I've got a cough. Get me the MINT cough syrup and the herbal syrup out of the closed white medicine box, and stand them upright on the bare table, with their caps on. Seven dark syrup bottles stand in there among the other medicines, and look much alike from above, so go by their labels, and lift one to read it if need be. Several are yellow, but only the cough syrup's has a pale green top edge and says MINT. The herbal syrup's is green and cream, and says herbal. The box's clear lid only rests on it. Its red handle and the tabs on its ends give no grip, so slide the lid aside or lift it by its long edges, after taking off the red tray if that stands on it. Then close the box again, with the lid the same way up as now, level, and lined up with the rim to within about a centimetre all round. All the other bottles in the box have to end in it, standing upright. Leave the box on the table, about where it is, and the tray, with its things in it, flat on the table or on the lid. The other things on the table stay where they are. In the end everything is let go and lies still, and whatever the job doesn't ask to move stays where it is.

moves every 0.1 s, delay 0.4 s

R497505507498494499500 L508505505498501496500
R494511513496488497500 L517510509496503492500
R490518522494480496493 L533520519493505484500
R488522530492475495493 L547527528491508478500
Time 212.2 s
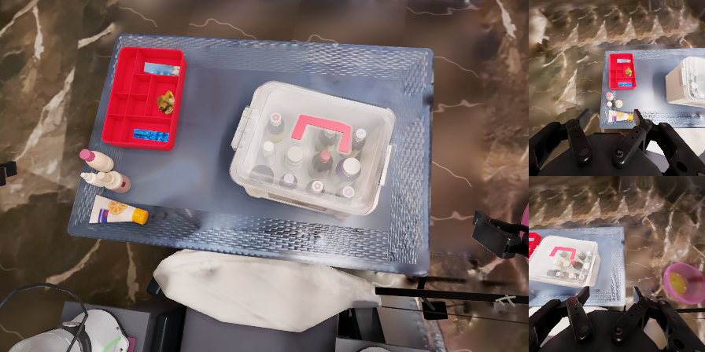C577 R588627260507588547599499487088e552580113 L387629283507589546599498488088e383580134

R489524537491472495492 L559532537488510473500
R490523540490470494500 L566535542486512470500
R492523542490470493494 L568536547485512470500
R493523543490470493500 L567537550485512470500
R493523543491470492492 L565538552485511471500
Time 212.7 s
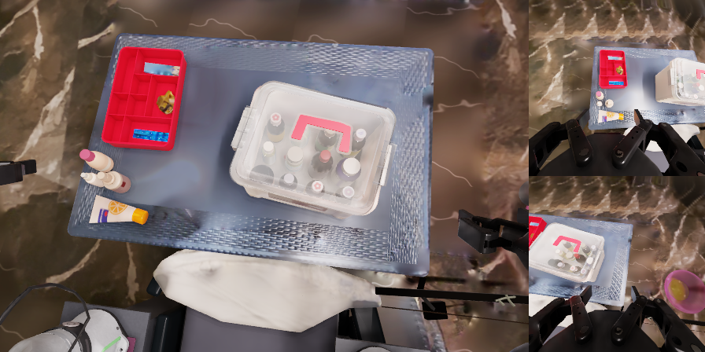C577 R584633263502591542600495505081e557576118 L395635286522589540597483484088e378575141

R494523544491470492500 L563539553485511471500
R494523543491470492494 L562539554486511472500
R494523543491470492500 L562540553486511473500
R494524541491470492494 L562539554487512474495
R494526539491470492500 L562540556488513474495
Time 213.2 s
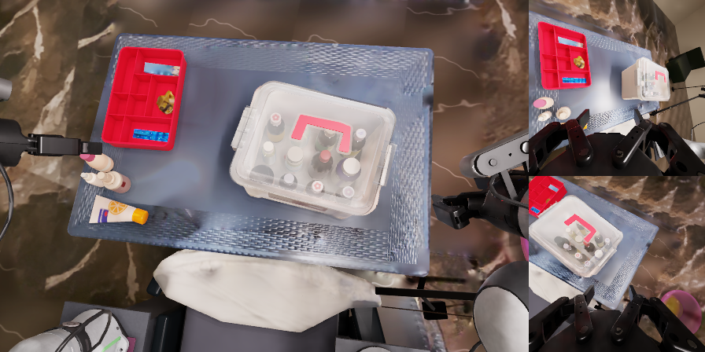C577 R578643274495595530591492541071e568563136 L420648297562576517578441478088e367560173

R495528535491470493493 L565542552489513475500
R495530531490470493500 L567548547488514475500
R495532526490470493493 L568552535487514475500
R495533522489470494500 L568546526487514474500
R495532516490472495494 L559531518489512477500
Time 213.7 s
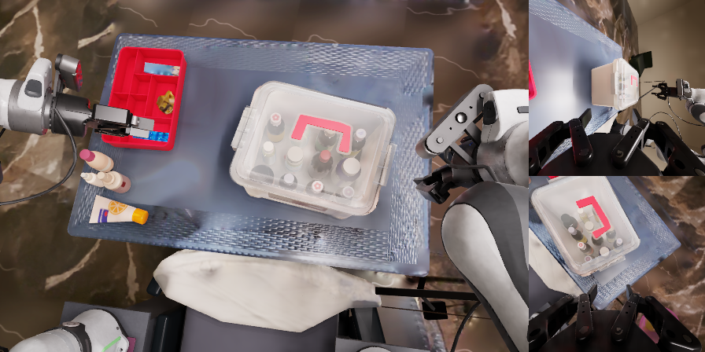C577 R573653285494598517569491572062e571555158 L444657310589545497544411485083e387557215

R496530513491475495500 L549516513492510480500
R498519509493483497500 L530503510496507486500
R499508508496490499500 L515495509498505491500
R501499507498495500500 L504491508500503495500
R502495505 L500489507500502497500
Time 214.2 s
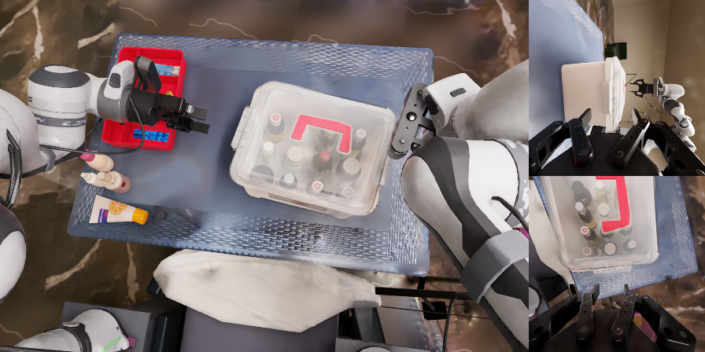C577 R571666292499600505538496593053e568554177 L469673318597513479513401497083e412578248

R501494504 L501490505
R501495503 L502492503
R500496502 L502494501
R499498501 L502497501
hold
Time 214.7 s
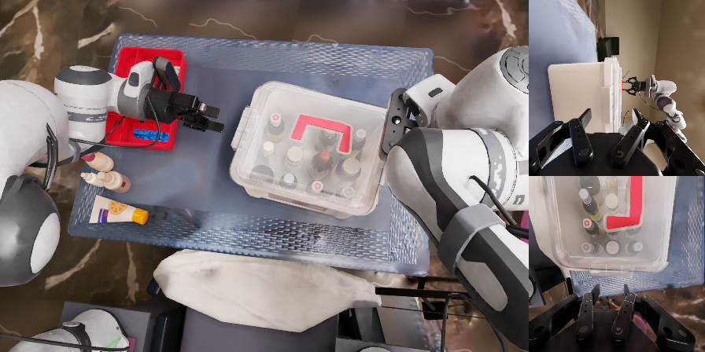C577 R570670293501600501527499596052e566554184 L474675320597505475505400499083e414586254

hold
hold
hold
hold
hold
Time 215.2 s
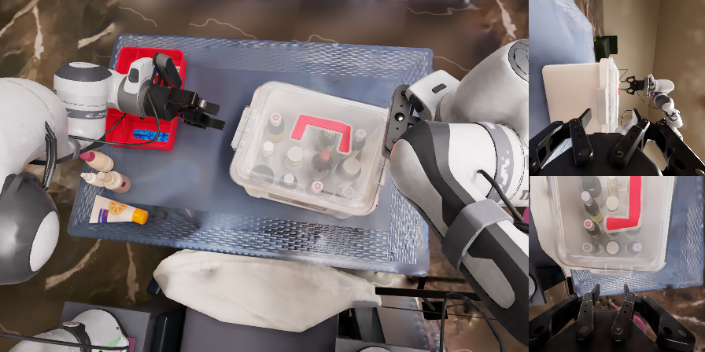C577 R570669294500600500526500597052e566554184 L475672320596504474504400500083e414587255

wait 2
R498502501 L502500499
R496504501 L504500498
R494506501 L506500497
R493508501 L507501497
R493509502 L508501497
R493509503 L508501498
R492509504 L508501498
R491508505 L509502499
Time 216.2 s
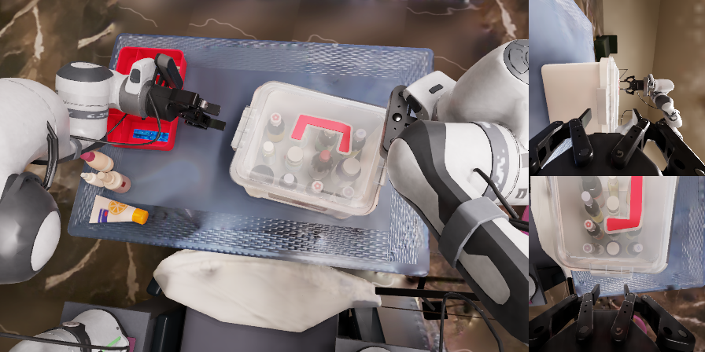C577 R570670293500600499526501597052e566554185 L476673320596503473503400500083e414587255

R490508505 L509502499
R490508506503502499500 L510502499
R490508506503502499500 L511503499
R489508506503502500500 L511503500
R489507506503502500500 L509503500501498502500
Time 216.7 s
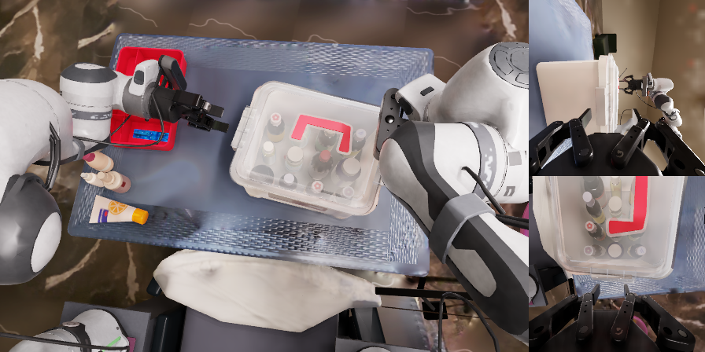C577 R567672293500600498525502597052e565554187 L477673318596502472502400501083e414587255

R488506506503502500500 L507504501501497502500
R488504506503502499500 L505504502501497502500
R487503506503502499500 L504504502501497502500
R487502507502502499500 L504504502501497503500
R487502507502502499500 L504504502501497503500
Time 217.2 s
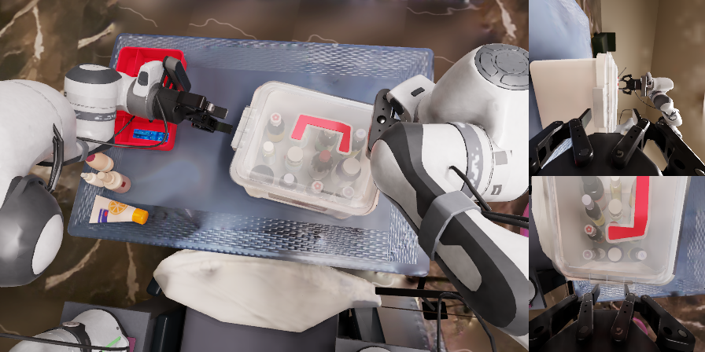C577 R565674294500600498525502597052e564554188 L480672317596501471501400501083e415587255

R490502507502502499500 L504503501501498502500
R490503507502502500500 L502501499
R489503506
R487503506 L499499499
R485503506 L498498499
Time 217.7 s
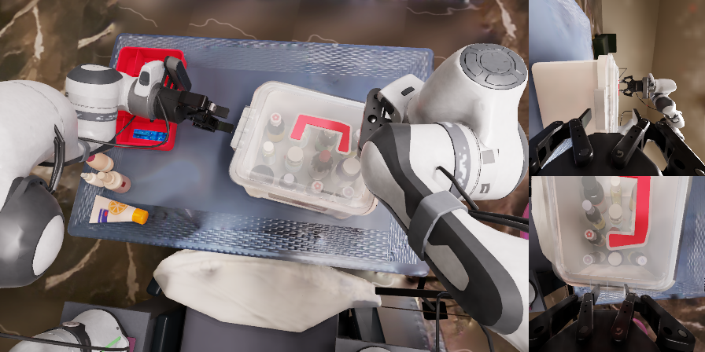C577 R561674295500600498525502597052e563555189 L480673318596502472503400500083e415587254

R484503506 L498497499
R484503506 L499498499
R488503506
R488503506
R486504505
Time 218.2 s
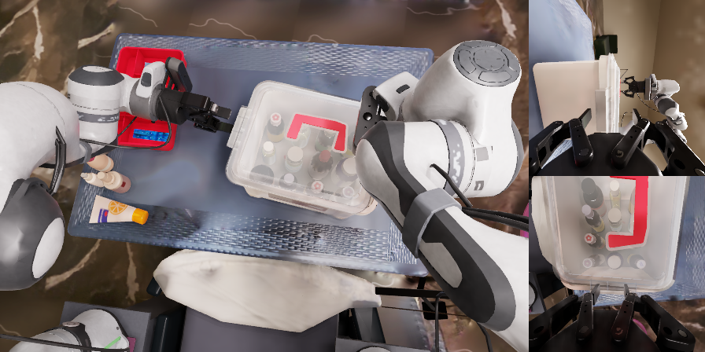C577 R559674296499600498525502597052e563555189 L481674318596503473503400500083e415587254

R484504506
R482504506
R482504506
R482504506
R485504505
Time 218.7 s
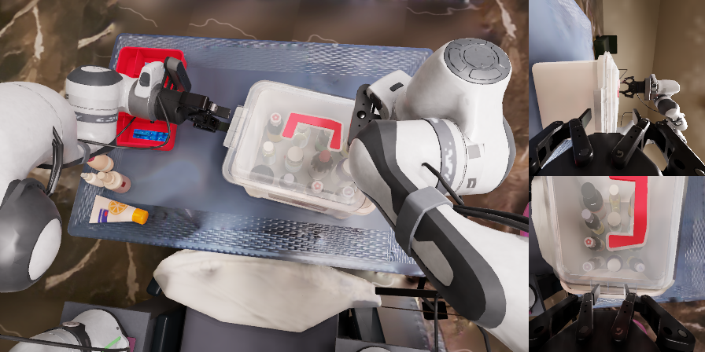C577 R557674296500600498525502597052e562555190 L481673318596503474503400500083e415586253

R486504505
R486504505
R484504505
R483504506
R482504506
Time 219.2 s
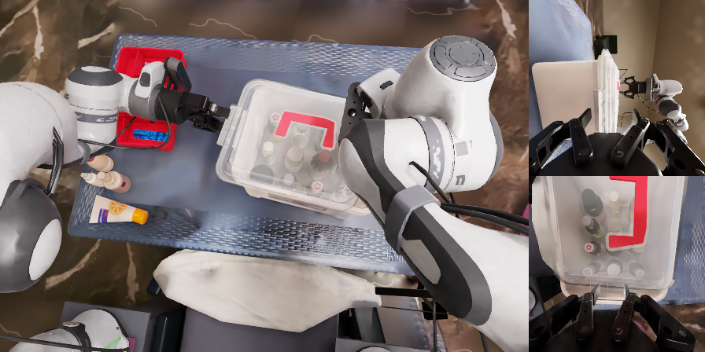C577 R553674297500600498525502597052e561555191 L481673318596503474503400500083e415586253

R483504505
R486504504
R500500500500500500500 L500500500
R500500500
hold
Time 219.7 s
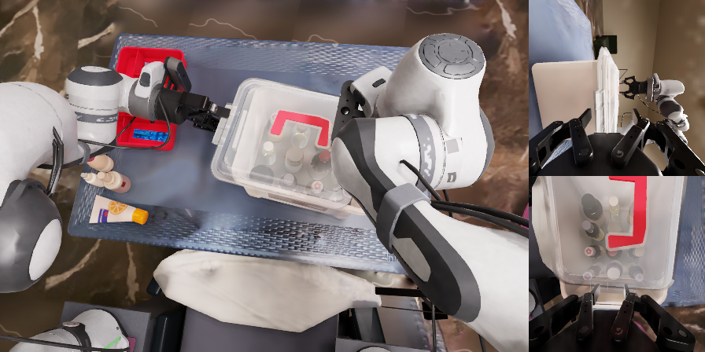C577 R550674298500600499525501597052e560555192 L481673318596503474503400500083e415586253

hold
L501501499500500500460
L503501499500500500460
L503501499500500500460
L502501499500500500460
L501501500500500500460
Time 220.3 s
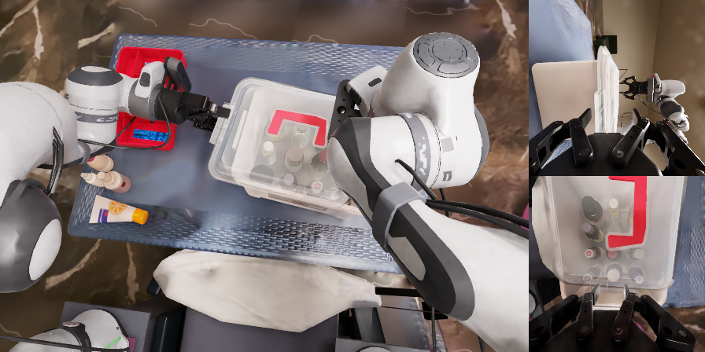C577 R549674299500600499525501597052e560555192 L481673318596503474503400500082e415586253

L501501500500500500460
L500501500500500500460
L501500500500500500467
L498497500500500499474
L496495501500500498474
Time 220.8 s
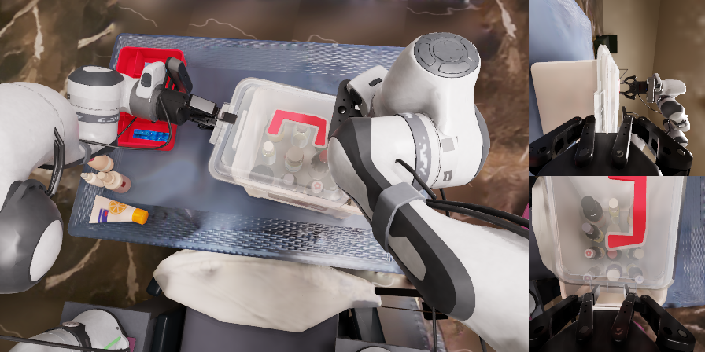C577 R549674299500600499525501597052e560555192 L481673318596503473503400500043e416586253

L493494501499500498474
L492493502
L489493503499500497490
L487492503499500497490
L486492502499501496490
L485492501499501496490
L488492500499502496490
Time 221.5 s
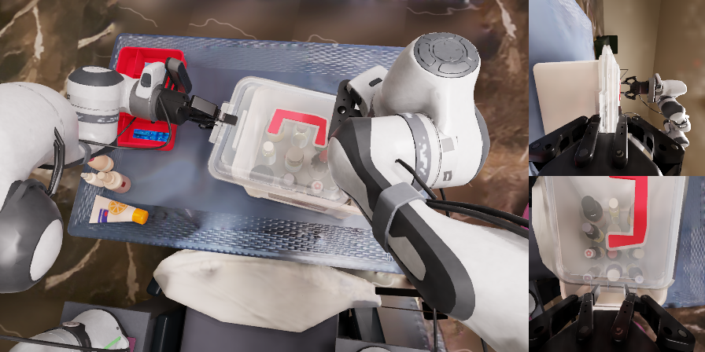C577 R549674299500600499525501597052e560555192 L481674318596504474504400500027e415586253

L488492500499502496490
L488491500499502496490
L487491500499502496490
L486491500499503495490
L488490499499503495490
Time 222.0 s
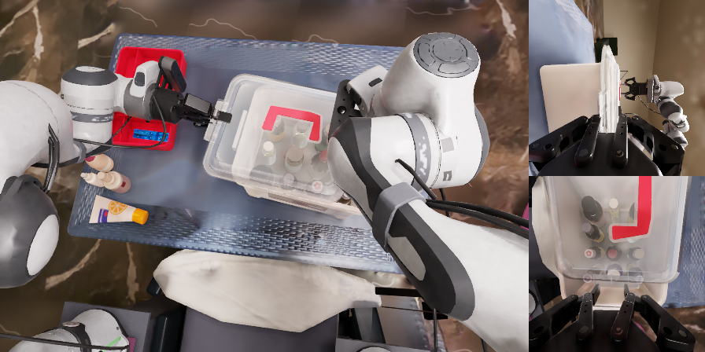C577 R549674299500600499525501597052e560555192 L478674320597503476503400500027e414586254

L491490499499503496490
L494490499499503496490
L496490499499503496490
L496490499499503496490
L496490499499503496490
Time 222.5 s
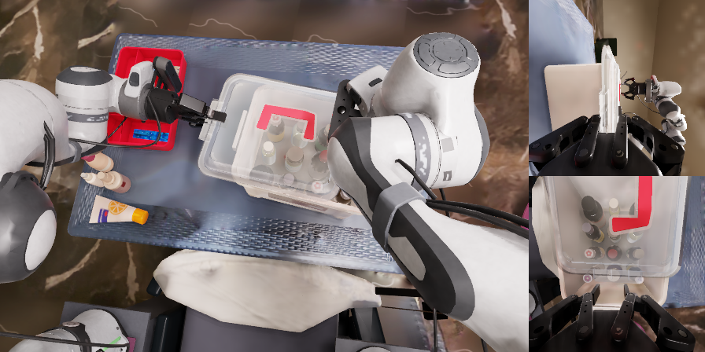C577 R549674299500600499525501597052e560555192 L475674320597503476503400500027e413587255

L496492500500502497490
L497494501
L499497501
hold
L502500500
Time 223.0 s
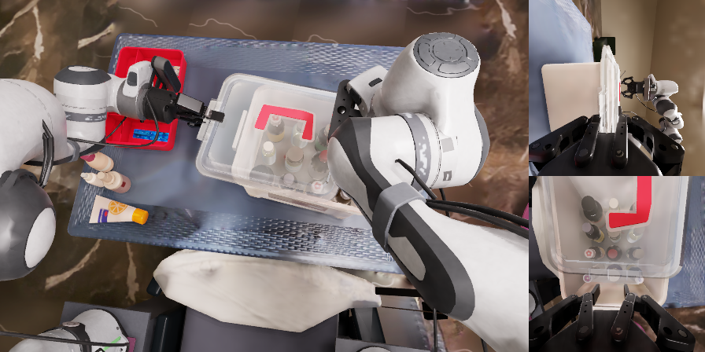C577 R549674299500600499525501597052e560555192 L474673320597500475501400501027e412587256

L502500499
hold
hold
hold
hold
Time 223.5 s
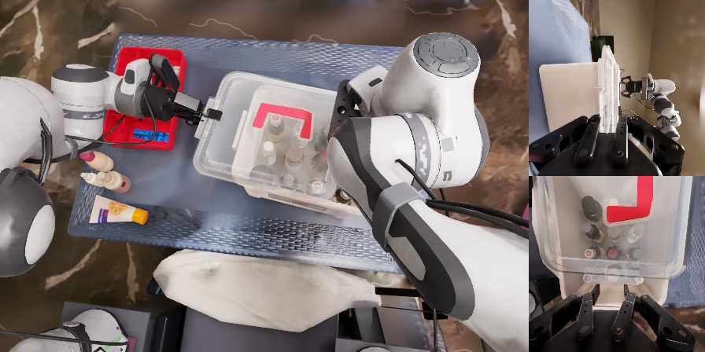C577 R549674299500600499525501597052e560555192 L473671320597499474499400500027e412587256

L488500503
L477500507
R492499498499510499500 L460500511500501501490
R483497496498519499500 L447500514
R475496495497528498500 L440500516
R468494495497532497500 L438501517500501501490
R465495495497534497500 L439503517
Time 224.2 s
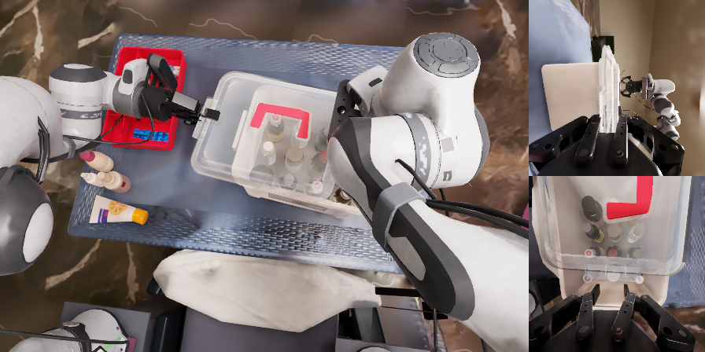C577 R549674299500600498526502597052e560555192 L470672321597500474500400501027e410588257

R465496495497535497500 L441503517500502502490
R467499496497536496500 L448504515500503502490
R468500496496536496500 L454504514500503502490
R469502497496536496500 L465506511500503503490
R468504497496536496500 L474508509501502505490
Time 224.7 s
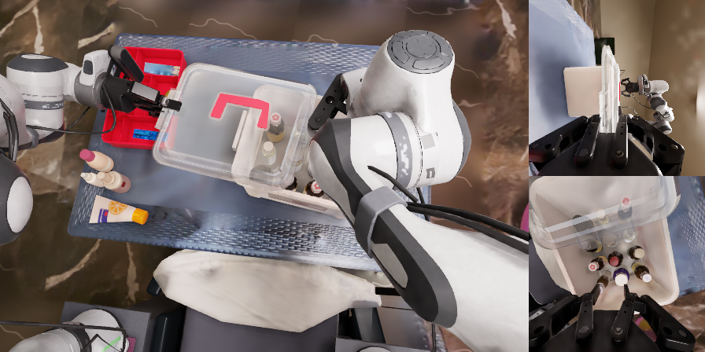C577 R541673296500600495557504582052e559555192 L448671327597500475500400500027e400591262

R469506497496536496500 L486507505500502504490
R468507497496536496500 L495504503500502503490
R469508497496536496500 L500502501
R469509497496536496500 L501502500
R469510496496536496500 L501503500
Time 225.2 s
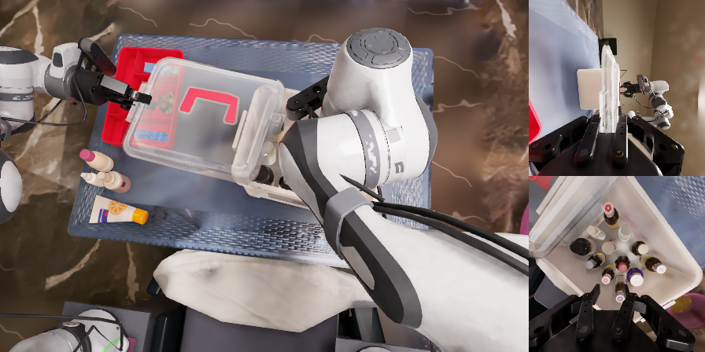C577 R530673294500599490586505550052e556556194 L431673331597503474503400499027e393595265

R469512496496536496500 L500503500
R470512496496535496500 L500503500
R470513496496535496500 L500502499
R478509499498525497500 L500502499
R486506501499515498500 L500502499
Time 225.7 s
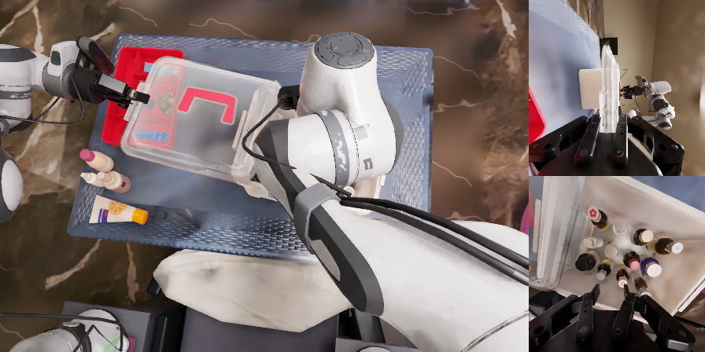C577 R519676292497599485600504508052e553557197 L431673332596504474504400498027e392596266

R493503504500508498500 L500502500
R496501504501505499500 L500503500
R496501504501503499500 L500503500
R496501503 L500503500
R497501503 L500503500
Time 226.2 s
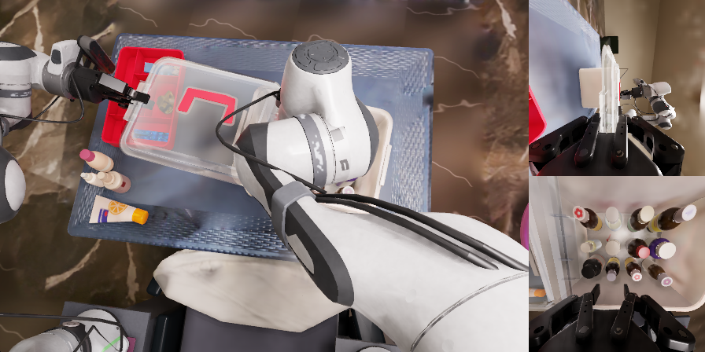C577 R511679289495598482597501477052e550558200 L431673332596505472505400499027e393596266

R497501503 L500503500
R498501502 L500503500
R499501502 L500503500
L500503500
L500503500
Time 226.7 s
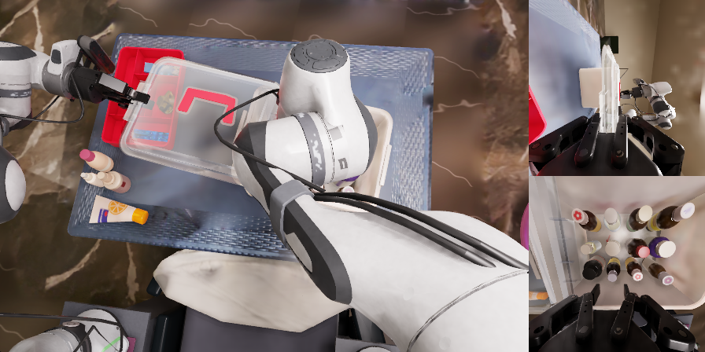C577 R511679290495598482596500474052e550559200 L431673332596505472505400499027e393596266

L500502500
L500502500
hold
hold
R501511498
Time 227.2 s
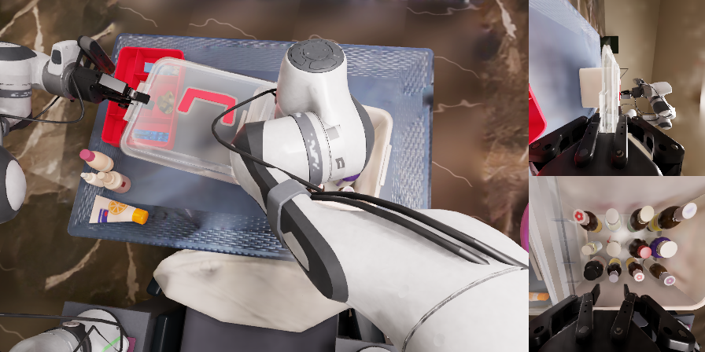C577 R510680291495598482596500473052e549559201 L431673332596505472505400499027e393596266

R501521496
R501529495
R501533494
R501531494
R501527495
R500524495
R500522495
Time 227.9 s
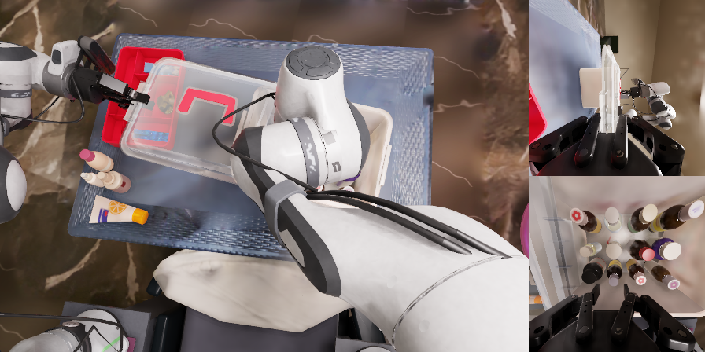C577 R510684291496598483596500473052e548560203 L431673332596505472505400499027e393596266

R499515495
R499509495
R499503496499500502460
R499500496500500503460
R500500496500500502460
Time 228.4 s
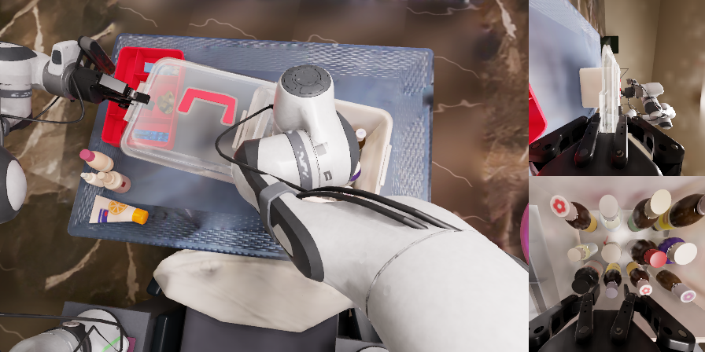C577 R510693290497599483596498473052e546562207 L431673332596505472505400499027e393596266

R501500496500500502462
R502499497500500501472
R501499497500500501472
R501499497500500500472
R501499497
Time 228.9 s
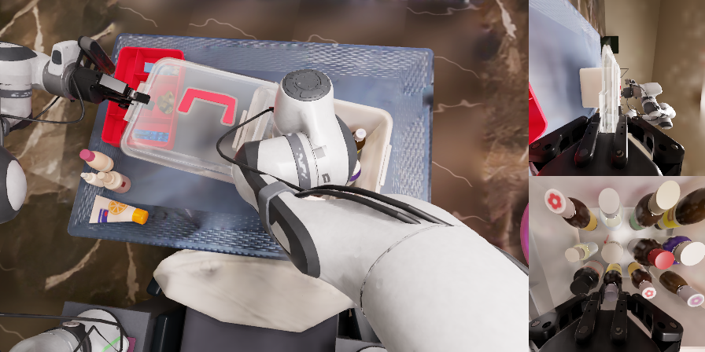C577 R510696290496598483596499473028e545562208 L431673332596505472505400499027e393596266

R501499497
R500499498
hold
R500488500
R500477501
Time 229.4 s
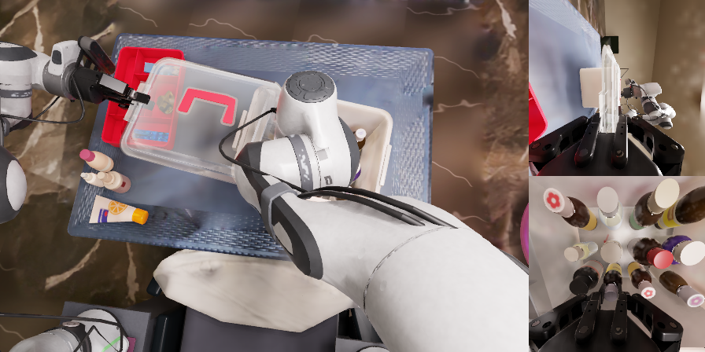C577 R510696290495598483596500473028e546562207 L431673332596505472505400499027e393596266

R500456501
R501438500
R502417501
R504405502
R505398503
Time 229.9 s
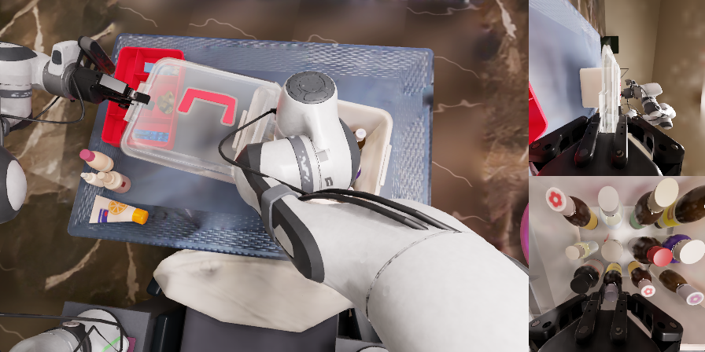C577 R510694289495599484596501473028e547561205 L431673332596505472505400499027e393596266

R506398503
R519404500499501497490
R531411497499501497490
R555434491499502496490
R573454486499502496490
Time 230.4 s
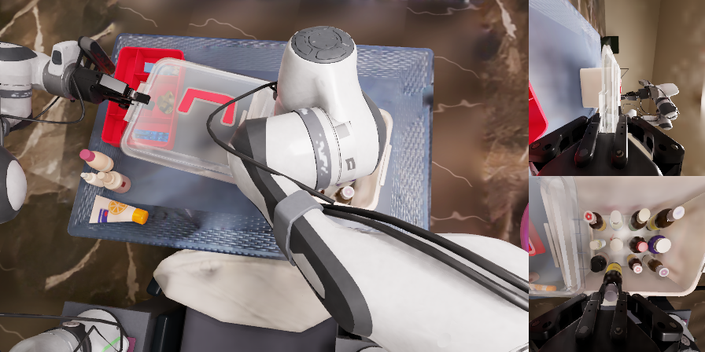C577 R509666288493598484597503474028e553556194 L431674332596505472505400499027e393596266

R587475481499501497490
R593488477
R594495473
R593496471
R591498470
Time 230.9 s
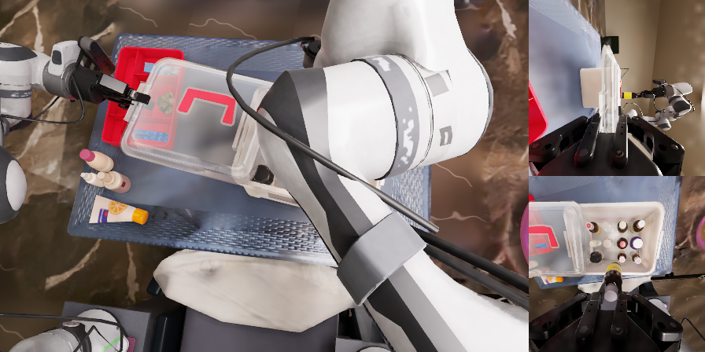C577 R520641286494598484596502473028e560554183 L431674332596505472505400499027e393596266

R590500471
R580519474
R571537477
R548561486
R529577494
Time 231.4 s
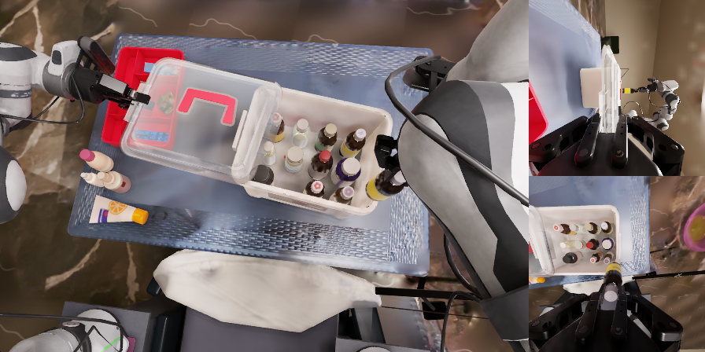C577 R557640277494598483596501473028e568553170 L431674332596505473505400499027e393596266

R514586500
R509590504500499497490
R508585506500499497490
R509579508
R509564509
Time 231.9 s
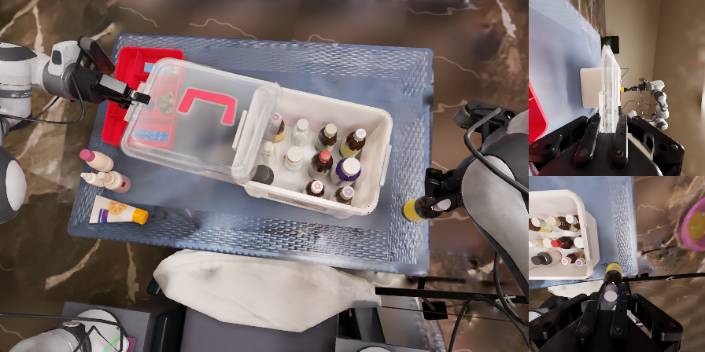C577 R577657269493598483596502472028e571554166 L431674332596505473505400499027e393596266

R508551510
R508530511
R507514512
R507503512
R506498512
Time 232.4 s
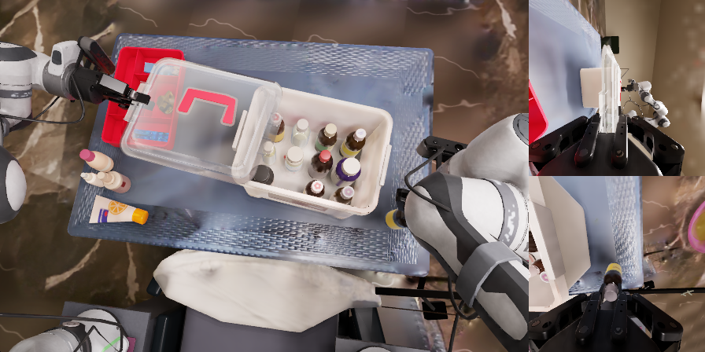C577 R577688267495598483596501474028e568554179 L431674332596505473505400499027e393596266

R505497511
R503498509
R501500506
R500502502
R500502500
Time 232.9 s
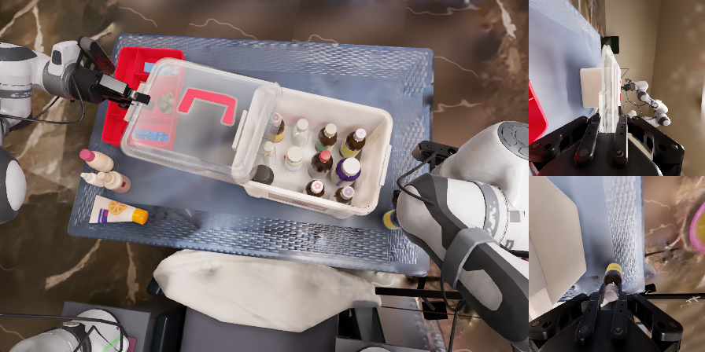C577 R578693268495598483596500473028e567554185 L431674332596505473505400499027e393596266

R500501498
hold
R500499498
R500498498
R499498498
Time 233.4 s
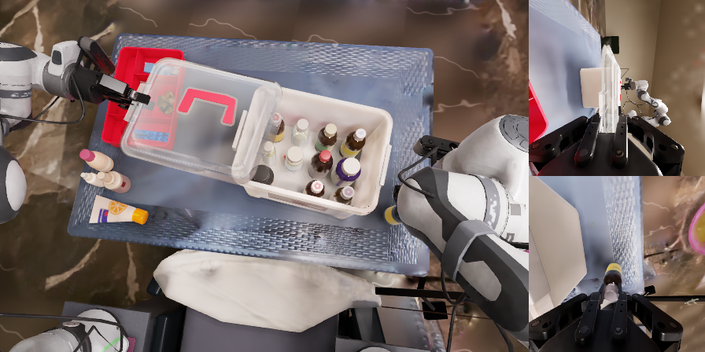C577 R579693270496599484596500473028e567554187 L431674332596506473505400499027e393596266

R499498499
R499498499
R499498499
R499498498
R499498499
R499498498
R499498498
R499499498
R500499499
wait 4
R500503499
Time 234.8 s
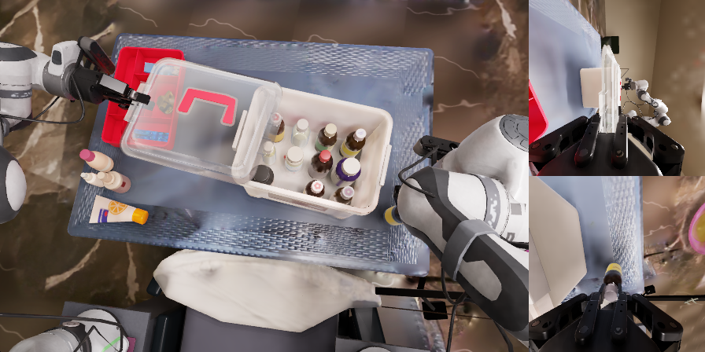C577 R579693270495598483596500473028e567554187 L431674332596506473505400499027e393596266

R500505499
R500507499
R500509499
R500510500
R501512500
R501513501
R501515502
R502515503
R502516504
R502516505
R502516505
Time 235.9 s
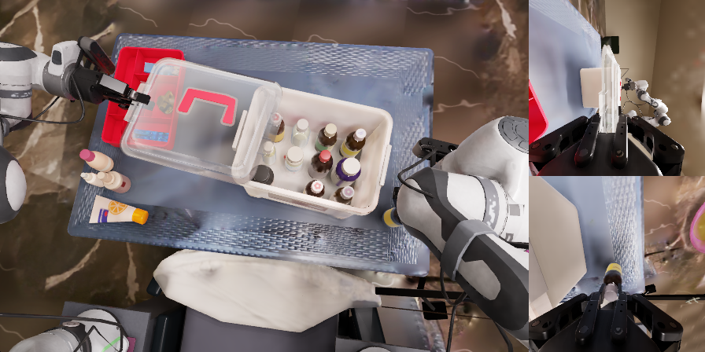C577 R579694269495598482596500473028e567555187 L431674332596506473505400499027e393596266

R502516505
R502517505
R502517505
R502517505
R500500500500500500490
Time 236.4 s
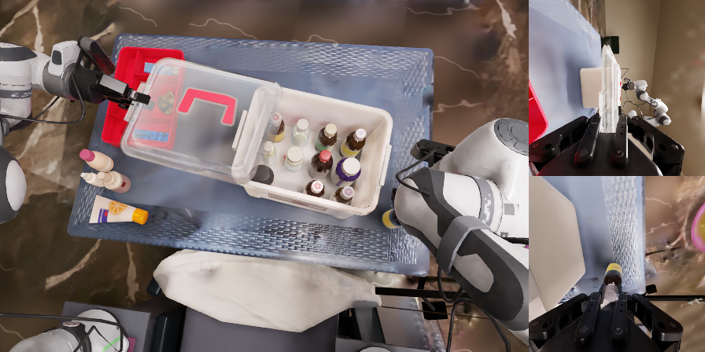C577 R579696269494598481596500473028e566555189 L431674332596506473505400499027e393596266

hold
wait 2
R500500500500500500524
R500500500500500500524
R500500500500500500524
R500501500500500500515
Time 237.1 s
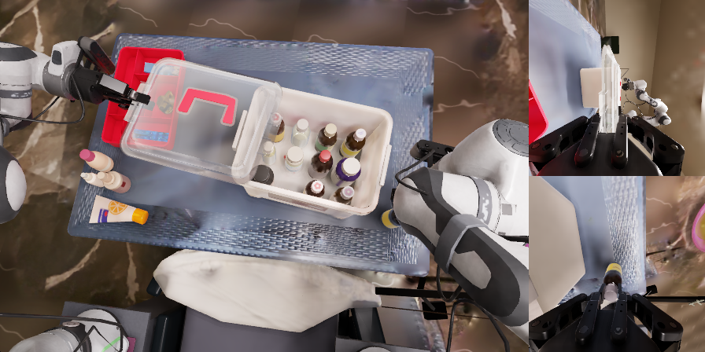C577 R579697269494598482596501473028e566555190 L431674332596506473505400499027e393596266

R500501500500500500506
R501502499
R501502499
R501502499
hold
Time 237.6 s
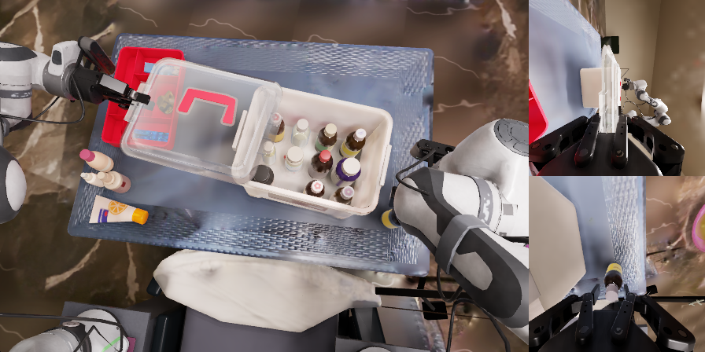C577 R578697269494598482596501473052e566555189 L431674332596505473505400499027e393596266

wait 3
R499490500
R499477500
R500454501502500499500
R501434502504500498500
R497418509508501497500
R491410514510501496500
R475428532511502496500
R462450548511502495500
R452476561509502495500
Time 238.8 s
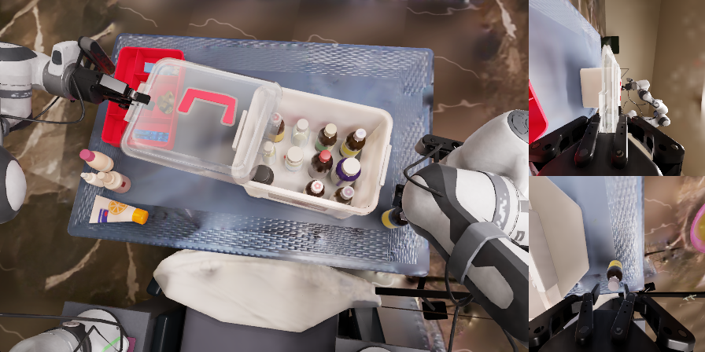C577 R578687269494598482597501474052e567554183 L431674332596505473505400499027e393596266

R445494570508501495500
R442504579508502496500
R442508585508502496500
R442509587508502496500
R442509588509502496500
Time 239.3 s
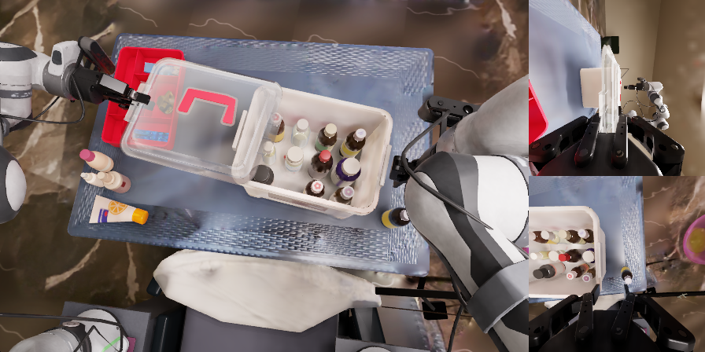C577 R567664282497600497597502475052e568554172 L431674332596505473505400499027e393596266

R449524579509503497500
R456538568510503497500
R472547549509503497500
R484548533507502497500
R494532521505502498500
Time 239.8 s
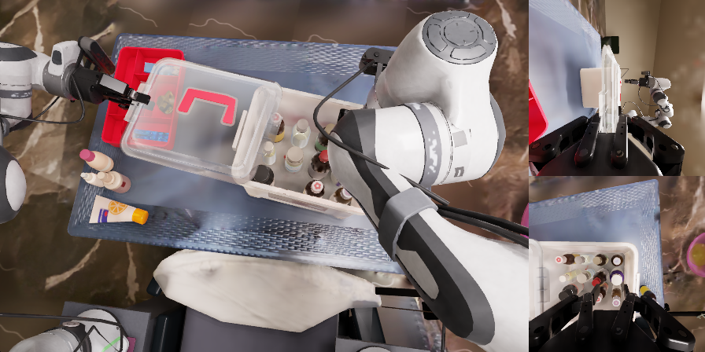C577 R546665307501600507597500475052e560555190 L431674332596505473505400499027e393596266

R497516515504501498500
R498503512504501498500
R498497510504501499500
R498497510504501499500
R498497509504501499500
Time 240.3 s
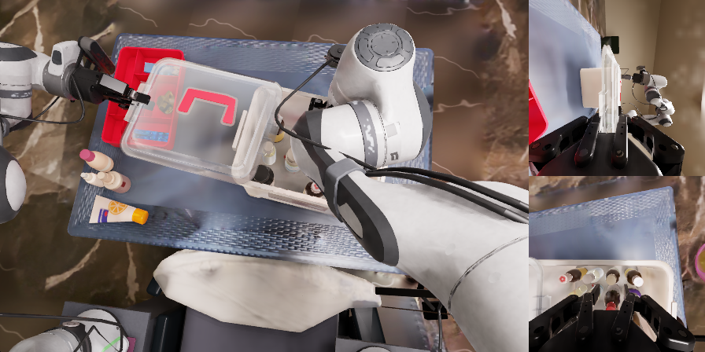C577 R538680319503599513597500474052e554560205 L431674332596505473505400499027e393596266

R499498507503501499500
R499499504
R500500502
hold
R501501501
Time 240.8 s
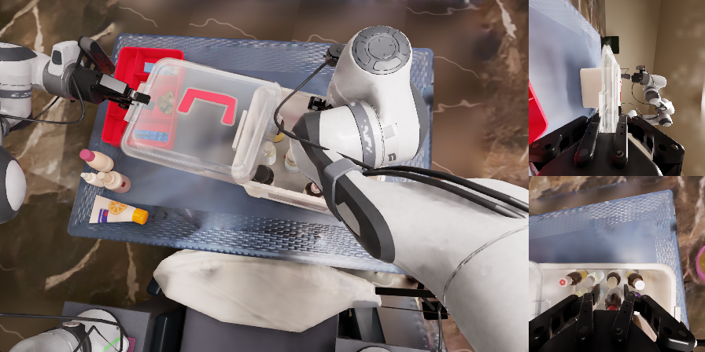C577 R537680321504599515597501474052e553560206 L431674332596505473505400499027e393596266

hold
hold
hold
hold
R499511499
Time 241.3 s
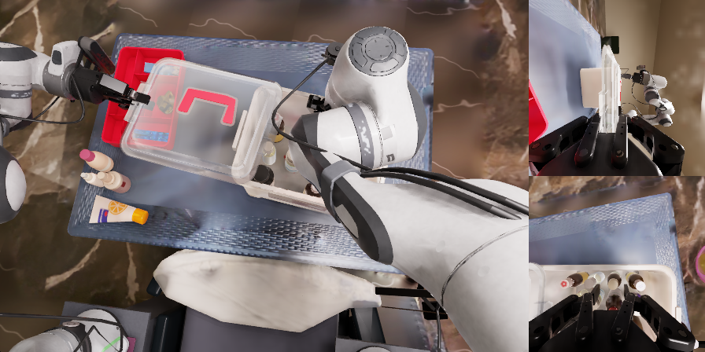C577 R537679322504599517596500473052e553560206 L431674332596505473505400499027e393596266

R499521499
R499528498
R499532496
R499530495
R499526495
R498522495
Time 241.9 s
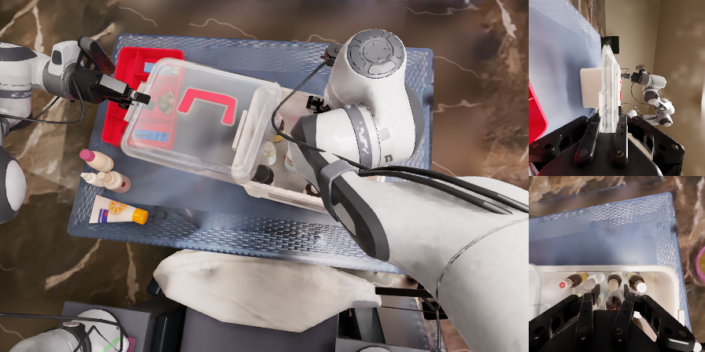C577 R537682322505598517596500473052e552561208 L431674332596505473505400499027e393596266

R498521495
R498514495
R498508495
R498503495500501501460
R498500495500501501460
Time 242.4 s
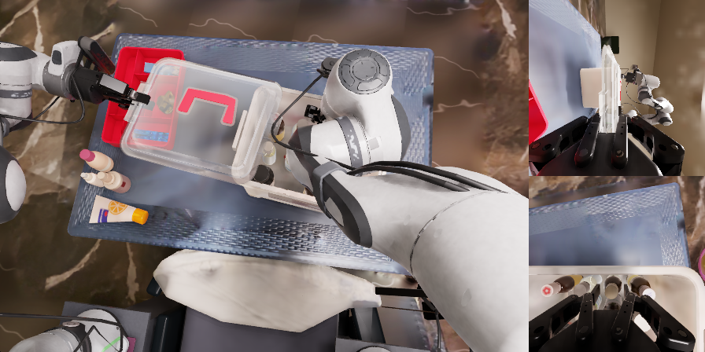C577 R537692322505598517596499474052e551564213 L431674332596505473505400499027e393596266

R498500495500501501460
R498500495500500501462
R499500495499500501472
R499500495499500501472
R499500495499500501472
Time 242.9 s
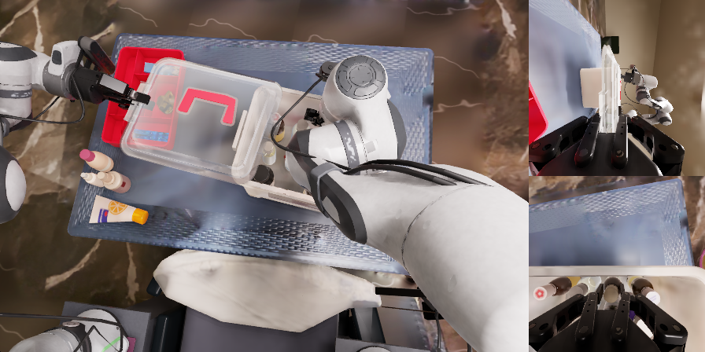C577 R537695322506598517596499473033e550565214 L431674332596505473505400499027e393596266

R499500495
R499500496
R499500497
R500500498
R500489498
R500478499
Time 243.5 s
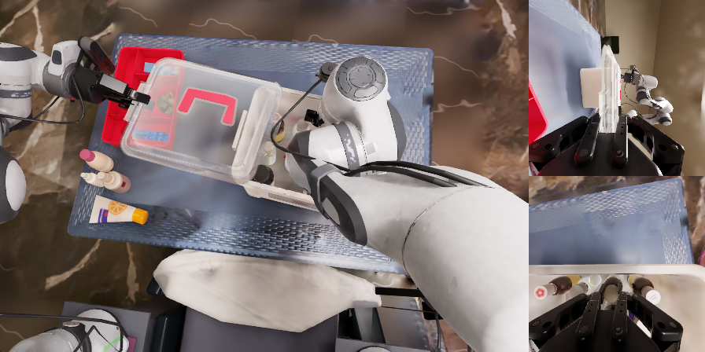C577 R537695322505598517596499473028e550565214 L431674332596505473505400499027e393596266

R500458499
R501439500
R502418501
R503405503
R503398503
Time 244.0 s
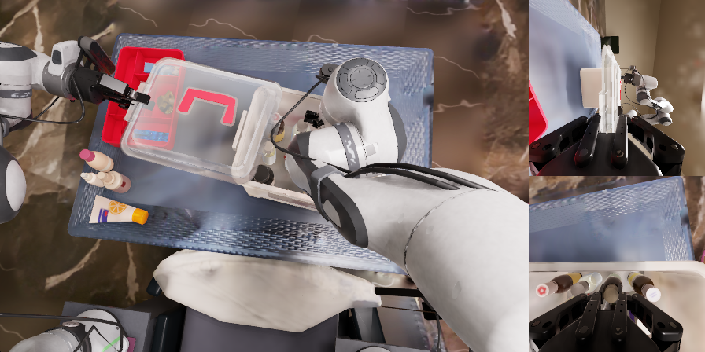C577 R536694321504599516596500473028e551564212 L431674332596505473505400499027e393596266

R504397503
R516402501
R529407499500498497490
R553429494500499497490
R573448489500499496490
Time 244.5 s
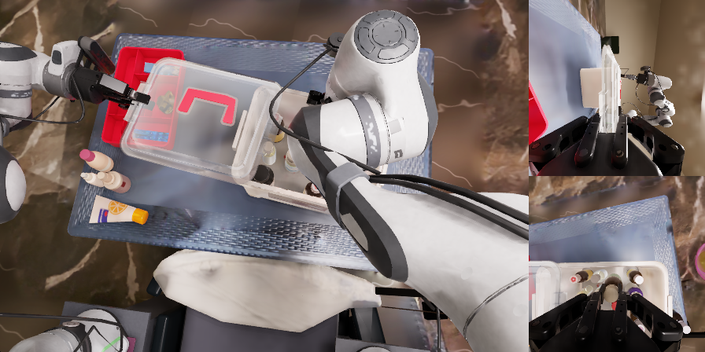C577 R535667320503599516596502472028e555558200 L431674332596505473505400499027e393596266

R588470484500499496490
R594484481499499497490
R594496477499499497490
R592502475499498497490
R579521478500498498490
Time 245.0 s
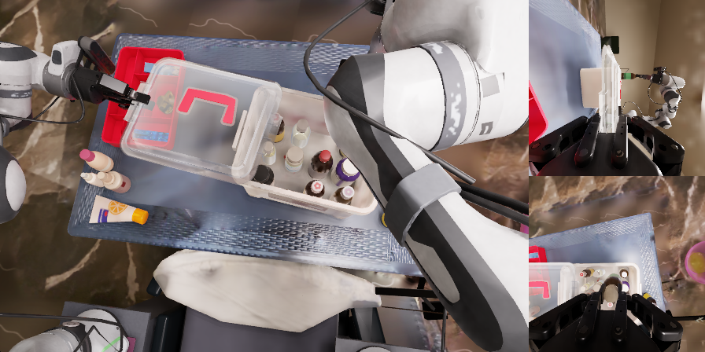C577 R547640317502599517596503472028e561554188 L431674332596505473505400499027e393596266

R568538482501498498490
R545560491502498498490
R527574497502498498490
R513583504501498498490
R507586508
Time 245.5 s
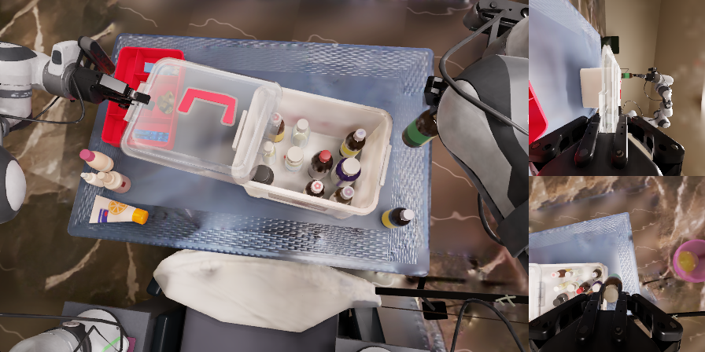C577 R580643308503599515596502472028e566554181 L431674332596505473505400499027e393596266

R507581511
R509574513
R510559514502499498490
R510546514502499497490
R509525514502499498490
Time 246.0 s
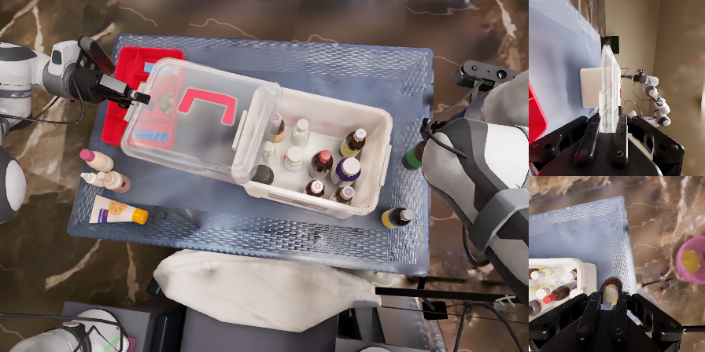C577 R587672303503599515596502472028e566555188 L431674332596505473505400499027e393596266

R507510514502498498490
R505499515503498499490
R505494515503498499490
R506493514503498499490
R506494513502498498490
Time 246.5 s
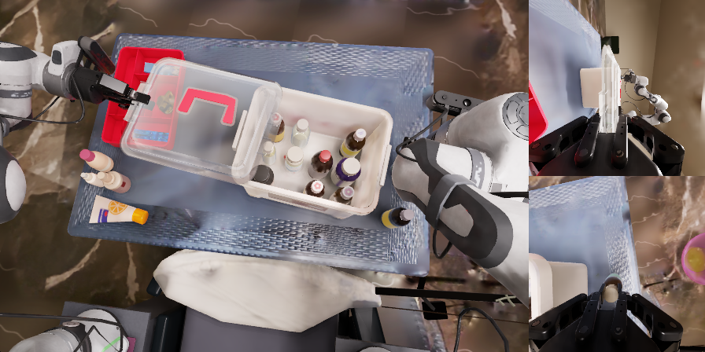C577 R588694303504599514596501472028e564558202 L431674332596505473505400499027e393596266

R506494512
R505496509
R504499506
R503502502
R503503500
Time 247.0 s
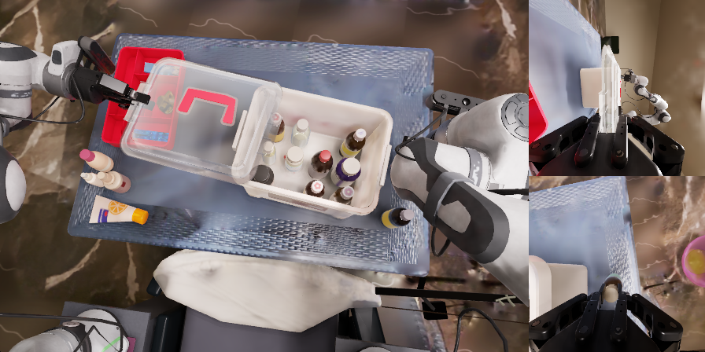C577 R588693305504599516596501473028e564559203 L431674332596505473505400499027e393596266

R502502499
R502501499
hold
hold
hold
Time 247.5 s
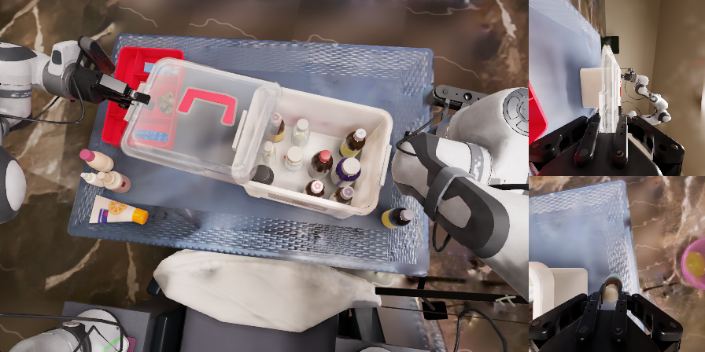C577 R589693307504599517596500473028e564559204 L431674332596505473505400499027e393596266

hold
R498499499
R498499499
R498499499
R498499499
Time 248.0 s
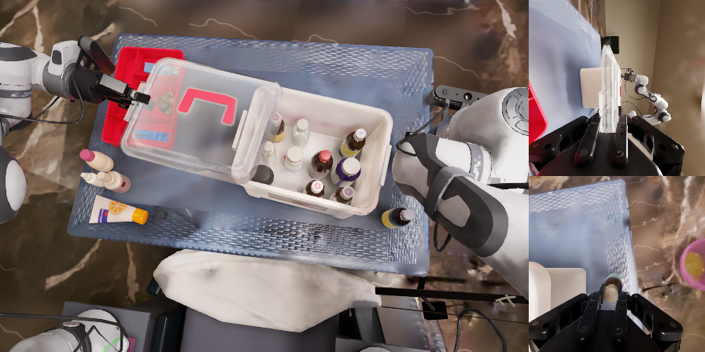C577 R590693307505599516597499474028e564559204 L431674332596505473505400499027e393596266

R498499499
R498499499
R498499499
R498499499
R499499499
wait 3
R500501499
R500503499
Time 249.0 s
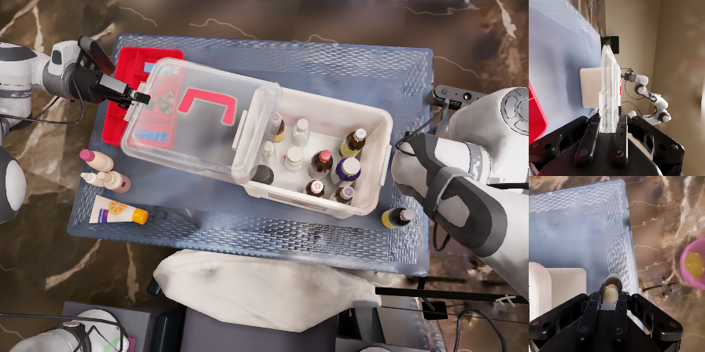C577 R589693307505599516596499473028e564559204 L431673332596505473505400499027e393596266

R500505499
R500507499
R500509499
R500511499
R500513499
R500514499
R500514500
R499514501
R499514502
R499514503
R499515504
R499515505
R499516505
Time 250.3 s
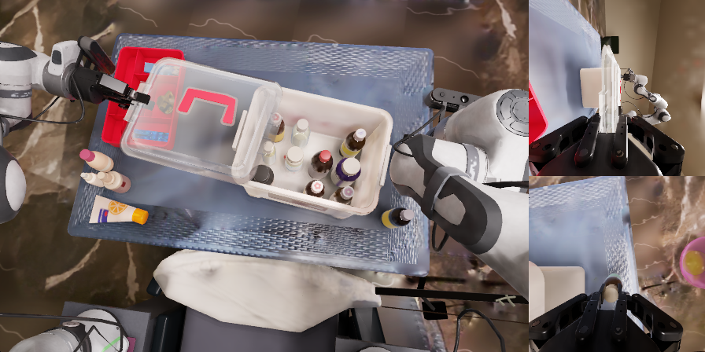C577 R589695306505599514596499473028e563560206 L431673332596505473505400499027e393596266

R499518504
R499518504
R500500500500500500490
hold
hold
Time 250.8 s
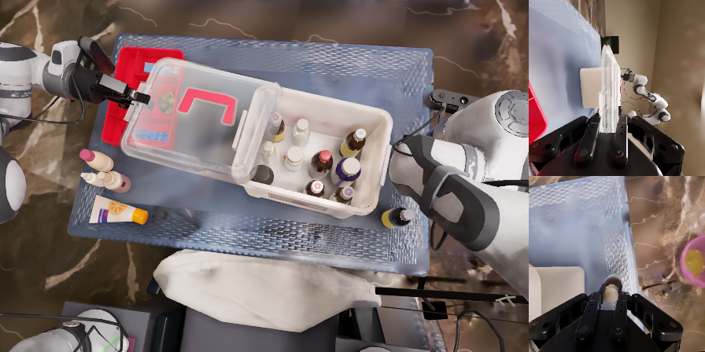C577 R589696306505599514596499472028e563560206 L431673332596505473505400499027e393596266

hold
R500500500500500500524 L505495499
R500500500500500500524 L509490498
R500488500500500500524 L515487496500501499490
R500477499500500500515 L521484495
R500463499499491500506 L534483491
R499452498498483500500 L546483487
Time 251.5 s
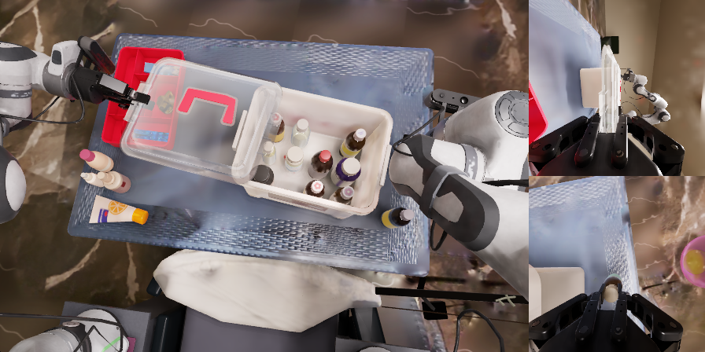C577 R589696306505599515596499472032e563560206 L431673332596505473505400499027e393596266

R499447498497474499500 L555484485
R500445497497468499500 L561484482499498500490
R499449497497464499500 L562484481
R498452497497463498500 L561483480499497501490
R493460497497462498500 L560483479499497501490
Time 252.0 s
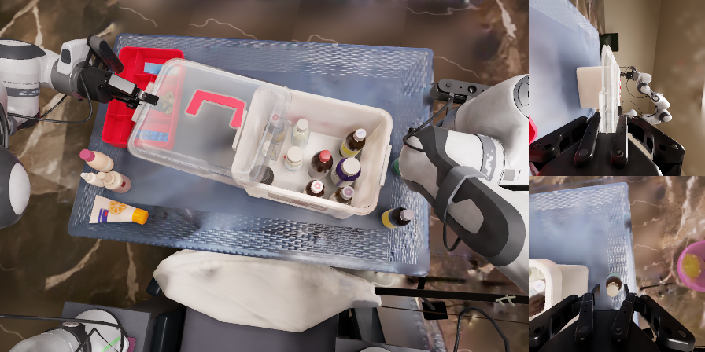C577 R589685307504599514598498481052e564558200 L438673330595505470505400498027e396595265

R488467497496462498500 L559483479499496500490
R479476496496462498500 L558483478499496500490
R470483496496461498500 L558484478499497500490
R461492495496461498500 L556485478499497500490
R455498494497461498500 L554485479499497500490
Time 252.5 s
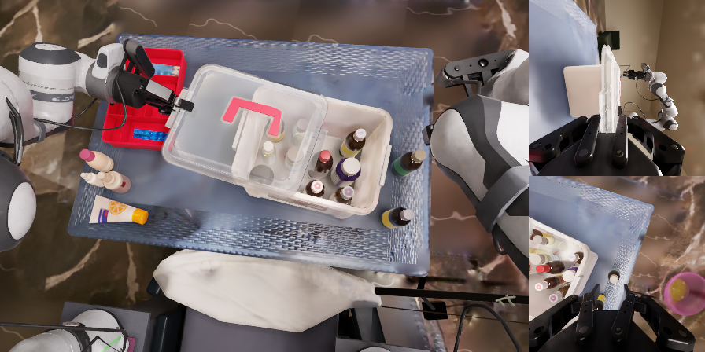C577 R588665305501599511597497523052e566555189 L459672325595507469507400498027e404589260

R450504493497461498500 L546486481499497501490
R447508492497461498500 L538486483499497501490
R446511490496461498500 L531487485500497502490
R446512488496461499500 L527487487500497502490
R451512488497465499500 L527488487500497502490
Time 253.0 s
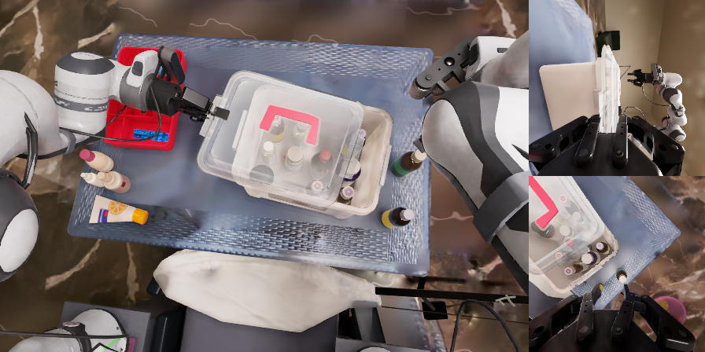C577 R577658303499600506577497564052e565554185 L479671320595508470507400497027e410584254

R456512490497468499500 L527489487500498502490
R472510493498478500500 L521490488
R484509496499486500500 L514491490
R494508499500492500500 L509491492
R498508500500495500500 L509492492
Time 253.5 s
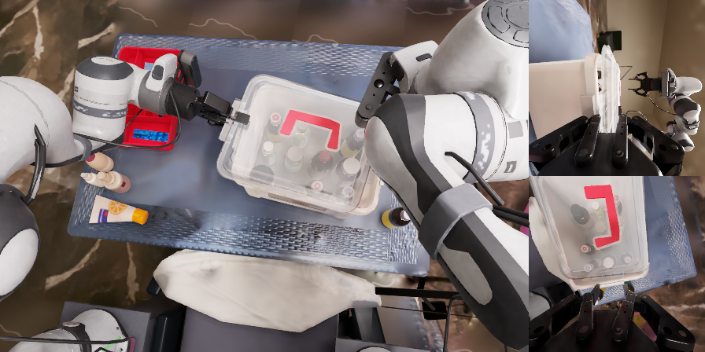C577 R559660300500600501545499589052e563554185 L488670317595510470509400497027e412582251

R497508500500496501500 L509492493
R497508499500496501500 L508493494
R497508500 L506495495
R497506502 L501496498
R497504503 L497497500
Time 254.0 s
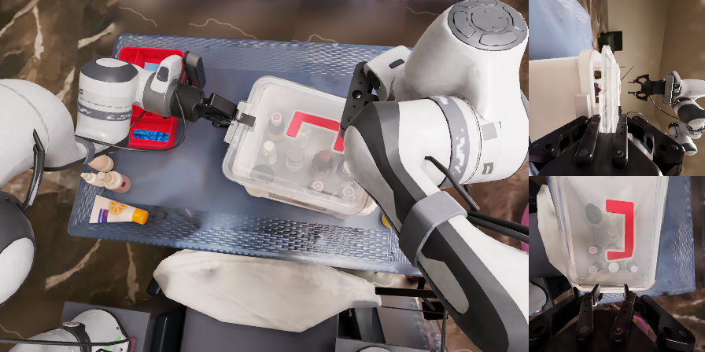C577 R552660298501600500529500596052e562554185 L492669315595511471510401497027e413580249

R498503505 L496498502
R499502505 L496499502
R499501504 L497499502
R499501502 L498500502
hold
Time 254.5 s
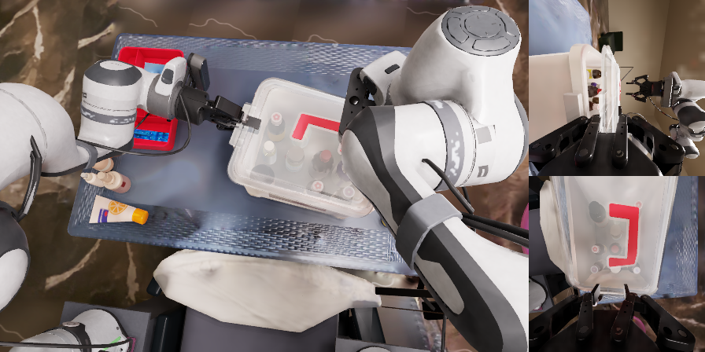C577 R552662297501600499526501597052e562554186 L494668313595511471511401497027e413578247

hold
hold
hold
hold
R500506500 L501500499500500501490
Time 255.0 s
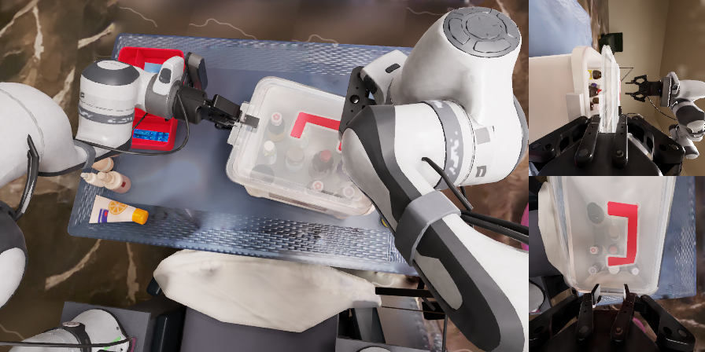C577 R552662298500600500526500596052e562554186 L493668314595511472511401497027e413578247

R500513500 L501501500
R500520500 L502501500500500503490
R501524499 L502502500501500504490
R501523499 L502502500501500503490
R501520499 L502502500501500503490
R500516499 L501503499501500503490
R500514500 L501503499501500503490
R500513499 L501503499
R500513498 L500504498
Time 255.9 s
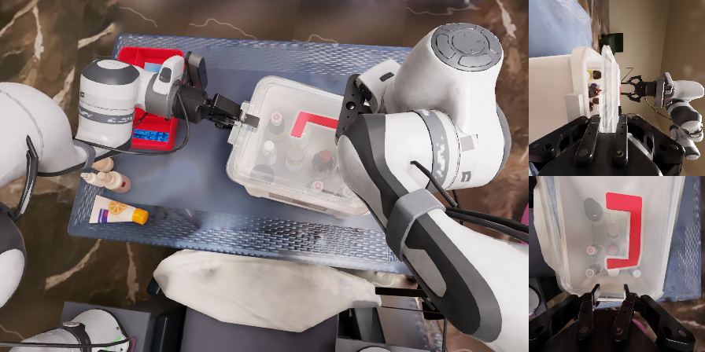C577 R552669298500600500527500596052e561555189 L493667314595512472511401497027e413578247

R500512498 L500504498500501502514
R500512498 L500504497500501502508
R500512498 L492504499500501502509
R500514497 L484501502
R500513497 L476498506
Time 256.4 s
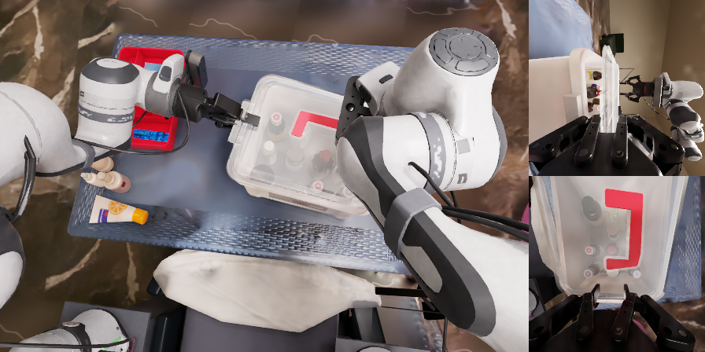C577 R552670299500600500527500596052e561555189 L494667315595513473512401496026e413578247

R500513497 L470496508
R501512497 L467494509
R501512497 L465491508499500496500
R501511496 L461487508499501496519
R502511496 L457484508499501495519
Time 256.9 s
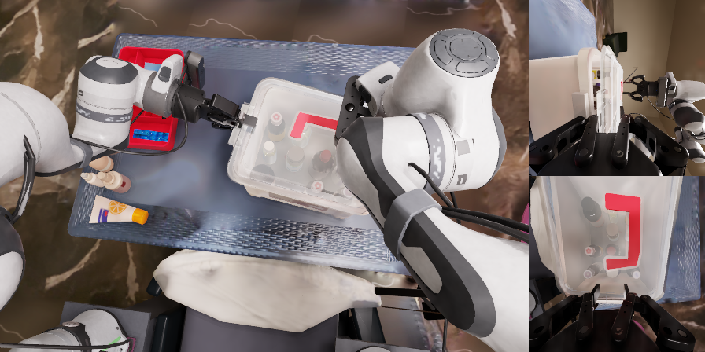C577 R551670299500600501527499596052e561555189 L491669315595517472517401496035e412577247

R503499496 L454479509499502496538
R505489496 L452474510499502496529
R515473493499500499511 L457473510499502496533
R524459490499500499511 L463473509500502496524
R542452485498500499515 L476481505500502497515
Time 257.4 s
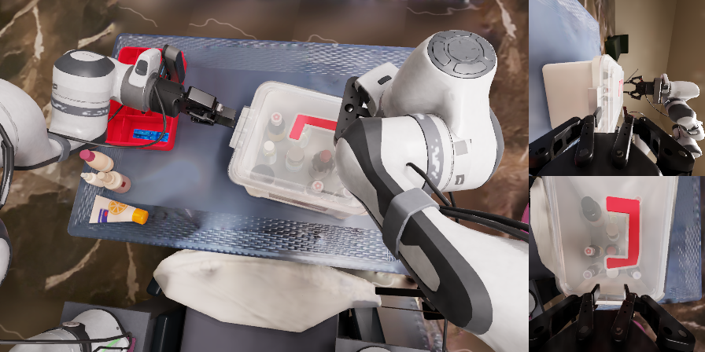C577 R551671299500600501527499596052e561555189 L479668319595518474517402496051e408577248

R555451481499500499507 L487489502499503497506
R566457477499500499513 L494494499499503497500
R570463475499499499507 L497496499499503497500
R567469474498499499512 L497497499499503497500
R563472474498499498507 L497497499499503497500
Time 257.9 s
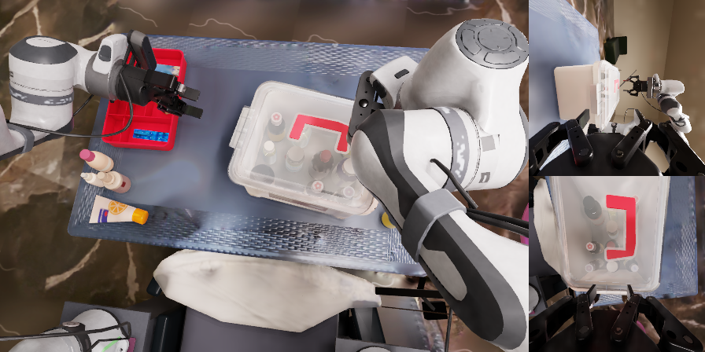C577 R558664298499600501527499596068e563554186 L466661322595517475517401496089e403575247

R551476477498499498508 L496498501500502497500
R542478480 L496501503
R526483484 L498503503
R515486488 L500503502
R507489490 L501503501
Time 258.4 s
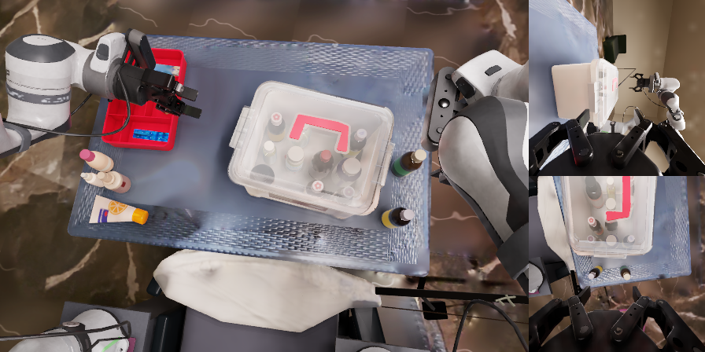C577 R582654292499600502527499596086e567553177 L466659321595516473515401496088e402574247

R504490492
R504490492
R504490492
R503490494
R502492496
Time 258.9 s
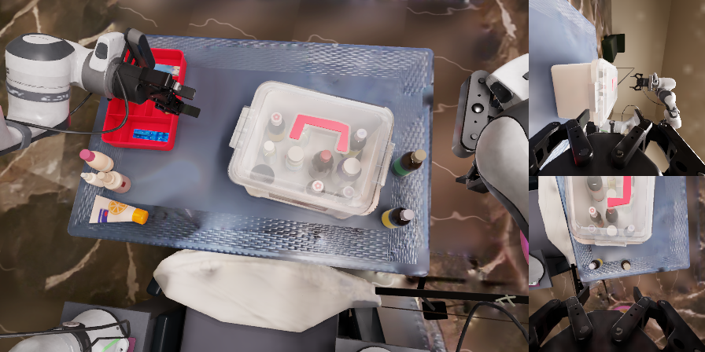C577 R589652290499600502527498596088e568553174 L465660322595514472514401497088e402576249

R500496498
hold
hold
R499502501
hold
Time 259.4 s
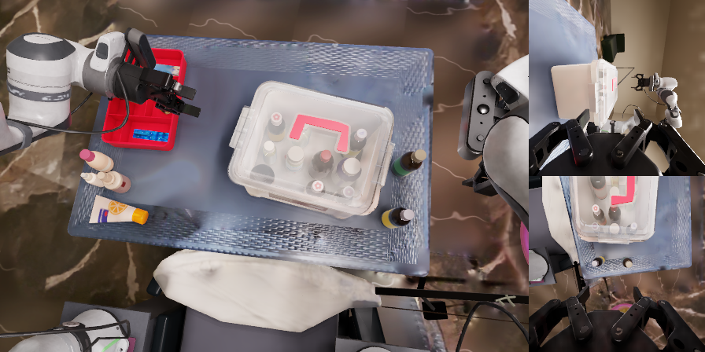C577 R590649287501600500526500597088e569553173 L465660322595514472514401496088e402576249

hold
hold
hold
hold
hold
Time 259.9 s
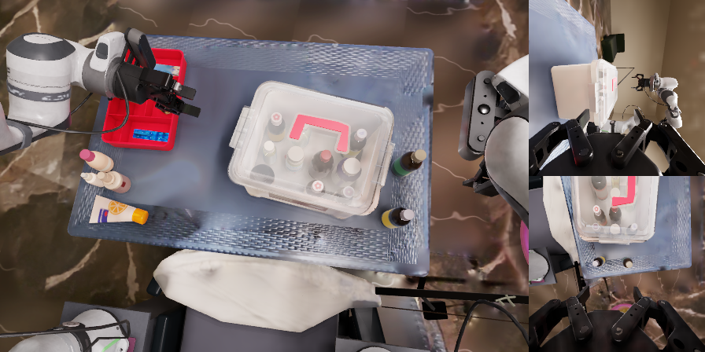C577 R590649287501600500526500597088e569553172 L465660322595514472514401496088e402576249

hold
hold
hold
hold
hold
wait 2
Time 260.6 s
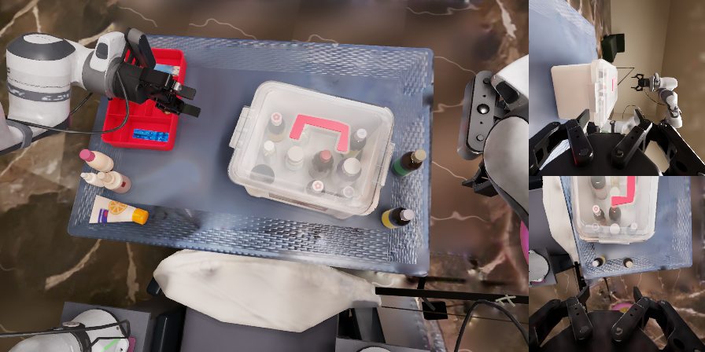C577 R590649287501600500527500596088e569553173 L465660322595514472514401496088e402576249

hold
hold
hold
hold
hold
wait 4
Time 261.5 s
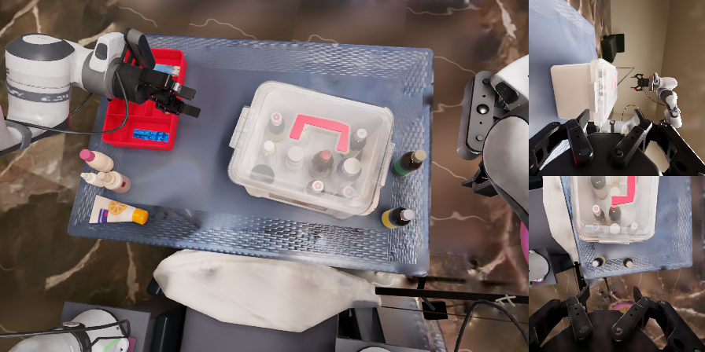C577 R590650287501600499527500596088e569553173 L465659322595514472513401496088e402576249

hold
hold
hold
hold
hold
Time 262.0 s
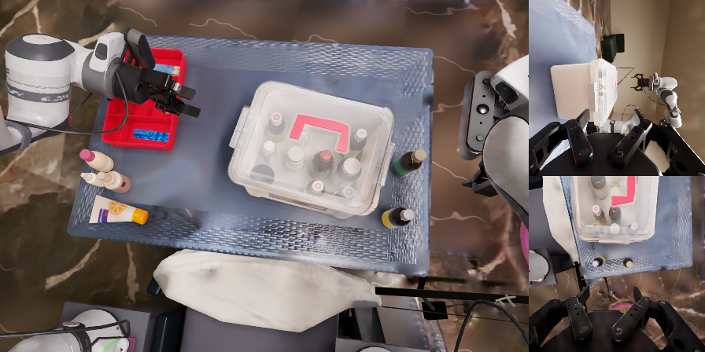C577 R590650287501600499527500596088e569553173 L465659322595514472513401496088e402576249

done
